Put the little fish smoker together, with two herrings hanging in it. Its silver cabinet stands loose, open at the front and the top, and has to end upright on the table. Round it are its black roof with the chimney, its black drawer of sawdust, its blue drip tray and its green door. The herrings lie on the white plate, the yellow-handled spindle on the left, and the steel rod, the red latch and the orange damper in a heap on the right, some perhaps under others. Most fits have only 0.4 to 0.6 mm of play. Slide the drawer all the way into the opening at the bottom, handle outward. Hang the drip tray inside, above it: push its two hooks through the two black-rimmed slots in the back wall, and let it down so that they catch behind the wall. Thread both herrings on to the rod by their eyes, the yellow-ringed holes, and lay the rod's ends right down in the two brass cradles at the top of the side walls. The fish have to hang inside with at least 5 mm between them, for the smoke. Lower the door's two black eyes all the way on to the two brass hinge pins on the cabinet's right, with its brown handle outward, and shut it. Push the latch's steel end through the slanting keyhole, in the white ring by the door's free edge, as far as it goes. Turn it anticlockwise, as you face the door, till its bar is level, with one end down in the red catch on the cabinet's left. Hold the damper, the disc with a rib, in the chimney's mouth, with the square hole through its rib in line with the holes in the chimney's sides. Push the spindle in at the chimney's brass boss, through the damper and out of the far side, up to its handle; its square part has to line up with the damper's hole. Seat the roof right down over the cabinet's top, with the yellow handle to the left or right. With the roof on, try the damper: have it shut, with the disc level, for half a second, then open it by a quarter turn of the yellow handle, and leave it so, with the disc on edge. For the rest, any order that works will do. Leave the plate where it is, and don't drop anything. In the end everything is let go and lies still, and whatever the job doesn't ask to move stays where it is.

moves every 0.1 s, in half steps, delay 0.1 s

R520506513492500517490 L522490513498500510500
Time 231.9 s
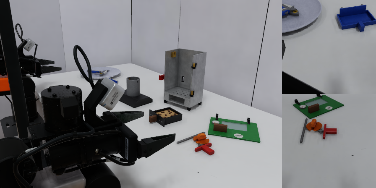C520 R508557356585502553553502415102 L415560493583509554554504416102

R539512527482500533490 L541478526498502518500
R548522550477494546483 L579474538494508527500
R546522562479490549488 L610478541490514535500
R532522569480494543484 L641478509489534530500
R498512582484480525490 L617488500490530524500
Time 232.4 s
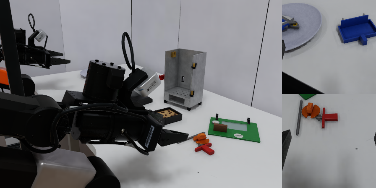C520 R517561363579534551552508415078 L427551498584517551550510414102

R488512608480478524494 L637492474491546523500
R473518637478482524491 L648498443488560518500
R462522651474488523491 L649500429487566511500
R454524648474494515491 L640504423488564510500
R461518637480502506495 L632508425490560508500
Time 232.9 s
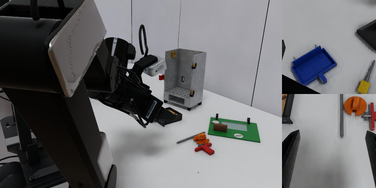C520 R513563390569553549554506416062 L457545486597524508506506400102

R461516627485502503500 L628508422491556504500
R463516617487502501500 L628508422491550502500
R470512588491502502500 L627510420493546503500
R478510563494502501500 L627510418496544501500
R489504530 L621510419494542499500
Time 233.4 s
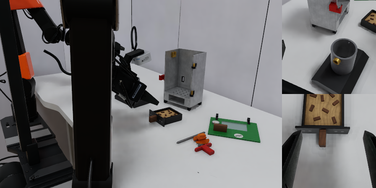C520 R507566414570558541551500414060 L486542468592521466465502406102

R493502513 L614510421494538499500
R498502502 L585516439496528499500
L562518454498520502500
L532518475497510503500
L515510489
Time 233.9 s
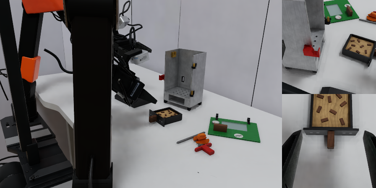C520 R506566415570558541551499414060 L504541456583517447447501415102

L503508495
L501504496
L501502496
L501502496
hold
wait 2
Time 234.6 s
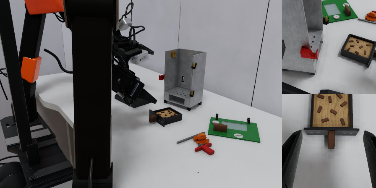C520 R506566415570558541551500414060 L504543455583518447446500416102

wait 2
R498530500500500500487
R497562497500500500487
R501586494496498501481
R507592495494500501487
R520568504496502499491
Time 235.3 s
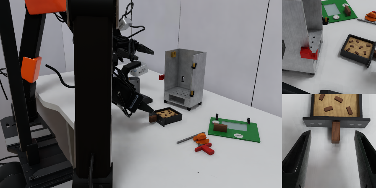C520 R506579416569558542551501414037 L504542455583518447446500416102

R529548509
R523522505498502500465
R511508498500502500466
R503504497500500500480
R500502498500500502491
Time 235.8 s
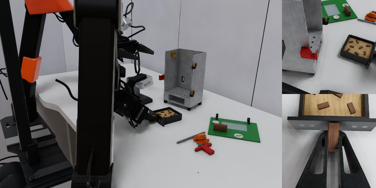C520 R509584418570558541551500414010 L504542455583518447446500416102

R500502498500500502491
R500502498500500500491
R500480500
R498456500502500500491
R500446502
R501444506506500499491
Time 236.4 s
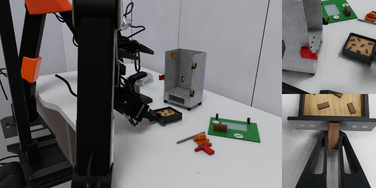C520 R509580417569560540551498414010 L504542455583518447446500416102

R501466504
R499482504
R499492504
R500494502
R500494502
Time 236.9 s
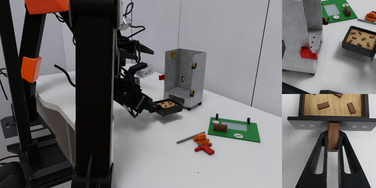C520 R509576417569559541551499414010 L504542455583518447446500416102

R500494502
R500496502
R502496502
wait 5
R502506519500476500491
R504512538500452500491
R518524539502462500491
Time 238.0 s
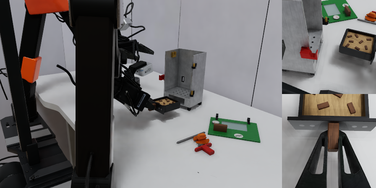C520 R508576423561559553566499425010 L504542455583518447446500416102

R527534533500478500491
R523530526496492499491
R518516519
R510506508
R505502505
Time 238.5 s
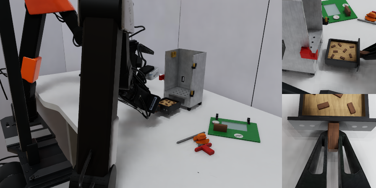C520 R513580428556559558572499431010 L504542455583518447446500416102

R500504500
R500504500
R500506500
R500506500
hold
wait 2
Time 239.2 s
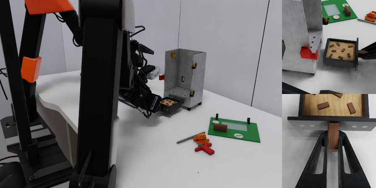C520 R513580428556559558573499431010 L504542455583518447446500416102

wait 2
R497494503502498502491
R494490509
R500492510
R506494512
R508498508
R507500504
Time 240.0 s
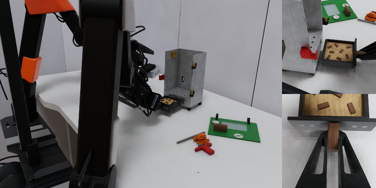C520 R513580430555559559573500432010 L504542455583518447446500416102

R503498503
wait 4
R495498497
R489496493
R488496491
R495494497
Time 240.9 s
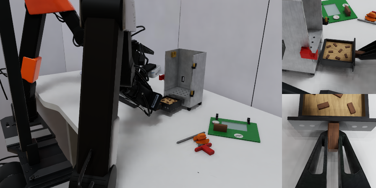C520 R513579430555559559573500432010 L504542455583518447446500416102

R503496505
R509500506
R507500506
hold
hold
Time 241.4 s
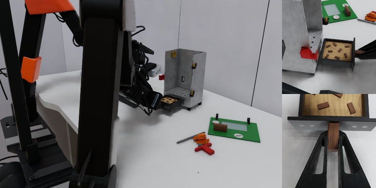C520 R514579431555559559573500432010 L504542455583518447446500416102

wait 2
R495502493
R492502488
R492500488
R498498498
R505498505
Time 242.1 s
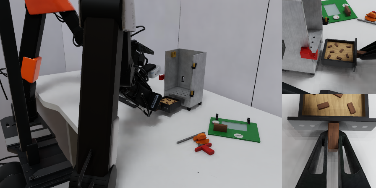C520 R513579429555560559573500432010 L504542455583518447446500416102

R508500508
R505500505
hold
hold
hold
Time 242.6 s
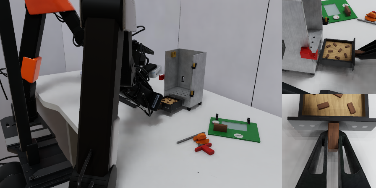C520 R514580430555559559573500432010 L504542455583518447446500416102

R494496499
R491494496
R489494493502500500491
R496494499
R503496505
R506500508
R505500505
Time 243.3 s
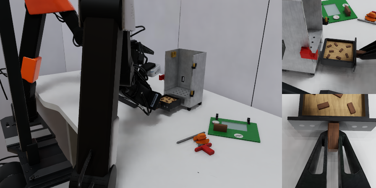C520 R513579430555559560573501432010 L504542455583518447446500416102

R504502501
hold
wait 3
R495502493498500498491
R494504488
R493506486
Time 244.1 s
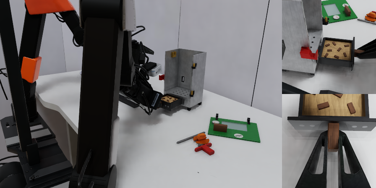C520 R514579430555559559573500432010 L504542455583518447446500416102

R492502490
R498498498
R505498505
R508498508
R508500508
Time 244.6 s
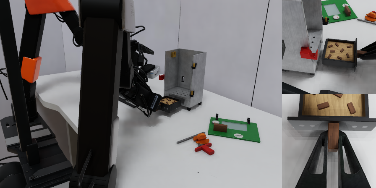C520 R514580429555559559573500432010 L504542455583518447446500416102

R505500505
hold
hold
hold
R505498507
R510498512498500500491
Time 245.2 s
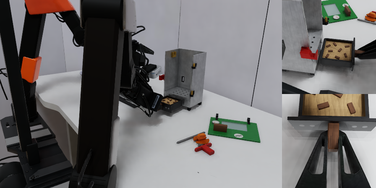C520 R514580430555559559573500432010 L504542455583518447446500416102

R508498510
R506500508
R508500508
R512500511
R512500511
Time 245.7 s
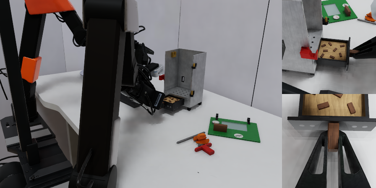C520 R517580433555559559573499432010 L504542455583518447446500416102

R508500510
R503500505
hold
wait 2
R510500512
R521500523
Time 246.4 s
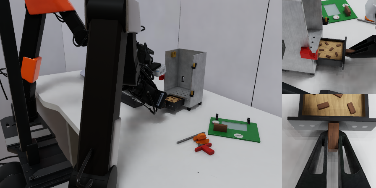C520 R518580434555559559573499432010 L504542455583518447446500416102

R530500531
R530500531
R521500523
R518498519
R514500518
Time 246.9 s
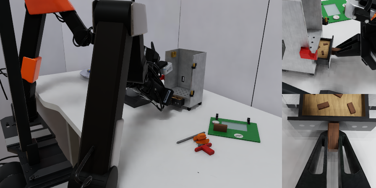C520 R524580440555559559573499432010 L504542455583518447446500416102

R514498518
R513498515
R511500513
R511498513
R508498508
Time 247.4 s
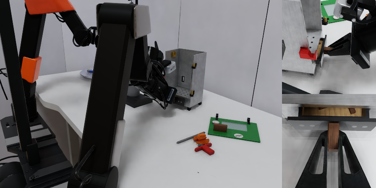C520 R527580444555559558573499432010 L504542455583518447446500416102

R508498508
R508500510
R508500508
R503498503
R500498500
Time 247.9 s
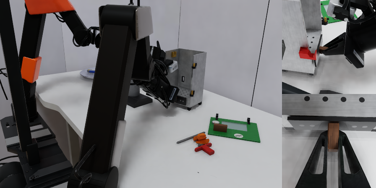C520 R528580445555559559573499432010 L504542455583518447446500416102

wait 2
R500500500500500500521 L483508521500488510494
R500500500500500500521 L466516540498474520494
R500500500500500500516 L441524562497458532487
L423522577496448536490
R485486484 L414520581497444538486
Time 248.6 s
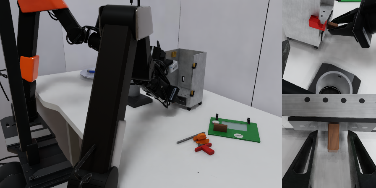C520 R528580445555559559573499432029 L496550465588536468471488405087

R470472469 L414518581497442538490
R477442450504486501513 L416514580500440537486
R492428437507472504513 L417514578500440535490
R528418432516456504529 L419516576500440535487
R549416439522444501522 L417522576502440537491
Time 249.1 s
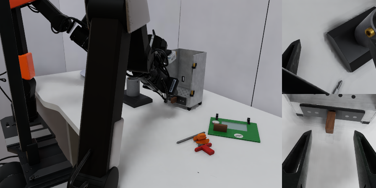C520 R524566436539556573587504450051 L476558485574566513528487405066

R562426451527442500529 L420528574502444537495
R562436463529442498519 L424532573500446535500
R560440470531444499526 L444524559501458525500
R557446474533446499517 L460518542500470518500
R557450476535448498513 L479510522500484510500
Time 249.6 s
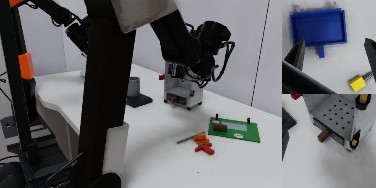C520 R535548428491532594599508507095 L460564499546581537565498424061

R556450480538450496505 L492506510501494504500
R547462484531464499500 L497502505
R538472488523476499500 L497502503
R520486494512488501500
R510496500
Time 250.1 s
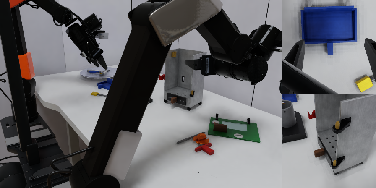C520 R543539424463509592593499538099 L459565500544581538566500425061

hold
hold
hold
hold
hold
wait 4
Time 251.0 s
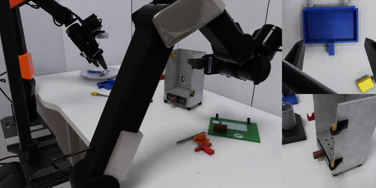C520 R544539424463509592593500538099 L459565500543581539567500425061

hold
L495520495500500500490
L488540489500500502490
L478564481499500504481
L477576476500502502486
L483572484500504502487
L493562494499502504493
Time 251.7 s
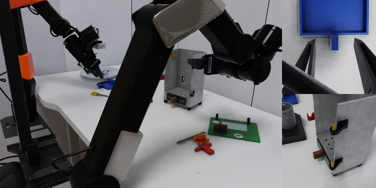C520 R544539424463509592593500538099 L455578498543581539568500427036

L505546503
L510538508
L507524506500502502467
L502512502500502502468
L500504500500502502482
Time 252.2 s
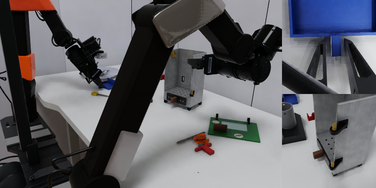C520 R544539424463509592593500538099 L457585499543582539567500426008

L500502500500500500493
L500502500500500500493
L500502500500500502493
L500478498500500500493
L502456498
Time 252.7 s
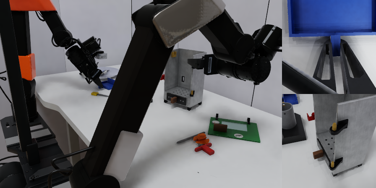C520 R544539424463509592593500538099 L457585499542582539567501426009

L502446498
L508442500500500492493
L506462499499500494493
L504478499
L504490499
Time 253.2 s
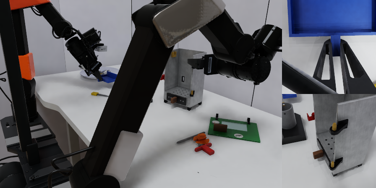C520 R544539424463509592593500538099 L457577499541583539567501426009

L502492498
L502492498
L502492498
L502494498
hold
hold
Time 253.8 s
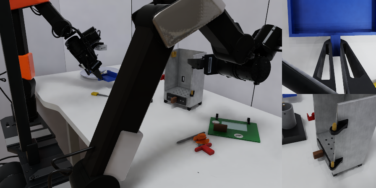C520 R544539424463509592593500538099 L457576499542582539567500426009

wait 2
L507504497500484500492
L512508492500468500492
L520520482499456504492
L522530476499448506492
L519546480500466508492
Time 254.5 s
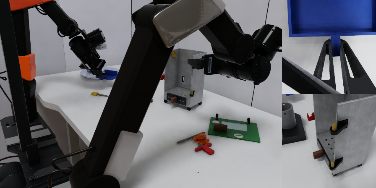C520 R544539424463509592593500538099 L459576499530581550589495454009

L512560484502486511492
R474496506494506492500 L502552492500494508492
R446492514489510487500 L499538496501500506492
R400486525482516480490 L498522498501500504524
R376486531479522475490 L498512498502500502524
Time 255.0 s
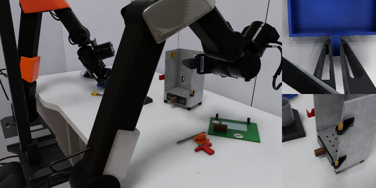C520 R537540427473520594596497528096 L461584497524582552592499460013

R363496545475524482488 L498508498502502502519
R364508557474524488493 L498506498
R371520571475522494490 L495484487
R377526581478522499493 L491462475500500500500
R382528586482524500490 L480434496498514498500
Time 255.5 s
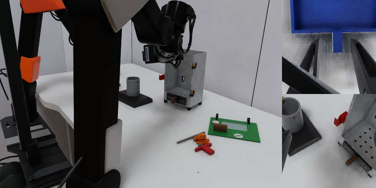C520 R509544442501544590600492503078 L459583495521582553592501461032

R385532591484524500494 L472416524498526498500
R387536593490524500491 L463404563502530490500
R390540596492524500494 L458402587503532486500
R394546597496522501491 L455400601507530479500
R399546600500522500494 L451398608512528476500
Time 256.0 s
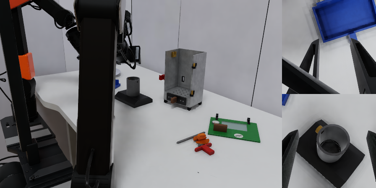C520 R485552464523551583597492477065 L454564505540582541572500430032

R403550601504520501495 L448408603515524479500
R405552604507518504500 L447416601517520481500
R411550595509514506500 L457438581516510485500
R415550587509512506500 L463460563512500490500
R434536563507508504500 L478482532505498497500
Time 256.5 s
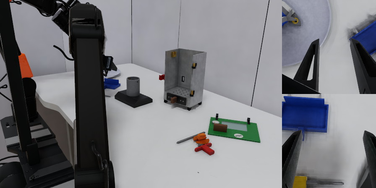C520 R465564487536548580592498461060 L446548522559571537553500415032

R451526544505504503500 L488492518
R477508521 L495500505
R492496508 L498502502
R500492500
R500494500
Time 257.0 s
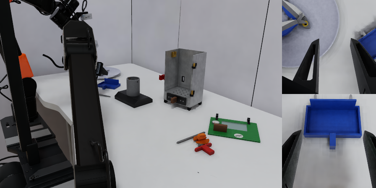C520 R458569492536547581591500459060 L445547524559571539555500417032

R500494500
R500494500
R500494500
R500496500
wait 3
R502530500498500500486
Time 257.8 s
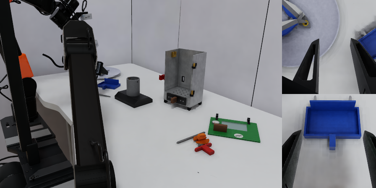C520 R458568492536546581591500459060 L445547524559571539555500417032

R506562501498498498486
R507588504498498498480
R510604508494498499486
R512580521494498499491
R516548530
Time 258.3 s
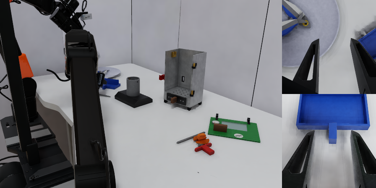C520 R459583494535547581592499460033 L445547524559571539555500417032

R513518523500500500466
R506504512502500500467
R499502504500500500481
R500504500498500500492
R500504500500500498492
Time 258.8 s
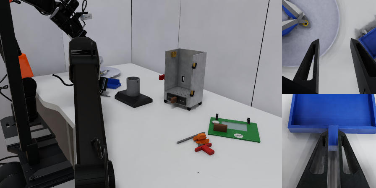C520 R461585497536547581592500460009 L445547524559571539555500417032

R498504500500498498492
R498480500
R498456500
R498444502
R495440503
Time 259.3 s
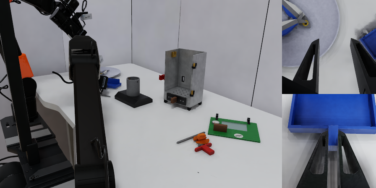C520 R461581497536548580592498460009 L445547524559571539555500417032

R496462501
R496484499
hold
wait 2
R504480484502502500492
R507462469
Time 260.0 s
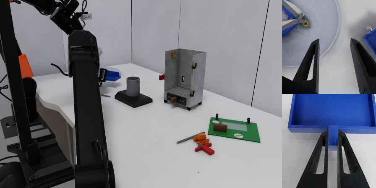C520 R461576496536547581592498460009 L445547524559571539555500417032

R518432440502502502492
R524414421502504502492
R538410406502506502492 L515496477503506495507
R545420399500506500492 L531492454504512491507
R555440392498506500492 L554480416506524481517
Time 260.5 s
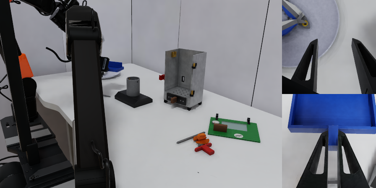C520 R467559478538547580590499457009 L446547522561569539554500416038

R560450390 L570468391509532471513
R568464388500506500492 L578462372509538467521
R571472387 L579462366510542465514
R573492387502504498492 L580466362507542467521
R578504389502506500492 L579472360507540469514
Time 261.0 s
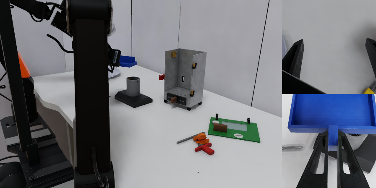C520 R482550452541546579589499454009 L463539497583548527533495406070

R587528397500512500492 L579474358507536471521
R594542409500518500492 L577478358506534473514
R602562431498528500492 L578480356508532475517
R608572447498534500492 L577480358508532475510
R604564483498530500492 L574484363507530477505
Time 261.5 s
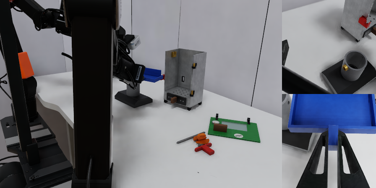C520 R505560433554545571580500440009 L481530468597522509510497401099

R596554509496522501492 L570490372507526479500
R583534541498512502492 L553496399504520484500
R575518560 L540504425502514490500
R559508556 L519508459503508497500
R546506543 L509506479
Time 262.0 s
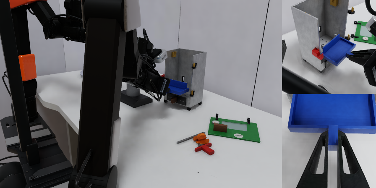C520 R524569441560548564573499432009 L492527449600509496496500400099

R529504527 L502502492
R518502519 L501498496
R508502510 L501498496
R505500505 L501498496
L501500496
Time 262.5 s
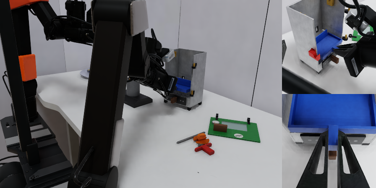C520 R527568445561547564573500432009 L492527449599509496496500400099

hold
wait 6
R503504503
R507506506498500500492
R507506506
R506502508
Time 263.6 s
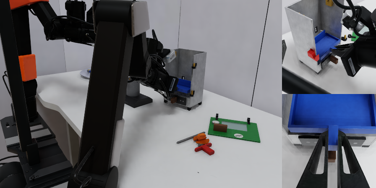C520 R529569446561547564573499432009 L492527449599509495495500400099

R508500508
R508500508
R503500503
hold
hold
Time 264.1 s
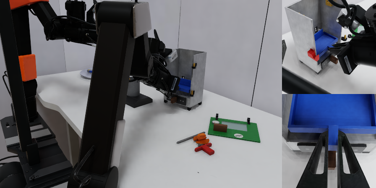C520 R530569447561547564573499432009 L492527449599509495495500400099

hold
R505500505 L489510528490488506500
R510500510 L479518555478476514500
R513500513 L461528592467460521492
R513500513 L447526617458448523492
R511504513 L438526630456440523490
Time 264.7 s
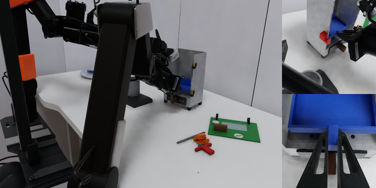C520 R532569449560547564573499432009 L487535462596525515520479404092

R510506510 L436524631459438519494
R505514505 L438524630461434518491
R500522500 L440528630463432520494
R500518498 L443530625464432523492
R500512498 L443534625464430525494
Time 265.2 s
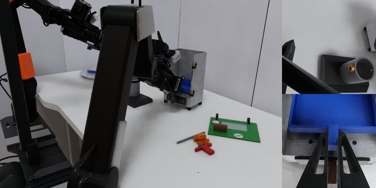C520 R533572450561547564573499432009 L473543490571552547569458442080

R500506498 L444538621465428527492
R500506498 L444544621467426529494
R500506498 L445546617467426529492
R500506498 L443546616467426529494
R500504498 L441548616465426527492
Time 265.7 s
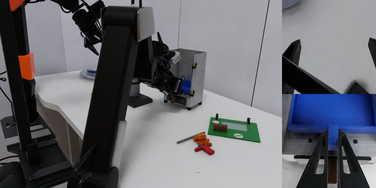C520 R533572450561547564573499432009 L460551515526579556594466504067

L441550618466424525495
L435554623465422521500
L435558625465422517500
L431560622470422514500
L428562617473426510500
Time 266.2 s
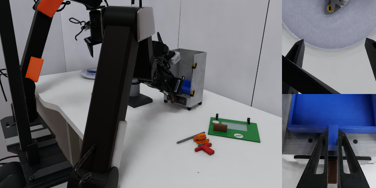C520 R533572450561547564573499432009 L447560541488593535575485565062

L441554589478444507500
L451542565485460505500
L470526532491480504500
L485512513497492503500
L493504503
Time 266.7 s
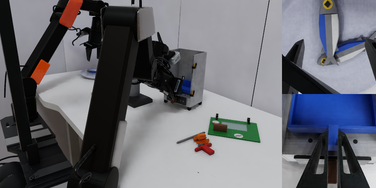C520 R533572450561547564573499432009 L439568554478596520554495584062

L496500501
L496498501
L496498499
L496500499
hold
hold
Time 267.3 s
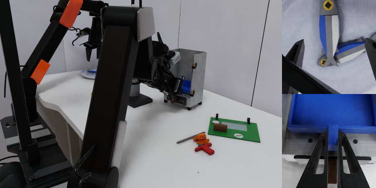C520 R533572450561547564573499432009 L438568553478595519554496584062

hold
hold
R500502500500500500518
R500502500500500500518
R500500500500500498514
R495492503
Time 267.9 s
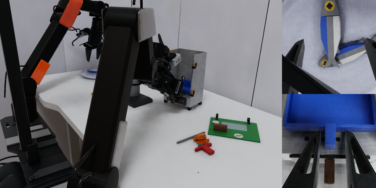C520 R533573450561548563573498431025 L438568553477595519554496584062

R495492503
R498492502
R498494502
R483486486
R466482470
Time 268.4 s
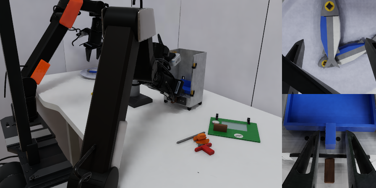C520 R532573449561547563573498431025 L438568553477595519554496584062

R460480442496502507500
R465482420491504514500
R500490408476508532514
R531498407467510546514
R553500411467512554516
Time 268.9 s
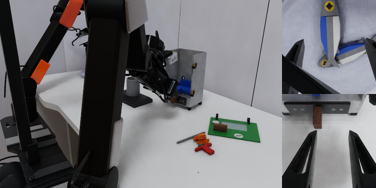C520 R528572431551568553571502429038 L438568553477595519554496584062

R550498417470514559510
R548500416468518560514
R548502416464520558510
R550508415455516547508
R550510415448512540500
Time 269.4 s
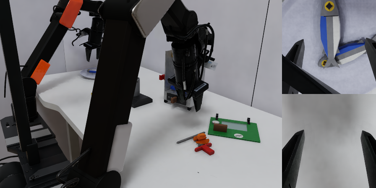C520 R537572410514596522558510419057 L438568553477595519554496584062

R539508437457506527500
R529506455467502517500
R515502481484500509500
R507500495
hold
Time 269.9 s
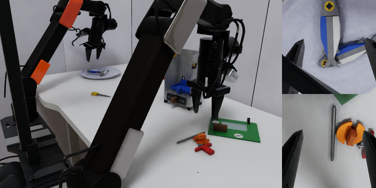C520 R542573400500600499555499417059 L438568553477595519554496584062

hold
hold
R492526492500498500469 L503522497500498502488
R483550486502498500469 L505544495500498502488
R481562483500500502468 L504558493499500504488
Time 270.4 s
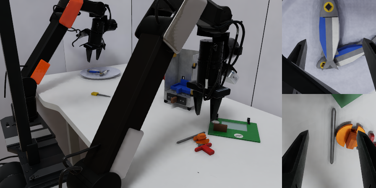C520 R541578399501600500556499417031 L438572554477595520552495585052

R486560489500500502484 L499560494499500504494
R493546494500500500492 L497550497
R495534495 L491542502
R498516498 L493522503
R498510498 L496508499
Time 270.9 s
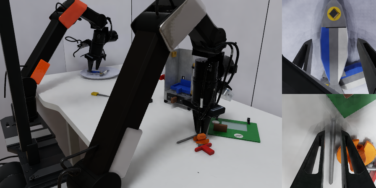C520 R540586398501600500556500417015 L437583554475595519552496585046

R498510498
R498510498
R498510498
R498510498
R498510500
R498510498
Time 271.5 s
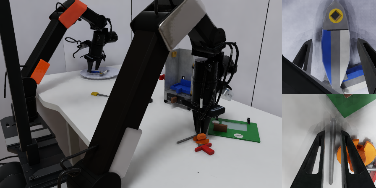C520 R540586398501600501556500417015 L437583554475595519552496585046

R498510498
R498510498
R500510498
R498510498
R498510498
R500504500498500502494 L500500500500500500460
R500500500498500502494 L500500500500500500460
R500500502500500502487 L500500500500500500469
R500500502500500502490 L500500500500500500474
R500500502500500502495 L500500500500500500474
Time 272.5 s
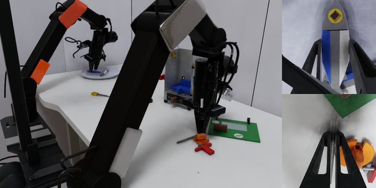C520 R540586398501600499556499417005 L437583554475595519552496585027

R498502502500500502495 L500500500500500500474
R498502502502500500495
hold
hold
L500478500
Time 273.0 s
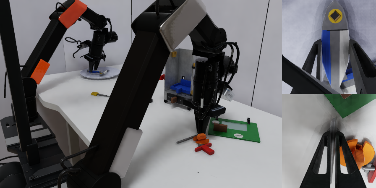C520 R540586398501600500556499417005 L437583554475595519552496585028

L500456500
R500478500 L502452502
R500458500 L502460502
R502448502 L502478502
R503450505 L502492502
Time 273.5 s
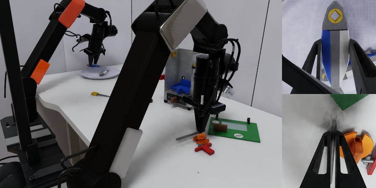C520 R540582397499600499556500417005 L437574554476595520553496585028

R503468503
R503482503
R502492500
R502492500
R502494500
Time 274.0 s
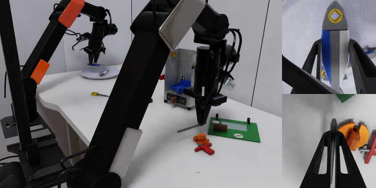C520 R540578398500600500556500417005 L438574554476595520552496585028

R502494500
R500494500
R500494500
hold
hold
hold
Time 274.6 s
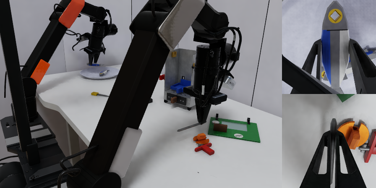C520 R540578398500600500556500417005 L437574554476595520552496585028

hold
R495478511515508499495 L517484481507512497490
R493458523529516498495 L533468462513526495490
R487420538550522497495 L557440431525546487490
R484400546562528500495 L572418410535560481490
R485386550569528501495 L573406394542568477490
R484382552569528501495 L570402389545570471490
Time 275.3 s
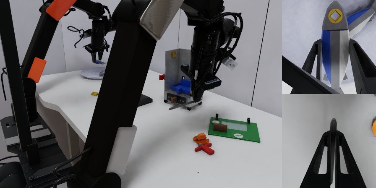C520 R536559409503591541538537415005 L448565541492589544578478558028

R484384554569526503495 L566404388546570467490
R479382555570524506495 L565406392547568465490
R479380555570522508495 L563410391546568461490
R478380552568518507495 L562412389544568461490
R480380553568516507495 L559414386542566460490
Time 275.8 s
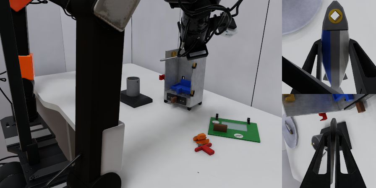C520 R532529423513552584516583447005 L465546519543563565585448495028

R480382551568516509495 L559416386542564460490
R481390549561512510495 L557420382542564460490
R481398547556508508495 L556422379541564462490
R486426536541504507495 L556424377543562465490
R490452526529500507495 L556428377545560465490
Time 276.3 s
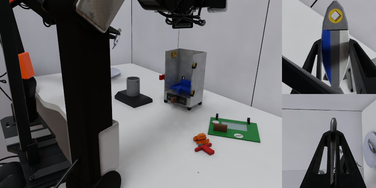C520 R528501434521505598504600494005 L480527493586520546549443434028

R496484516513500505495 L558430378547554465490
R500502508 L560438380548550468490
R501508504 L562438379550546468490
R503504503 L564438381549544466490
R503504503 L561440383547540463490
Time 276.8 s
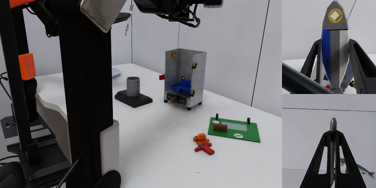C520 R528499435521500598501600500005 L493507465598479505500474403028

R503506503 L558448388545534463490
R502504502 L555472418530522476490
L553492446515512487490
L541504472507506497490
L528506484
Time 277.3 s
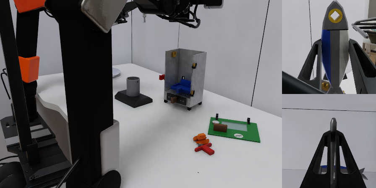C520 R528499435521500598501600499005 L504499449591463483481500402028

L514504491
L505500495
L499500496
L499500496
L499498496
L499500496
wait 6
L495514495
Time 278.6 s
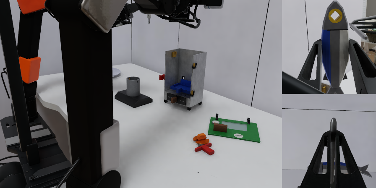C520 R528499435521500598501600499005 L506499448591463482481500402028

L494526490498502498490
L495534487
L500528492
L500522492500502502490
L499516494
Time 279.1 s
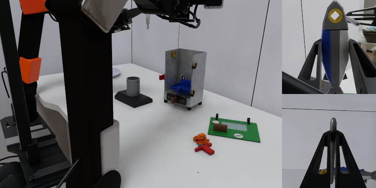C520 R528499435521500598501600499005 L505503446590462481479500402028

L499518494
L499520494500502500490
L499514496
L506508493
L508500490
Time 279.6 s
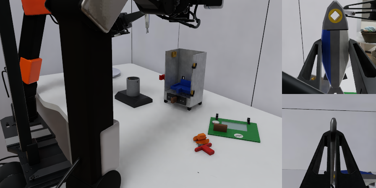C520 R528499435521500598501600499005 L505506445590461480478500402028

L506500491
L503502495
hold
hold
hold
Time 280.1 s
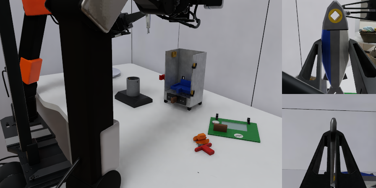C520 R528499435521500598501600499005 L505506443590461480478499403028

hold
L503500495
L503498486
L504498480
L503500476
L504502480
L505502485
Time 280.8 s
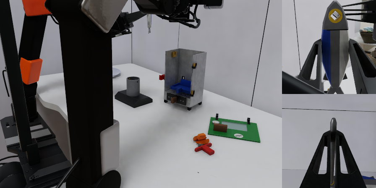C520 R528499435521500598501600499005 L506506440590461480478500402028

L508502492
L509502496
L511502498
L511502498
L512502501
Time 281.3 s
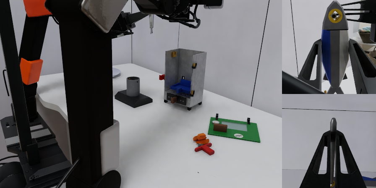C520 R528499435521500598501600500005 L508506438590461480478499402028

L514500501
L512502501
L506500499
hold
hold
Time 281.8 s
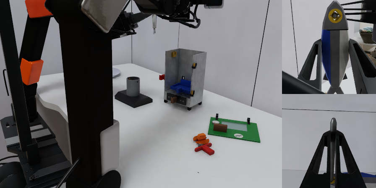C520 R528499435521500598501600500005 L510506438590461480478499402028

hold
L519500498
L534500495
L528502496
L526502496
L526502496
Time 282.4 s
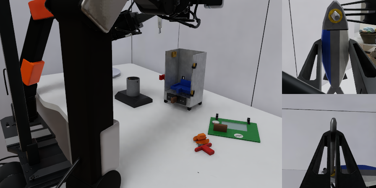C520 R528499435521500598502600500005 L514505437590461480478500402028

L526502496
L519502496
L517502498
L517500498
L517500498
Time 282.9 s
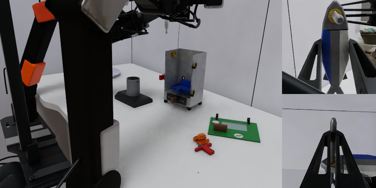C520 R528499435521500598501600500005 L519505436590461480478500402028

L517500498
L515500497
L509500498
hold
hold
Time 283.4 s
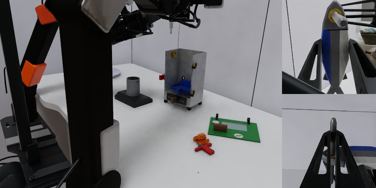C520 R528499435521500598501600500005 L522505436590461480478500402028

hold
L500500500500502500516
L500500500500502500516
L500500500500500500513
hold
hold
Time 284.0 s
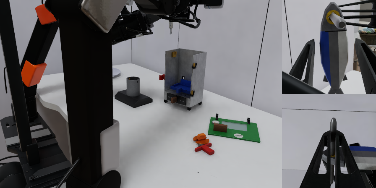C520 R528499435521500598501600500005 L522505435590461479477500403042

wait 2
L472500506
L442498510
L414506536513500507500
L398506561526498510500
L407524592543496520500
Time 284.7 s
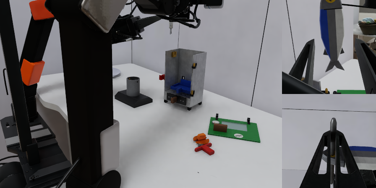C520 R528499435521500598501600500005 L510512439592470475476508403042

L423538616555494529500
L428548627558494534507
L428548629556494533507
L430546630556496533507
L432544628556498535500
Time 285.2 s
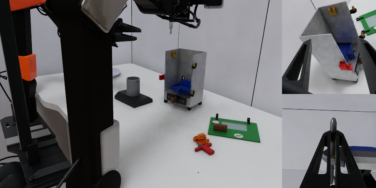C520 R528499435521500598501600500005 L494529463593516468464547419049

L436542631553500537500
L436546631552502541500
L436552631548506544505
L436554629543508547505
L438564630540512550505
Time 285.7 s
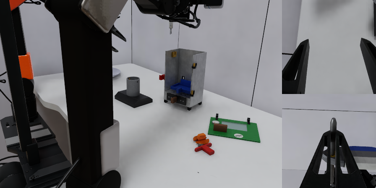C520 R528499435521500598501600500005 L478542490577559477438562452055

L436570627537516553500
L439576626530520556500
L439578624526524557500
L441582624524528557500
L442582622522530556500
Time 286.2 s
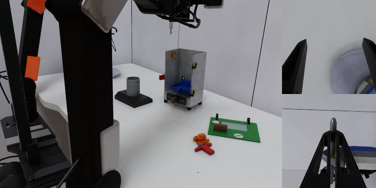C520 R528499435521500598501600500005 L462557518538592489408538491057

L443576616521530554500
L446570611518530549500
L459556583510522537500
L471544557506514526500
L486526528501506515500
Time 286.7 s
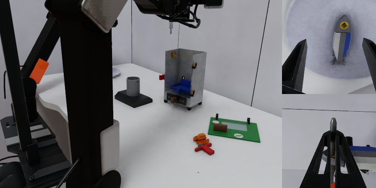C520 R528499435521500598501600500005 L451569541502600501402502517057

L496510509
L500504502
hold
hold
hold
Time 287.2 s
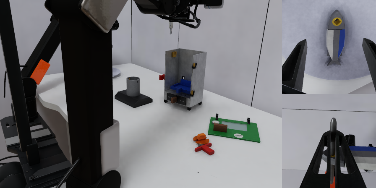C520 R528499435521500598501600500005 L450570542500600500402500518057

L497522514498502498493
L497544524497502497493
L494558527494500499490
L493564523494500499494
L495558513
L498548502
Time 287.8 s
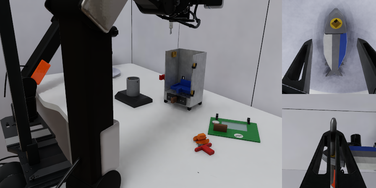C520 R528499435521500598501600500005 L450582547502600498402502519046

L500524498498500500460
L500508498498502500460
L502502498500502500469
L502502498500500500475
L502502498500500500475
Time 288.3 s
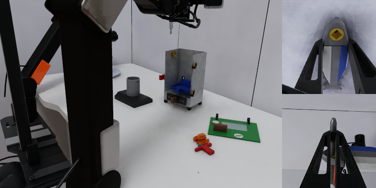C520 R528499435521500598501600500005 L450585547502600497402503519026

L502502498500500500475
L500482500
L500460502
L502450502
L502454502
L500474502
L500490502
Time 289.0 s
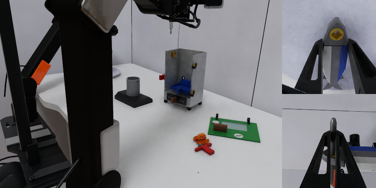C520 R528499435521500598501600500005 L450576547502600497402503519026

hold
hold
hold
hold
hold
hold
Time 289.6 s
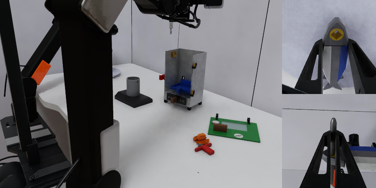C520 R528499435521500598501600500005 L450577547502600497402502519026

L511486478497492493490
L524472458493484484490
L538446431487474475490
L548426413485468468490
L551416401483466465490
L552412397482466463490
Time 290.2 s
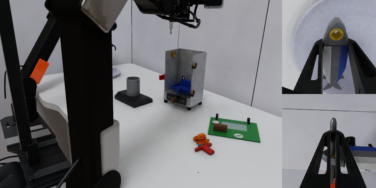C520 R528499435521500598501600500005 L458567532523596486403522490026

L552408395480466463490
L550406395479468465490
L550406395479472467490
L551408393477474464490
L551410393475474464490
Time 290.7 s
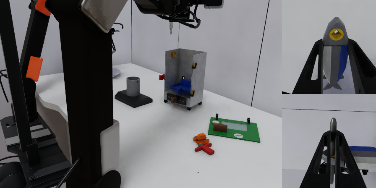C520 R528499435521500598501600500005 L471548509554582479422539451026

L550410388473476465490
L548410386471480463490
L547410383470480462490
L543412383466482461490
L541408382464486459490
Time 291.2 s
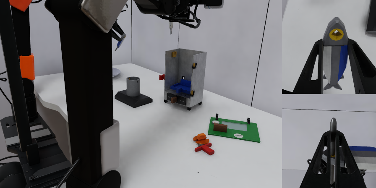C520 R528499435521500598501600500005 L485529486580556477451538421026

L539408384460488458490
L541408384458490460490
L543412383455492461490
L545416383453492463490
L540424386455494465490
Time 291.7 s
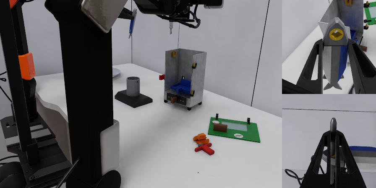C520 R528499435521500598501600500005 L496506465596516479477516404026

L538434388454498469490
L538464412469502483490
L538488439487506493490
L534502469
L526504483
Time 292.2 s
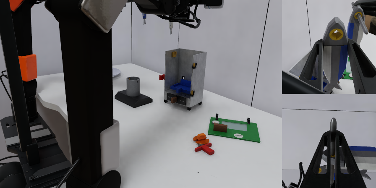C520 R528499435521500598501600500005 L504497449598497479479498402026

L514504491
L506502493
L501500494
L499498494
L499498494
L499498494
hold
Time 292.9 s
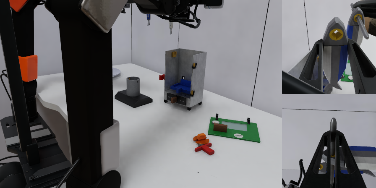C520 R528499435521500598501600500005 L506498448598498479479497402026

hold
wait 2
L497508493
L494516488498498498490
L493524484
L493518486
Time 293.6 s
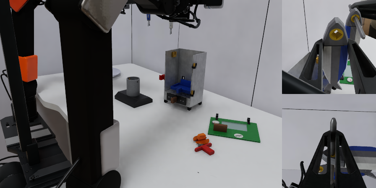C520 R528499435521500598501600500005 L506499447598496480480497402026

L494512488
L498510489
L498512489
L500510492
L502508490
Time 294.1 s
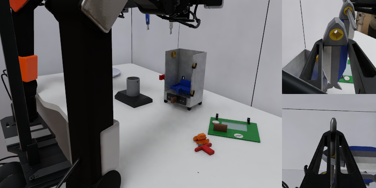C520 R528499435521500598501600500005 L505501445598496480480496402026

L505504489500500498490
L504502491
L503504497
L500504500
L500504500
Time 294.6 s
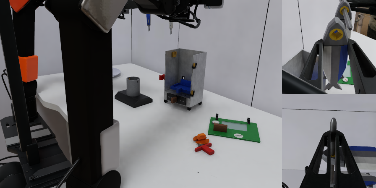C520 R528499435521500598501600500005 L506501443598495480480496402026

hold
L500504492
L502504484502500502490
L503506478
L501506476
L504506482502500500490
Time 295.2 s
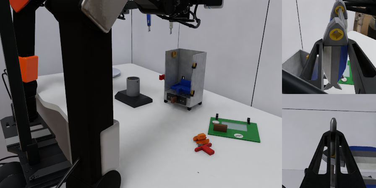C520 R528499435521500598501600500005 L506502441598496480480496402026

L505506487
L508504494
L509504496
L509504498
L509504498
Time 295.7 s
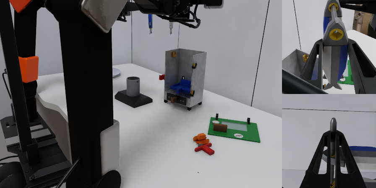C520 R528499435521500598501600500005 L507503439598496480480497402026

L513502499
L516500500
L514500501
L508502502
hold
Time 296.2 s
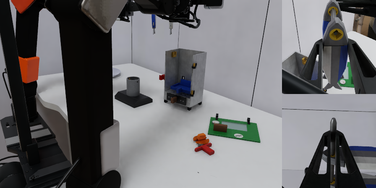C520 R528499435521500598501600499005 L510503438598495481480497402026

hold
hold
L509502498
L515502497
L519502496502502502490
L515502497
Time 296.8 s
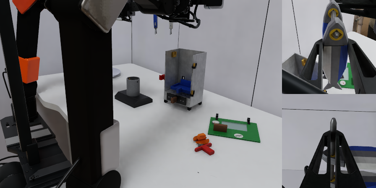C520 R528499435521500598501600499005 L512503438598496480480497402026

L515502499
L515502499
L517502498
L510502500
L506502501
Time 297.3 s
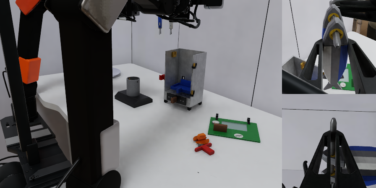C520 R528499435521500598501600499005 L515503437598496479479497402026

hold
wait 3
L500502502500500500518
L500502502500500500518
L500500502500500500515
hold
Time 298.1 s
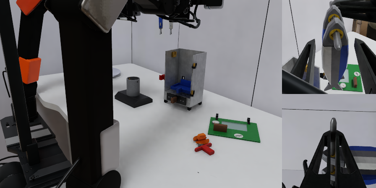C520 R528499435521500598501600499005 L515503437598496479479497402042

hold
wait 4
L470500504
L441500509
R500526498492512500495 L407516530500500498528
R501552496485524503495 L389526549501502496528
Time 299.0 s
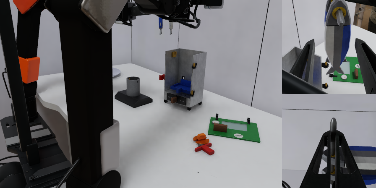C520 R529501436525502597501600498005 L507507440598498480480498402054

R495594493475538511495 L388548561503502497540
R494618490468548515495 L394552570501498494532
R489632493467550519495 L419540558501496496520
R491632496470548522495 L441528542500498498505
R494598507480532516495 L470504522
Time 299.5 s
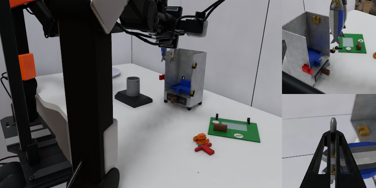C520 R530527433560528575482596479005 L487520451597498478478500403099

R501566513486518509495 L487496511
R511526515495508503495 L497492503
R513504513 L498494502
R510494508 L498494500
R508494502 L500494500
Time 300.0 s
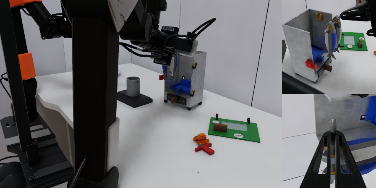C520 R531536436564535568477594473005 L485520452598498478478500402099

R504494501 L500496500
R504496499
R502496500
hold
hold
hold
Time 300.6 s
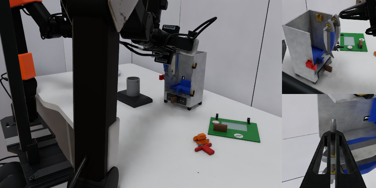C520 R531535436564535568477594474005 L485520452598497478478500402099

hold
hold
R515500514498500498495
R530500529497500495495
R540500540495502495495
R541498544495502495495
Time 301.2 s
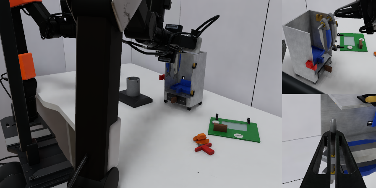C520 R535535440565535567479594472005 L485520452598497478478500402099

R541496544495500495495
R540496542495500495495
R527498527
R515506516498500498495
R510514508497500495495
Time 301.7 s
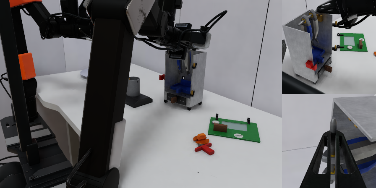C520 R543536448567535566482593469005 L485520452598497478478500402099

R503516507
R494518507
R493516505502500502495
R492512506505498505495
R498514502508500508495
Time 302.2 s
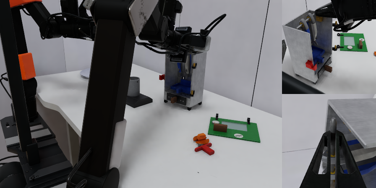C520 R543538449567534566482594470005 L485520452598497478478500402099

R500514500508500510495
R500516498506500510495
R500516498506500508495
R502516498
R502518498
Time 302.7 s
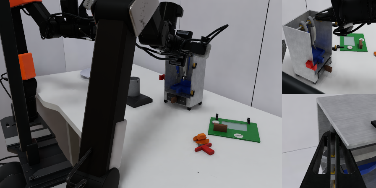C520 R543541449565534568477594475005 L485520452598497478478500402099

R500512498
R500510498
R500510498
R500510498
R500510498
R500510498
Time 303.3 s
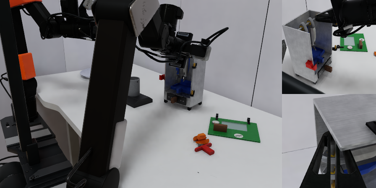C520 R543542449565533569477594476005 L485520452598497478478500402099

R502506498
hold
hold
hold
R502500500500500500519
R500500500500500500519
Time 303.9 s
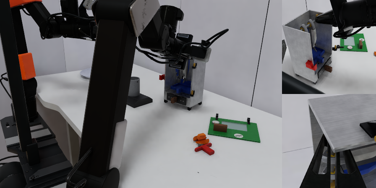C520 R543543449564534568476594475008 L485520452598497478478500402099

R500500500498500500515
hold
hold
hold
hold
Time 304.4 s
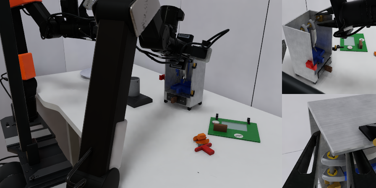C520 R543543449565534568476594475023 L485520452598497478478500402099

R480488481
R461478463
R443466442501496496500
R437462433499494496500
R459486446479480485500
R484506462460466477500
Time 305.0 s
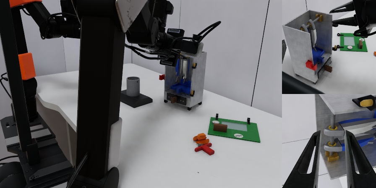C520 R532537438562535570484593468023 L485520452598497478478500402099

R505524470451460471507
R511524472450458468507
R510524474454454469508
R512524476454452469500
R512528474454452469506
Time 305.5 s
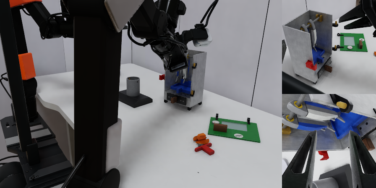C520 R533545432544553573530568433034 L485520452598497478478500402099

R512526474455452471500
R512530474455450471506
R514530476455448471500
R514530476457446472506
R515530477457446474500
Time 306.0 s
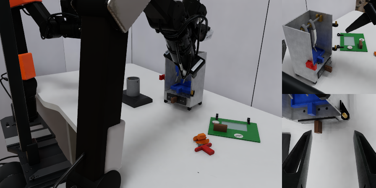C520 R535552426528571565576525440042 L485520452598497478478500402099

R516530475457446474506
R514528474457446474500
R514528474459446474506
R514526476459444474500
R512528476459444474506
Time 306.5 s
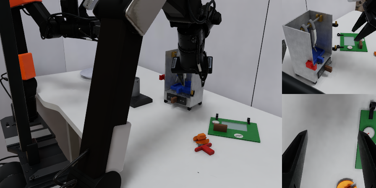C520 R538559419519587546598487484051 L485520452598497478478500402099

R509528477459442474500
R509528477458442476505
R509528477456442478500
R509528479455442480500
R509528479455442482500
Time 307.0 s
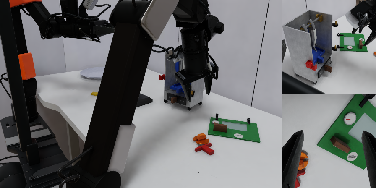C520 R541566413522595520585471543057 L485520452598497478478500402099

R511528478456440484500
R509528477456440486500
R511528478456442488500
R509528479453442491500
R507522485462454494500
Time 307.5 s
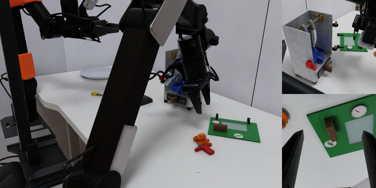C520 R545572407531595495546490588057 L485520452598497478478500402099

R504516491472466498500
R501506496486482499500
R498502500
hold
R500500500
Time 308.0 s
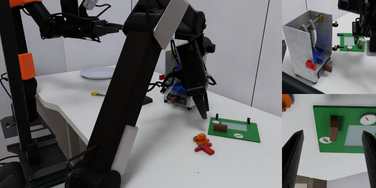C520 R545574405533594488532500595057 L485520452598497478478500402099

hold
R520512492502500500488
R542522485502502500488
R551534481500504500484
R547542482500504502490
R529544488500502502493
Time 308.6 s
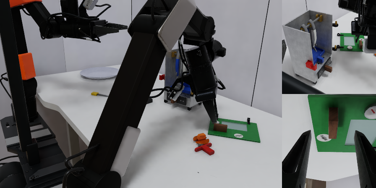C520 R553579403533594489532500595038 L485520452598497478478500402099

R519542490
R507526495500500502463
R501512496500500502464
R500502498500500500478
R500502498500500500491
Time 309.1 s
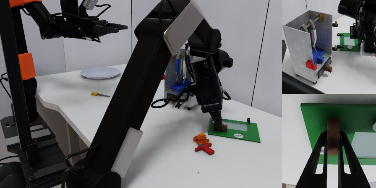C520 R555584402533594489532500595010 L485520452598497478478500402099

R500502498500500500491
R500502498500500500491
R502478500
R502454500
R503446505
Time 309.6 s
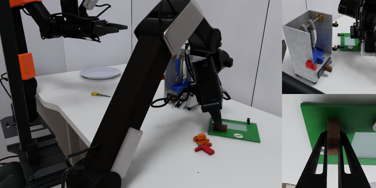C520 R555582401531594487532502595010 L485520452598497478478500402099

R505448505
R503468505
R501484504
R500494502
R500494502
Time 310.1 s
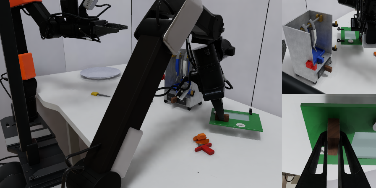C520 R556576402532594488532501595010 L485520452598497478478500402100

R500494502
R500494502
R500496500
hold
hold
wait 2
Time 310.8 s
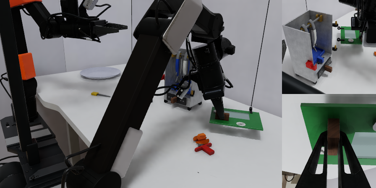C520 R556575402533594488532500595010 L485520452598497478478500402100

R490492510513516495491
R478484517527534490491
R464470525540544485491
R457464527549550482491
R454462531553550483491
R452462530555548484491
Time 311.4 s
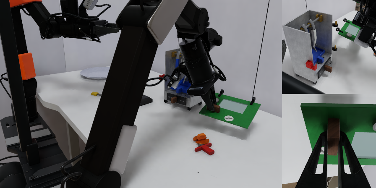C520 R548569408543590506565465567010 L485520452598497478478500402100

R452460532557546484491
R452456532561542485491
R450456538564538488491
R448458540567534493491
R447460543569530501491
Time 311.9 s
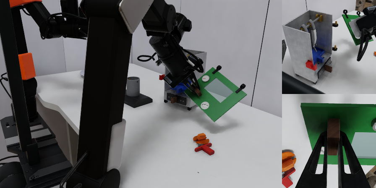C520 R537558417559574532576436507010 L485520452598497478478500402100

R449462544570526508491
R452462549571524514491
R451464553570520518491
R450466558568516524491
R449466564570514526491
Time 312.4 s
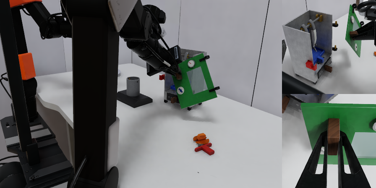C520 R525549429561554558580461454010 L485520452598497478478500402100

R447462572570510528491
R443460579568508528491
R478482569540504515491
R512502556515500505491
R529510535
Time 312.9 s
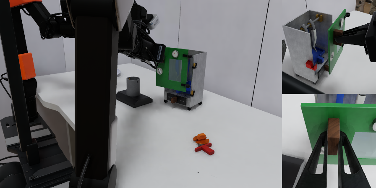C520 R517543445556535575580499440010 L485520452598497478478500402100

R524500522
R512496511
R505496505
R501498504
R501500504
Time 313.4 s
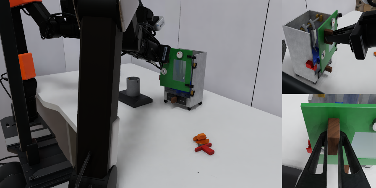C520 R520543447557535574579500439010 L485520452598497478478500402100

hold
hold
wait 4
R505498505500498498491
R508498510500496498491
R509500506
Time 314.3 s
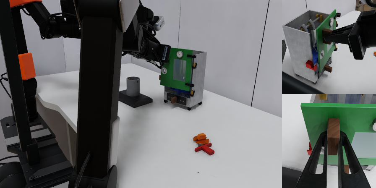C520 R521543449556534576580499441010 L485520452598497478478500402100

R504508501
R500512498
R500516498
R500512498
R500508500
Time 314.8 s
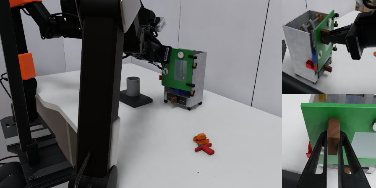C520 R521544449556533576580500441010 L485520452598497478478500402100

R500504498
hold
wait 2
R500508498
R500514498
R500518500
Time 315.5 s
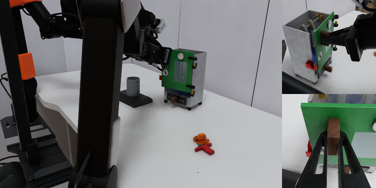C520 R521545449556533576580500441010 L485520452598497478478500402100

R500520500
R500522500
R500520500
R502516500
R503514507498506502491
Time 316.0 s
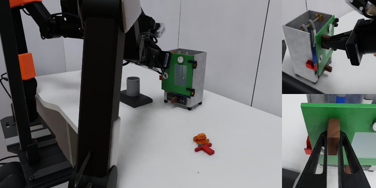C520 R521547449556532576580500441010 L485520452598497478478500402100

R506512512498512502491
R507514514497516503491
R507512514497518503491
R504512509498510502491
R499512506
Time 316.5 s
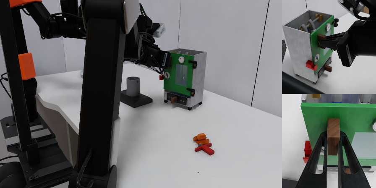C520 R523548451564533569573500432010 L485520452598497478478500402100

R498508502
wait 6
R500506498
R500508498
R500504500
hold
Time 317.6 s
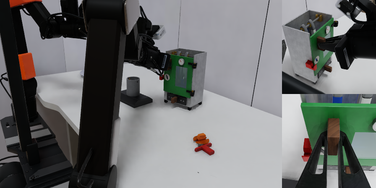C520 R523550451564533569573500432010 L485520452598497478478500402100

hold
hold
R500500500500500498523
R500502500500500498523
R500502500500500500517
R500504500
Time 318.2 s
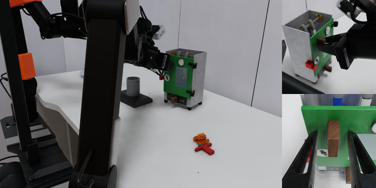C520 R523549451564532569573500432031 L485520452598497478478500402100

hold
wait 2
R484490482
R469482464
R467480435492488500500
R476484415483478502500
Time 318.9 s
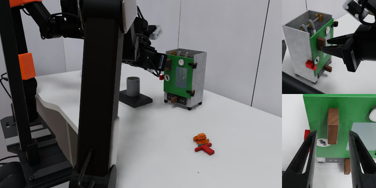C520 R518548446562535570575498434031 L485520452598497478478500402100

R510508394472462506509
R534526387466450507509
R554534379468448507512
R555534381473444510507
R557534384479446512509
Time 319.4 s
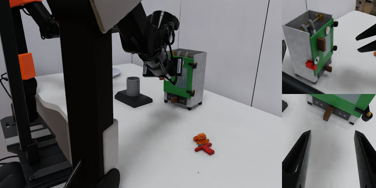C520 R522556420521558579598490481046 L485520452598497478478500402100

R561536385483450513506
R557538394489456514509
R553540401493462515506
R547538408497464514506
R547536410499468514500
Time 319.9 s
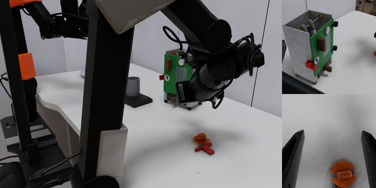C520 R532565395482565574596496528057 L485520452598497478478500402100

R545538412503470513500
R542536413508470512500
R534528432510478510500
R526520450508486510500
R512508476505494505500
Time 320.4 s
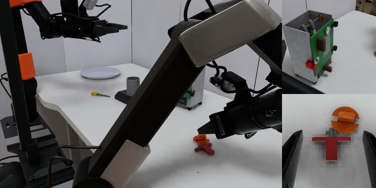C520 R540572377459558570586500551059 L485520452598497478478500402100

R506500493
hold
hold
hold
hold
R503520497500500498484
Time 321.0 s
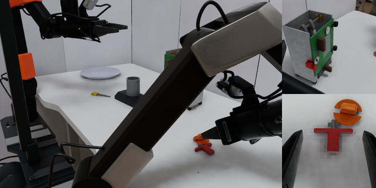C520 R540573376458558570586501551059 L485520452598497478478500402100

R506544493500500498484
R500556498500500500479
R496560507500500502487
R488544518500500502492
R484528525
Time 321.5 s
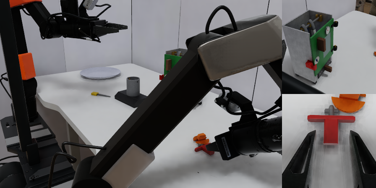C520 R541583377459558570586499551032 L485520452598497478478500402100

R488512516500500502468
R494504507500500500469
R498500502500500500482
R498500500500500500485
R500500500500500500485
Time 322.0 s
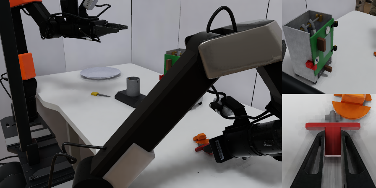C520 R539585379458558570586500551015 L485520452598497478478500402100

R500500500500500500485
R500478500
R500456500
R502450500
R504456499
R502476498
R502490500
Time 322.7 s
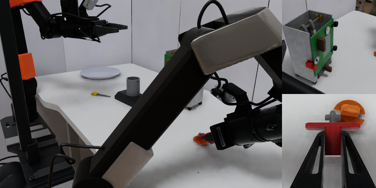C520 R539576379458558570586501551015 L485520452598497478478500402100

hold
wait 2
R491488521499512504490
R480476543498522510490
R462462567500532518490
R453456580501538525490
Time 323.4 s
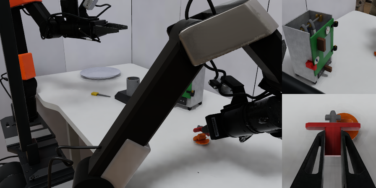C520 R537572387465555576593510536015 L485520452598497478478500402100

R449464581500536529490
R452474575500534529490
R457486572500532529490
R459490571500530529490
R457490574502530529490
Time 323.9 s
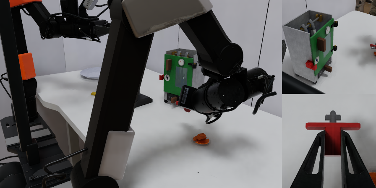C520 R528566405478549585592539502015 L485520452598497478478500402100

R454490576503532531490
R449490581507536534490
R448490587508540537490
R447492590513542542490
R450492593517546545490
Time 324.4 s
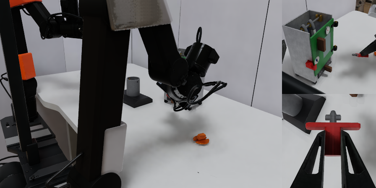C520 R519562426498539592567569473015 L485520452598497478478500402100

R455498590520544548490
R454500586524542548490
R474500568517526533490
R492500554511510517490
R515498534505506507490
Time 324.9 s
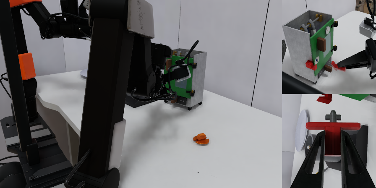C520 R513562444516528595531590469015 L485520452598497478478500402100

R516500522
R508502510
R503504505
R502504502
hold
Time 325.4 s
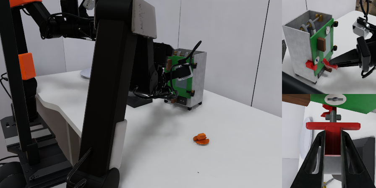C520 R515561447517526595530591470015 L485520452598497478478500402100

R502504500
R502504500
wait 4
R505500505502500498490
R512500511
R514502511
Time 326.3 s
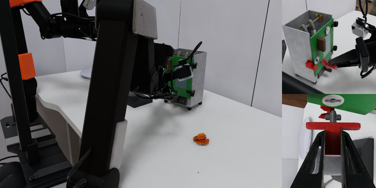C520 R516562448516526595530591470015 L485520452598497478478500402100

R512498511
R510498510
R508498510
R508500508
R508500508
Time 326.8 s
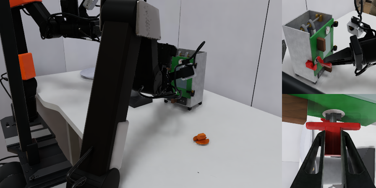C520 R518561450517525595530591471015 L485520452598497478478500402100

R510500510
R510500510
R507500506
hold
hold
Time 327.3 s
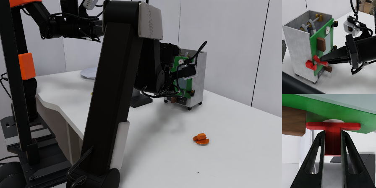C520 R520561452516525595530591471015 L485520452598497478478500402100

hold
R500498500489500485490
R498496500479498473490
R498496500471500467490
R498494500467502466490
R498494500467502464490
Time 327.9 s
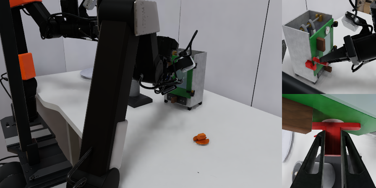C520 R520562452523538589549575455015 L485520452598497478478500402100

R498494500467500464490
R498498500465500463490
R498500502465502465490
R498500502465502465490
R498500502465500463490
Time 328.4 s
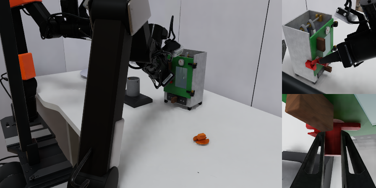C520 R520561452539554575568539437016 L485520452598497478478500402100

R498500500474500470490
R498500500483502474490
R498504500489502477490
R498506500493502478490
R498506498497502479490
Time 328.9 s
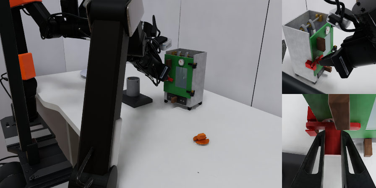C520 R520562452552554566573512433016 L485520452598497478478500402100

R497506497497502479490
R498504498497500487490
R498504498
R498504498
R498504498
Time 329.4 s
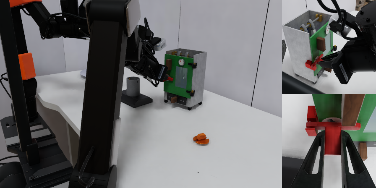C520 R520562452558549565573504432016 L485520452598497478478500402100

R498504498
R498504498
hold
hold
R500502500500500500514 L488514508481494510500
R500502500500500500513 L478528516463488520500
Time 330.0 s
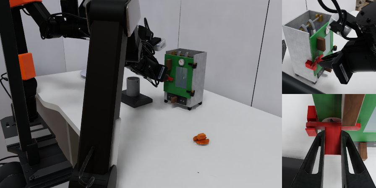C520 R520562452558549565573504432017 L485521453598498480480494402100

R500502500500500500511 L465542521448484529492
L458546523440482531492
R483490484 L453548526438478531491
R467480466 L453548528438474531495
R470476432501506504505 L451550528438472529492
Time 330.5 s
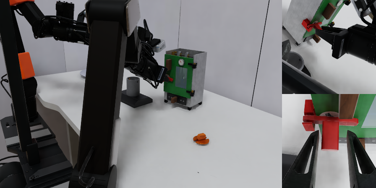C520 R517562448558550564573503432027 L477534461598520496508442419088

R482476408499510506505 L452548530439470527494
R517496389492518508512 L453548528437470527492
R543508383491522512509 L457544529439468527495
R560516378489526512514 L457544529440466528492
R559514376489528512510 L458542532439466527494
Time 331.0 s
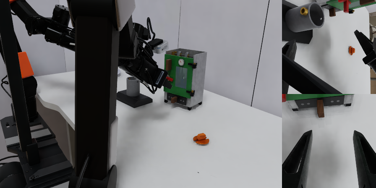C520 R522562423562559552563503422044 L466547467589545504544415470076

R556514379491528512514 L457544529440464530492
R556514379490528510509 L458544533442460530495
R553514385490528508506 L458546530444460530493
R549514392492528508500 L458548532443458532495
R536508420494522507500 L460548532445454533493
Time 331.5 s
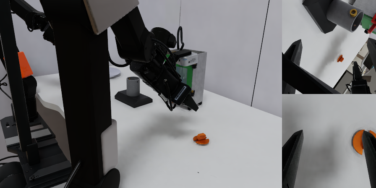C520 R534567396565569532543501410059 L456559472573568499565431532065

R525504442495516503500 L460548534447450533500
R510500474500506502500 L460552532449450536500
R503498488 L460554532449448536500
R500496498 L460556532451444536500
L457556529453442537500
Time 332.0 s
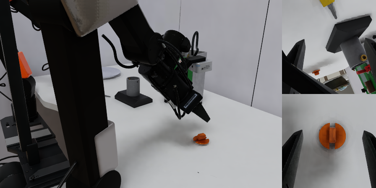C520 R537568389565571527538500407059 L446570478554583490553475581061

R500496498 L464546523464454531500
L471536518472466522500
L485520511485482513500
L490512506494492507500
L498506502
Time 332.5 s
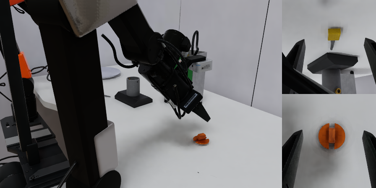C520 R537567389566570527538500407059 L441577481544588485534499594061

hold
hold
R498528502498500500482 L520508494500502500487
R496554501498500500482 L541512489500504500487
R500576500498500502476 L553522481500508500482
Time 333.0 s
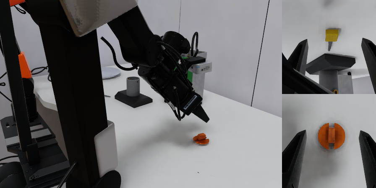C520 R537571389566570527537500407042 L444578481545588485533500594049

R504580501498500502485 L558528478500510502488
R514564503498500502490 L544538479499508504491
R520548504 L531544482499506504500
R516524504498500502473 L513538487
R506510501498500502473 L502530492
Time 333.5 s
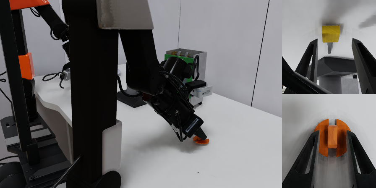C520 R540584390566571526538499407014 L454585478544588483536500593035

R502502502500500500487 L499516496502500502465
R502500502500500500492 L498508498502500502465
R502502500500500500492 L497506497502502502479
R500502500500500500492 L496506499500502502484
L496506499500502502484
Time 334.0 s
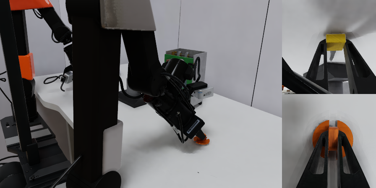C520 R540584390566571526538499408009 L454586478544588483537499593018

L496506499501500504484
L497506497
L496506499
R502478502 L496506499
R501454504 L496506499
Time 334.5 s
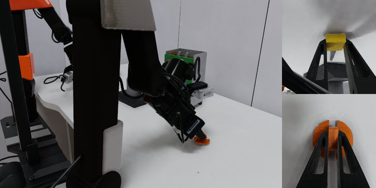C520 R540583390565571526538499408009 L454586478544588483537499593018

R501444504503500497492 L498482500
R503442507507500495492 L498460500500500500490
R501466504 L500450500
R502482502 L508444500502500492490
R500492502 L510460500502500492490
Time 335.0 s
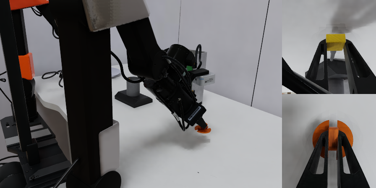C520 R540575390565571526538499408009 L453581478541590483536501593017

R500494500 L508476500499500494490
R502494500 L504486499
R502494502 L504488499
R500496500 L506488499
R500496500 L504490499
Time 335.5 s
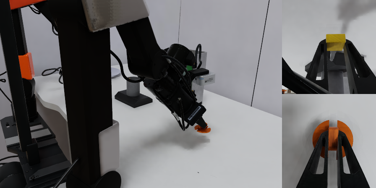C520 R540575390565571526538499408009 L453579478542589483537501593017

L504492501
L502494500
hold
hold
hold
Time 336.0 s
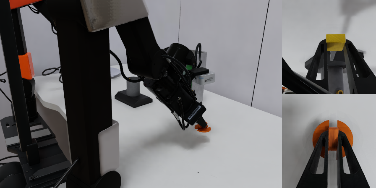C520 R540575390566571527538499408009 L454578478543589483537500593017

hold
R487490522498486498492 L510486512500514498490
R476482542498472498492 L519472523499526496490
R456468570499450496492 L547458545498536498490
R444458586497438493492 L565454558498544502490
R435454596498430491492 L577460560498540500490
R434454600496428489492 L574474556496536501490
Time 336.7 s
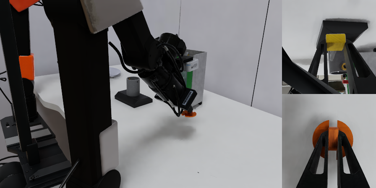C520 R529568407552569551573495432009 L464565485540586468568496573017

R434456602496428489492 L550504524497520505490
R435458604498428491492 L535528500497504505490
R433462604500430492492 L516528483497502505490
R433462604502430490492 L514512483
R429466605504428491492 L508506490
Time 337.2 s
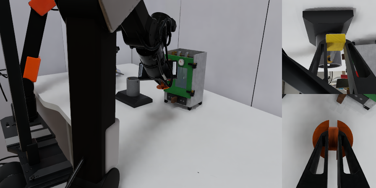C520 R512557431517566573598486489009 L472565486535586463574498567017

R430470603505430489492 L505504495
R432484602504432484492 L502506498
R434496602502432480492 L502506498
R437516597499436475492 L500506500
R440526591500440473492 L500506500
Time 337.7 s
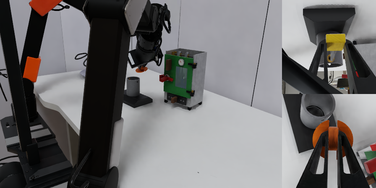C520 R496553455482565574584471546009 L473565486535586463574498567017

R460536561500462484492 L500504500
R478540534500482492492
R492534510499492496492
R497526503
R498518500
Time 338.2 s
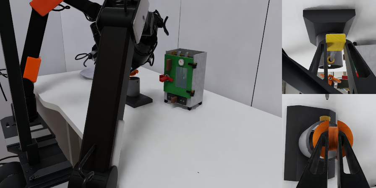C520 R491559463474567570571464560009 L473566486535586463574499567017

R500512500
R500508500
R500506500
R500506500
R500506500
R500504502
hold
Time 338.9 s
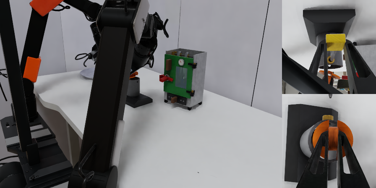C520 R490560463474567570571464561009 L473566486535586463574499567017

hold
hold
hold
R504508501502500500492 L503506497502502502490
R508514502 L506510493
R506514499502502500492 L506508493
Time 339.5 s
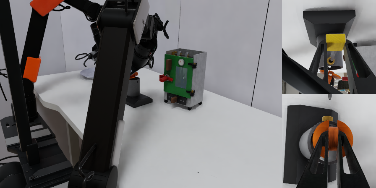C520 R490561464473566570570464561009 L473567485534587463575499566017

R504514499 L505504495
R500514498 L505502495
R500510498 L505500497
R502506500497502505492 L505500495
R502506500492502508492 L506500493
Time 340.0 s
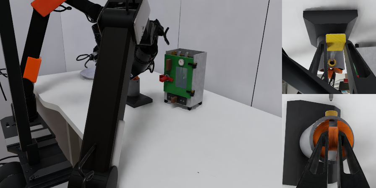C520 R491564463473566570571464561009 L474567484533587463575499566017

R504506501486502515492 L505500495
R503504503483500523492 L504500499
R505500503480500524492
R507502504480502524492
R507500506483502521492
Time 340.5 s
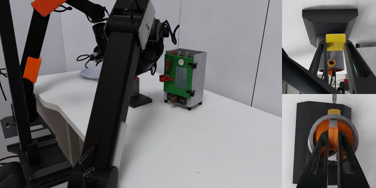C520 R491565463461569560575486565009 L474568483533587463575500566017

R507500504483502519492
R505500503490502510492
R505498503
hold
hold
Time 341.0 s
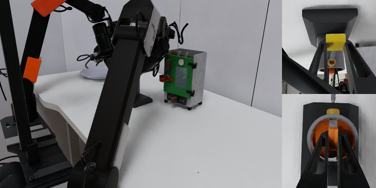C520 R491566464455570555576497565009 L475567483533587463575499566017

hold
hold
L505498495500500502490
L509498488499502504490
L510500484
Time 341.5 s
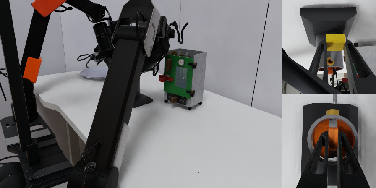C520 R491565464455570555576497565009 L476567483533587463575499566017

L507502485
L507502485
L507502485
L510502484
L509502486
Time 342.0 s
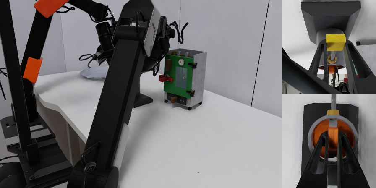C520 R491565464456570555576497565009 L478567480532587462575501566017

L509502486
L509500486
L507500489
L507500489
L509502488
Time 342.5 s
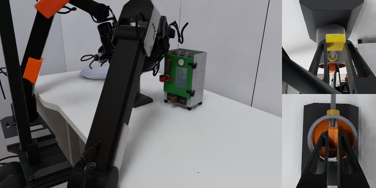C520 R491565464456570555576497565009 L480567478532587462575501566017

L507502489
L507502489
L507500489
L506500491
L503500495
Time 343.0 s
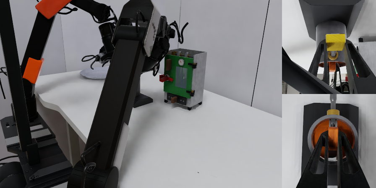C520 R491565464456570555576497565009 L482567476532587462576501566017

L500502498
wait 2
L503500495
L507500489
L509500488
L511502486
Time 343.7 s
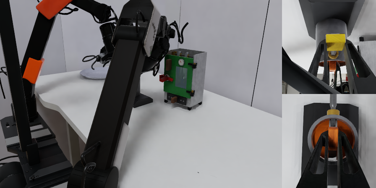C520 R491565464456570555576497565009 L483567475532587462576501566017

L511502488
L509502488
L509502488
L511502486
L511500486
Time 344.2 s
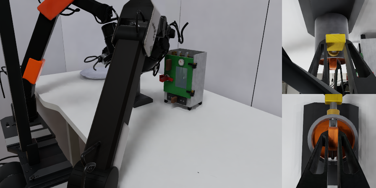C520 R491565464456571555576497565009 L485567472532587462575501566017

L509502488498502500490
L506502493
hold
hold
hold
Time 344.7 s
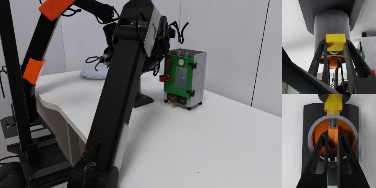C520 R492565464456571555577497564009 L486567471532587462576501565017

hold
R498500500500500500514 L500500498500500500516
R498500500500500500509 L500500498500500500516
R498502500500500500506 L500500498500500500513
hold
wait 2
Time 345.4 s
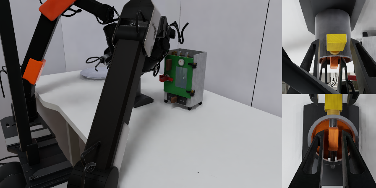C520 R492566464456571555577497564017 L486567470532587462576501565032

hold
R491474494 L486476517
R480450489 L472452533
R472448486 L452454565
R471460483503502497500 L438462593
R483482486502516492508 L443482588
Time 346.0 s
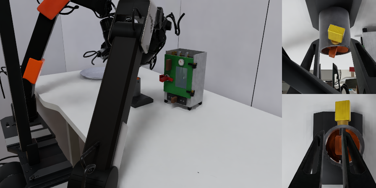C520 R487558461457571556577497563017 L479561479531587460578501562032

R492494490500528490508 L457492570500492500500
R498496489501550486518 L477498538
R503498488504566482514 L488500516
R497502485508570483520 L495498505
R495508485511570486514 L496498501
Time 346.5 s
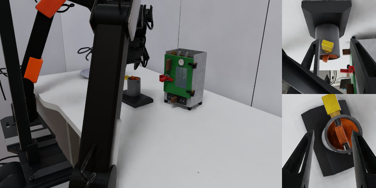C520 R489556460498572570597485519043 L474561487532587461576501565032

R490518481517570487520 L496498501
R486522480521568488513 L496498501
R481528477529564490520 L496498501
R478532479535562491514
R478544489538558496512
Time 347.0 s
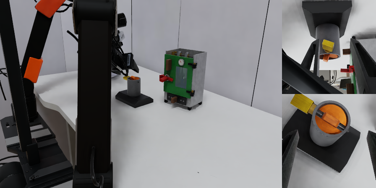C520 R488559455550552570586482452074 L474560487532587462576501565032

R479552501541556499505
R486548509535542500500
R487540513525528499500
R496522509512516501500
R499510506
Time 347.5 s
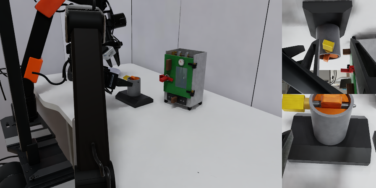C520 R485568456572534560565499424079 L474560487532587462576501565032

hold
hold
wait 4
R514518509
R527534518
R537542527498500500495
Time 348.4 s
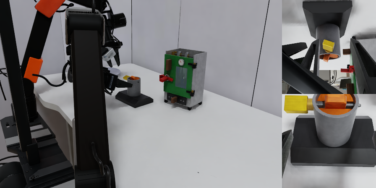C520 R487569459572533561565501424079 L474560487532587462576501565032

R541540528496500499495
R537526527
R532518524
R517508514502502500460
R507504506502500500460
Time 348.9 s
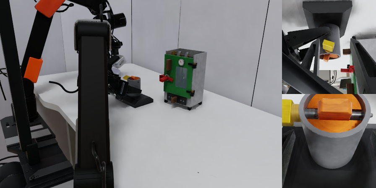C520 R494576464572535560564499423061 L474560487532587462576501565032

R502500502500500500460
R502500500500500500460
R502500500500500500460
R502500500500500500460
R500478500
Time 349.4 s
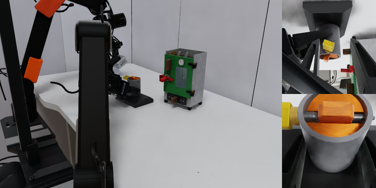C520 R494576464572534560565499424049 L474560487532587462576501565032

R498454500
R498442500
R500438502508500502490
R500460502508500502490
R498478502
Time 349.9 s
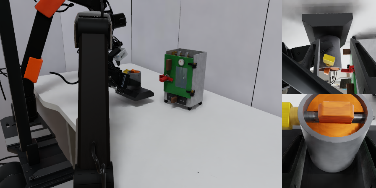C520 R494568463572535560565498424049 L474560487532587462576501565032

R498490502
R498490502
R498490502
R498490502
R498490502
R500492502
R500494500
hold
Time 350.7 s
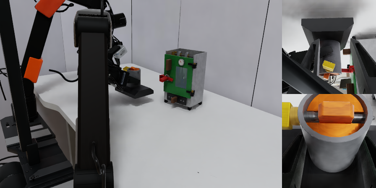C520 R494567464572535561565499424049 L474560487532587462576501565032

hold
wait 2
R495480497498494500490 L508490494513514489506
R488458491498486500490 L515480487528526476506
R486418478498474500490 L524462477541536462512
R489392469500468500490 L526450467547542453509
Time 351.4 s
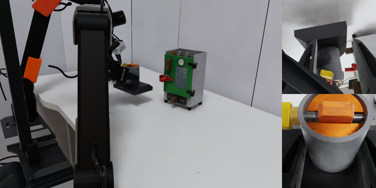C520 R492560462565536567572498431049 L476558487538588471583481552041

R504376456502468500490 L527442463550544450514
R518376447502468500490 L523442460552544452510
R549384445500488498490 L523442460554542453514
R569390450500506498490 L526442459554540453509
R592412474502526498490 L526442459556540453514
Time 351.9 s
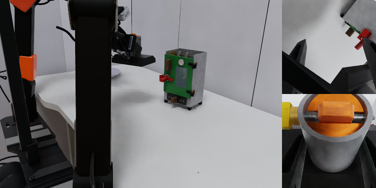C520 R498532451553536577583498444049 L483547481564576492577436501062

R611430488502540498490 L524444458555540455509
R625460510500534500490 L522446456555538455514
R626482524498520502490 L524448458555536455510
R625496526496504501490 L522448456555536455514
R619498525498494500490 L522448458553536455510
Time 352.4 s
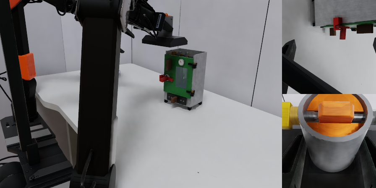C520 R525521453566536566571499430049 L490534474587549501541428443084

R590506520 L522450458553536457514
R560516518500500498490 L523454460555534457509
R528520521 L526454459557532457507
R519514517 L527454461557530457500
R512504509 L527458461557526457500
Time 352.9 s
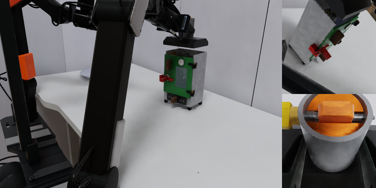C520 R538523457565535567572498431049 L495520465598514489495462407099

R505500505 L529464461557522457500
R502502502 L524476468544516467500
R502504502 L519488478530512476500
R502506502 L513500487515506489500
R502506502 L509506496
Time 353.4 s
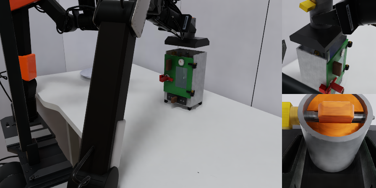C520 R538523457565535567572499431049 L499513459597493478478500403099

R502504502 L505506497
L503504497
L502502498
L502502498
hold
hold
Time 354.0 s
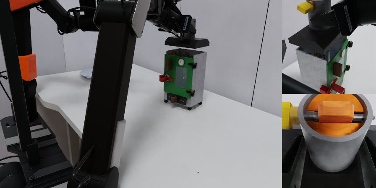C520 R538523458565535567572498431049 L500514459597493478478500402099

hold
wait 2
R496506507491498502490
R495510513481498504490
R495512515483500502490
R495512513487500501490
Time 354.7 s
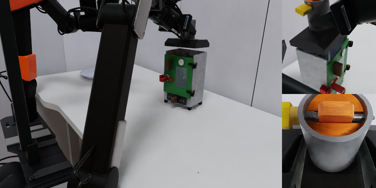C520 R539525459564542564573493432049 L500514459597494478478500402099

R496514507492500500490
R499514504494500499490
R503508497
R506502491
R508498490
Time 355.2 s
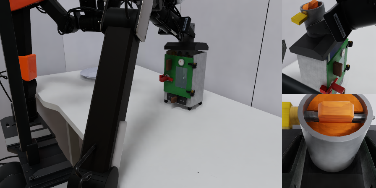C520 R538528459564546562573489433049 L500514459597494478478500402099

R511494488
R510496490507502504490
R508500492510502508490
R506502491510502510490
R506502491508502508490
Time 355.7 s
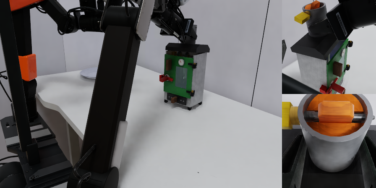C520 R540529458561546564574496433049 L500514459597494478478500402099

R498498491505502503490
R490496490
R486496489
R486496489
R490498490507500495490
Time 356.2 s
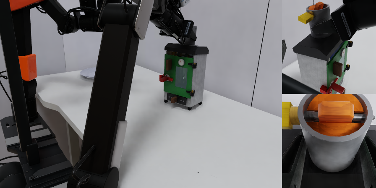C520 R539529457561545565573499432049 L500514459597494478478500402099

R488500489510500490490
R490502492513500489490
R489508493510500490490
R497510497505500495490
R500510500
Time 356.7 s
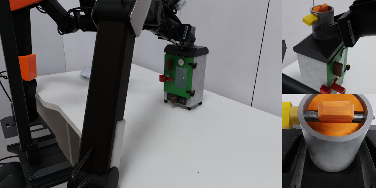C520 R538530456565534568573499431049 L500514459597494478478500402099

R503510503
R502508502
R500508502
R500506502
R500506502
R500506502
R500506502
R500506502
R500506502
R500504502
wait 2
R500504500
hold
R500502502500498500524
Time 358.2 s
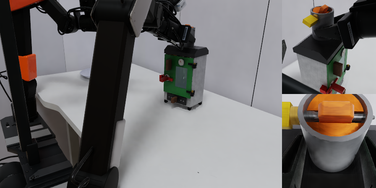C520 R538530456565534568573499431049 L500514459597494478478500402099

R500502502500500500524
R500502500500500500520
R501500496
R501498494
R499498496
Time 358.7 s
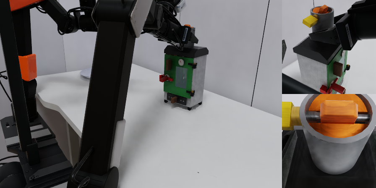C520 R538531457564534569573499432071 L500514459597494478478500402099

R501496496
R500496498
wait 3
R480490479
R462478461
R440466429 L509502504520506494494
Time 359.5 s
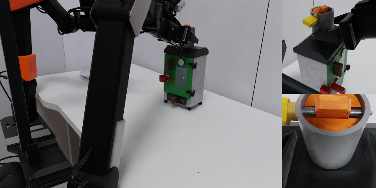C520 R536529453565534568573499431071 L500514459597494478478500402099

R429464406 L517500506538510488494
R445486387 L527508516551512481487
R467504382 L532514520560514479490
R487516405 L536522522565514478484
R493514433 L537522525565514478489
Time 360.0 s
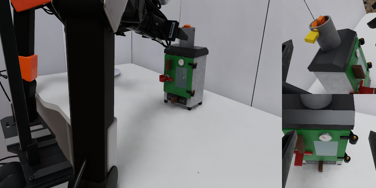C520 R525526429564534569573500432071 L504514458591491460469550419080

R497508469 L537522525561514475484
R498506489 L537522525561516473489
L538526523561516473485
L537526525560516472490
L535526524556516470494
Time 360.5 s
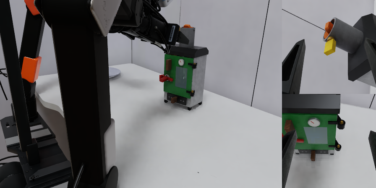C520 R525527425565534569573500432071 L511517460580495441481592466056

L535524524555516467500
L532524522543512475500
L525520518528510484500
L514514511514504493500
L508510510
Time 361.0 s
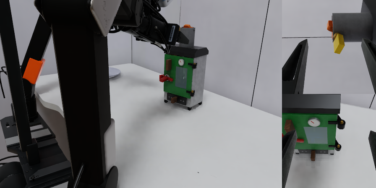C520 R525527425564534569573500432071 L516520462573499431501600500055

L503506507
L501502506
L501502506
L501502506
L501502504
hold
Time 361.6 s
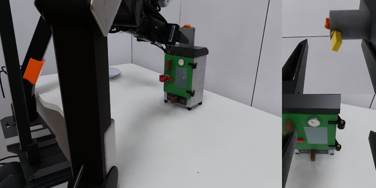C520 R525527425564534569573500432071 L516520463573500432501600500055

hold
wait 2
L524504501500500500484
L543506501500500502484
L539512501500500502491
L534516493500500502491
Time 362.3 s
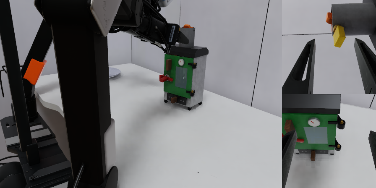C520 R525527425564534569573500432071 L522520464574500432501600500040

L531512491500500502491
L530508486498500500495
L524508485
L515506489
L511502488
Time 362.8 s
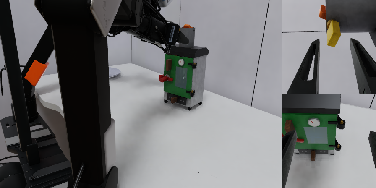C520 R525527425564534569573500432071 L527522464574499433501600500032

L511500486
L512502482
L511502480
L510504482
L505502485500502502469
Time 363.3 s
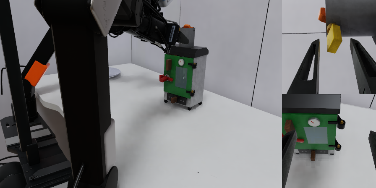C520 R525527425564534569573500432071 L530522462574499433501600500032

L502502490500502502469
L501500494500502500483
L500502492500502500492
L499502494500502502492
L499502494500502502492
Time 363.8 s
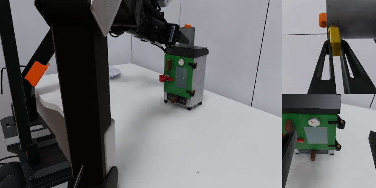C520 R525527425564534569573500432071 L530521461574499433501600500009

L499502494
L499502494
L499502494
L499502494
L501502496
L499502496
L499502496
L499500496
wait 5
L500500498484500515492
L500500498469500530492
L500500498456500539492
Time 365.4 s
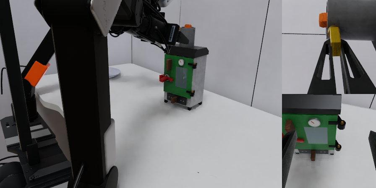C520 R525527425564534569573500432071 L530521461574500433490599489009

L502500498451500544492
L502500498451500544492
L502498498451500542493
L502498498451498542493
L502500500453498545493
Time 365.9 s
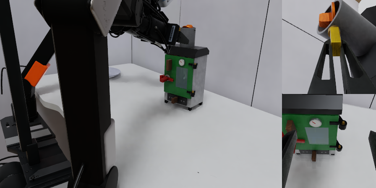C520 R525527425564534569573500432071 L530522460574500433453571448009

L502500502451498544493
L501498504451498546493
L501498504451498544493
L501498504451498544493
L501498506461498536493
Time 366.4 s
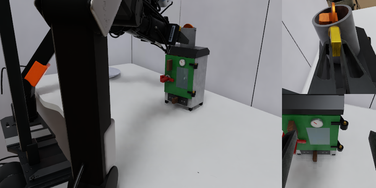C520 R525527425564534569573500432071 L530522459574500432433517428009

L501498506471498528493
L501498506484498515492
L501498506495498503492
L501498506
L501498506
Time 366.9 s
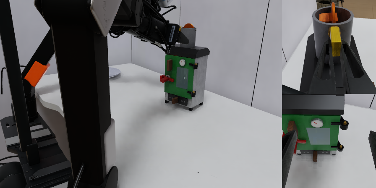C520 R525527425564534569573500432071 L530522459573500432432500427009

L501498506
L501498506
L501498506
L501498506
L501498506
L501498506
L501498506
L501498506
L501498504
L501498504
L499498504
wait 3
L500500500500500500518
L500500500500500500518
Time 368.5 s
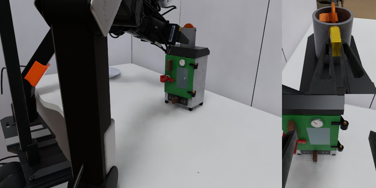C520 R525527425564534569573500432071 L530522459573500432432500427011

L500500500500500500514
hold
hold
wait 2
L484498517
L468496532
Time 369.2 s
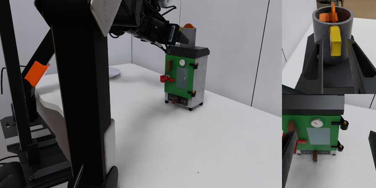C520 R525527425564534569573500432071 L530523459573501432432499427025

L454484549
L446468556
L454464549
L465466539
L481476522
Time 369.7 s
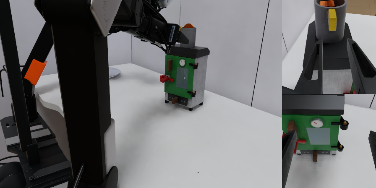C520 R525527425564534569573500432071 L520520469573501432432498427025

L492488510
L495494503
L498498502
L498496502
L498496502
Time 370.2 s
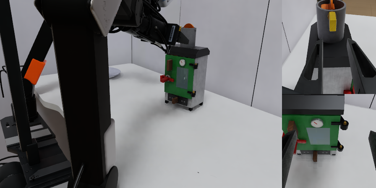C520 R525527425564534569573500432071 L519519470573500432432499427025

L498496502
hold
hold
hold
hold
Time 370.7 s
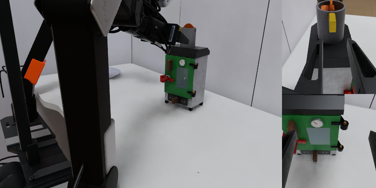C520 R525527425564534569573500432071 L519518470573500432432499427025

hold
hold
hold
hold
hold
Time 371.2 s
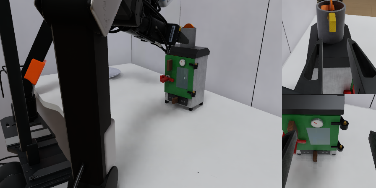C520 R525527425564534569573500432071 L519518470573500432432499427025

hold
hold
hold
hold
hold
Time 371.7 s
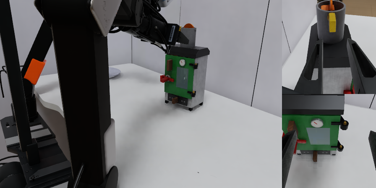C520 R525527425564534569573500432071 L519518470573500432432499427025

done
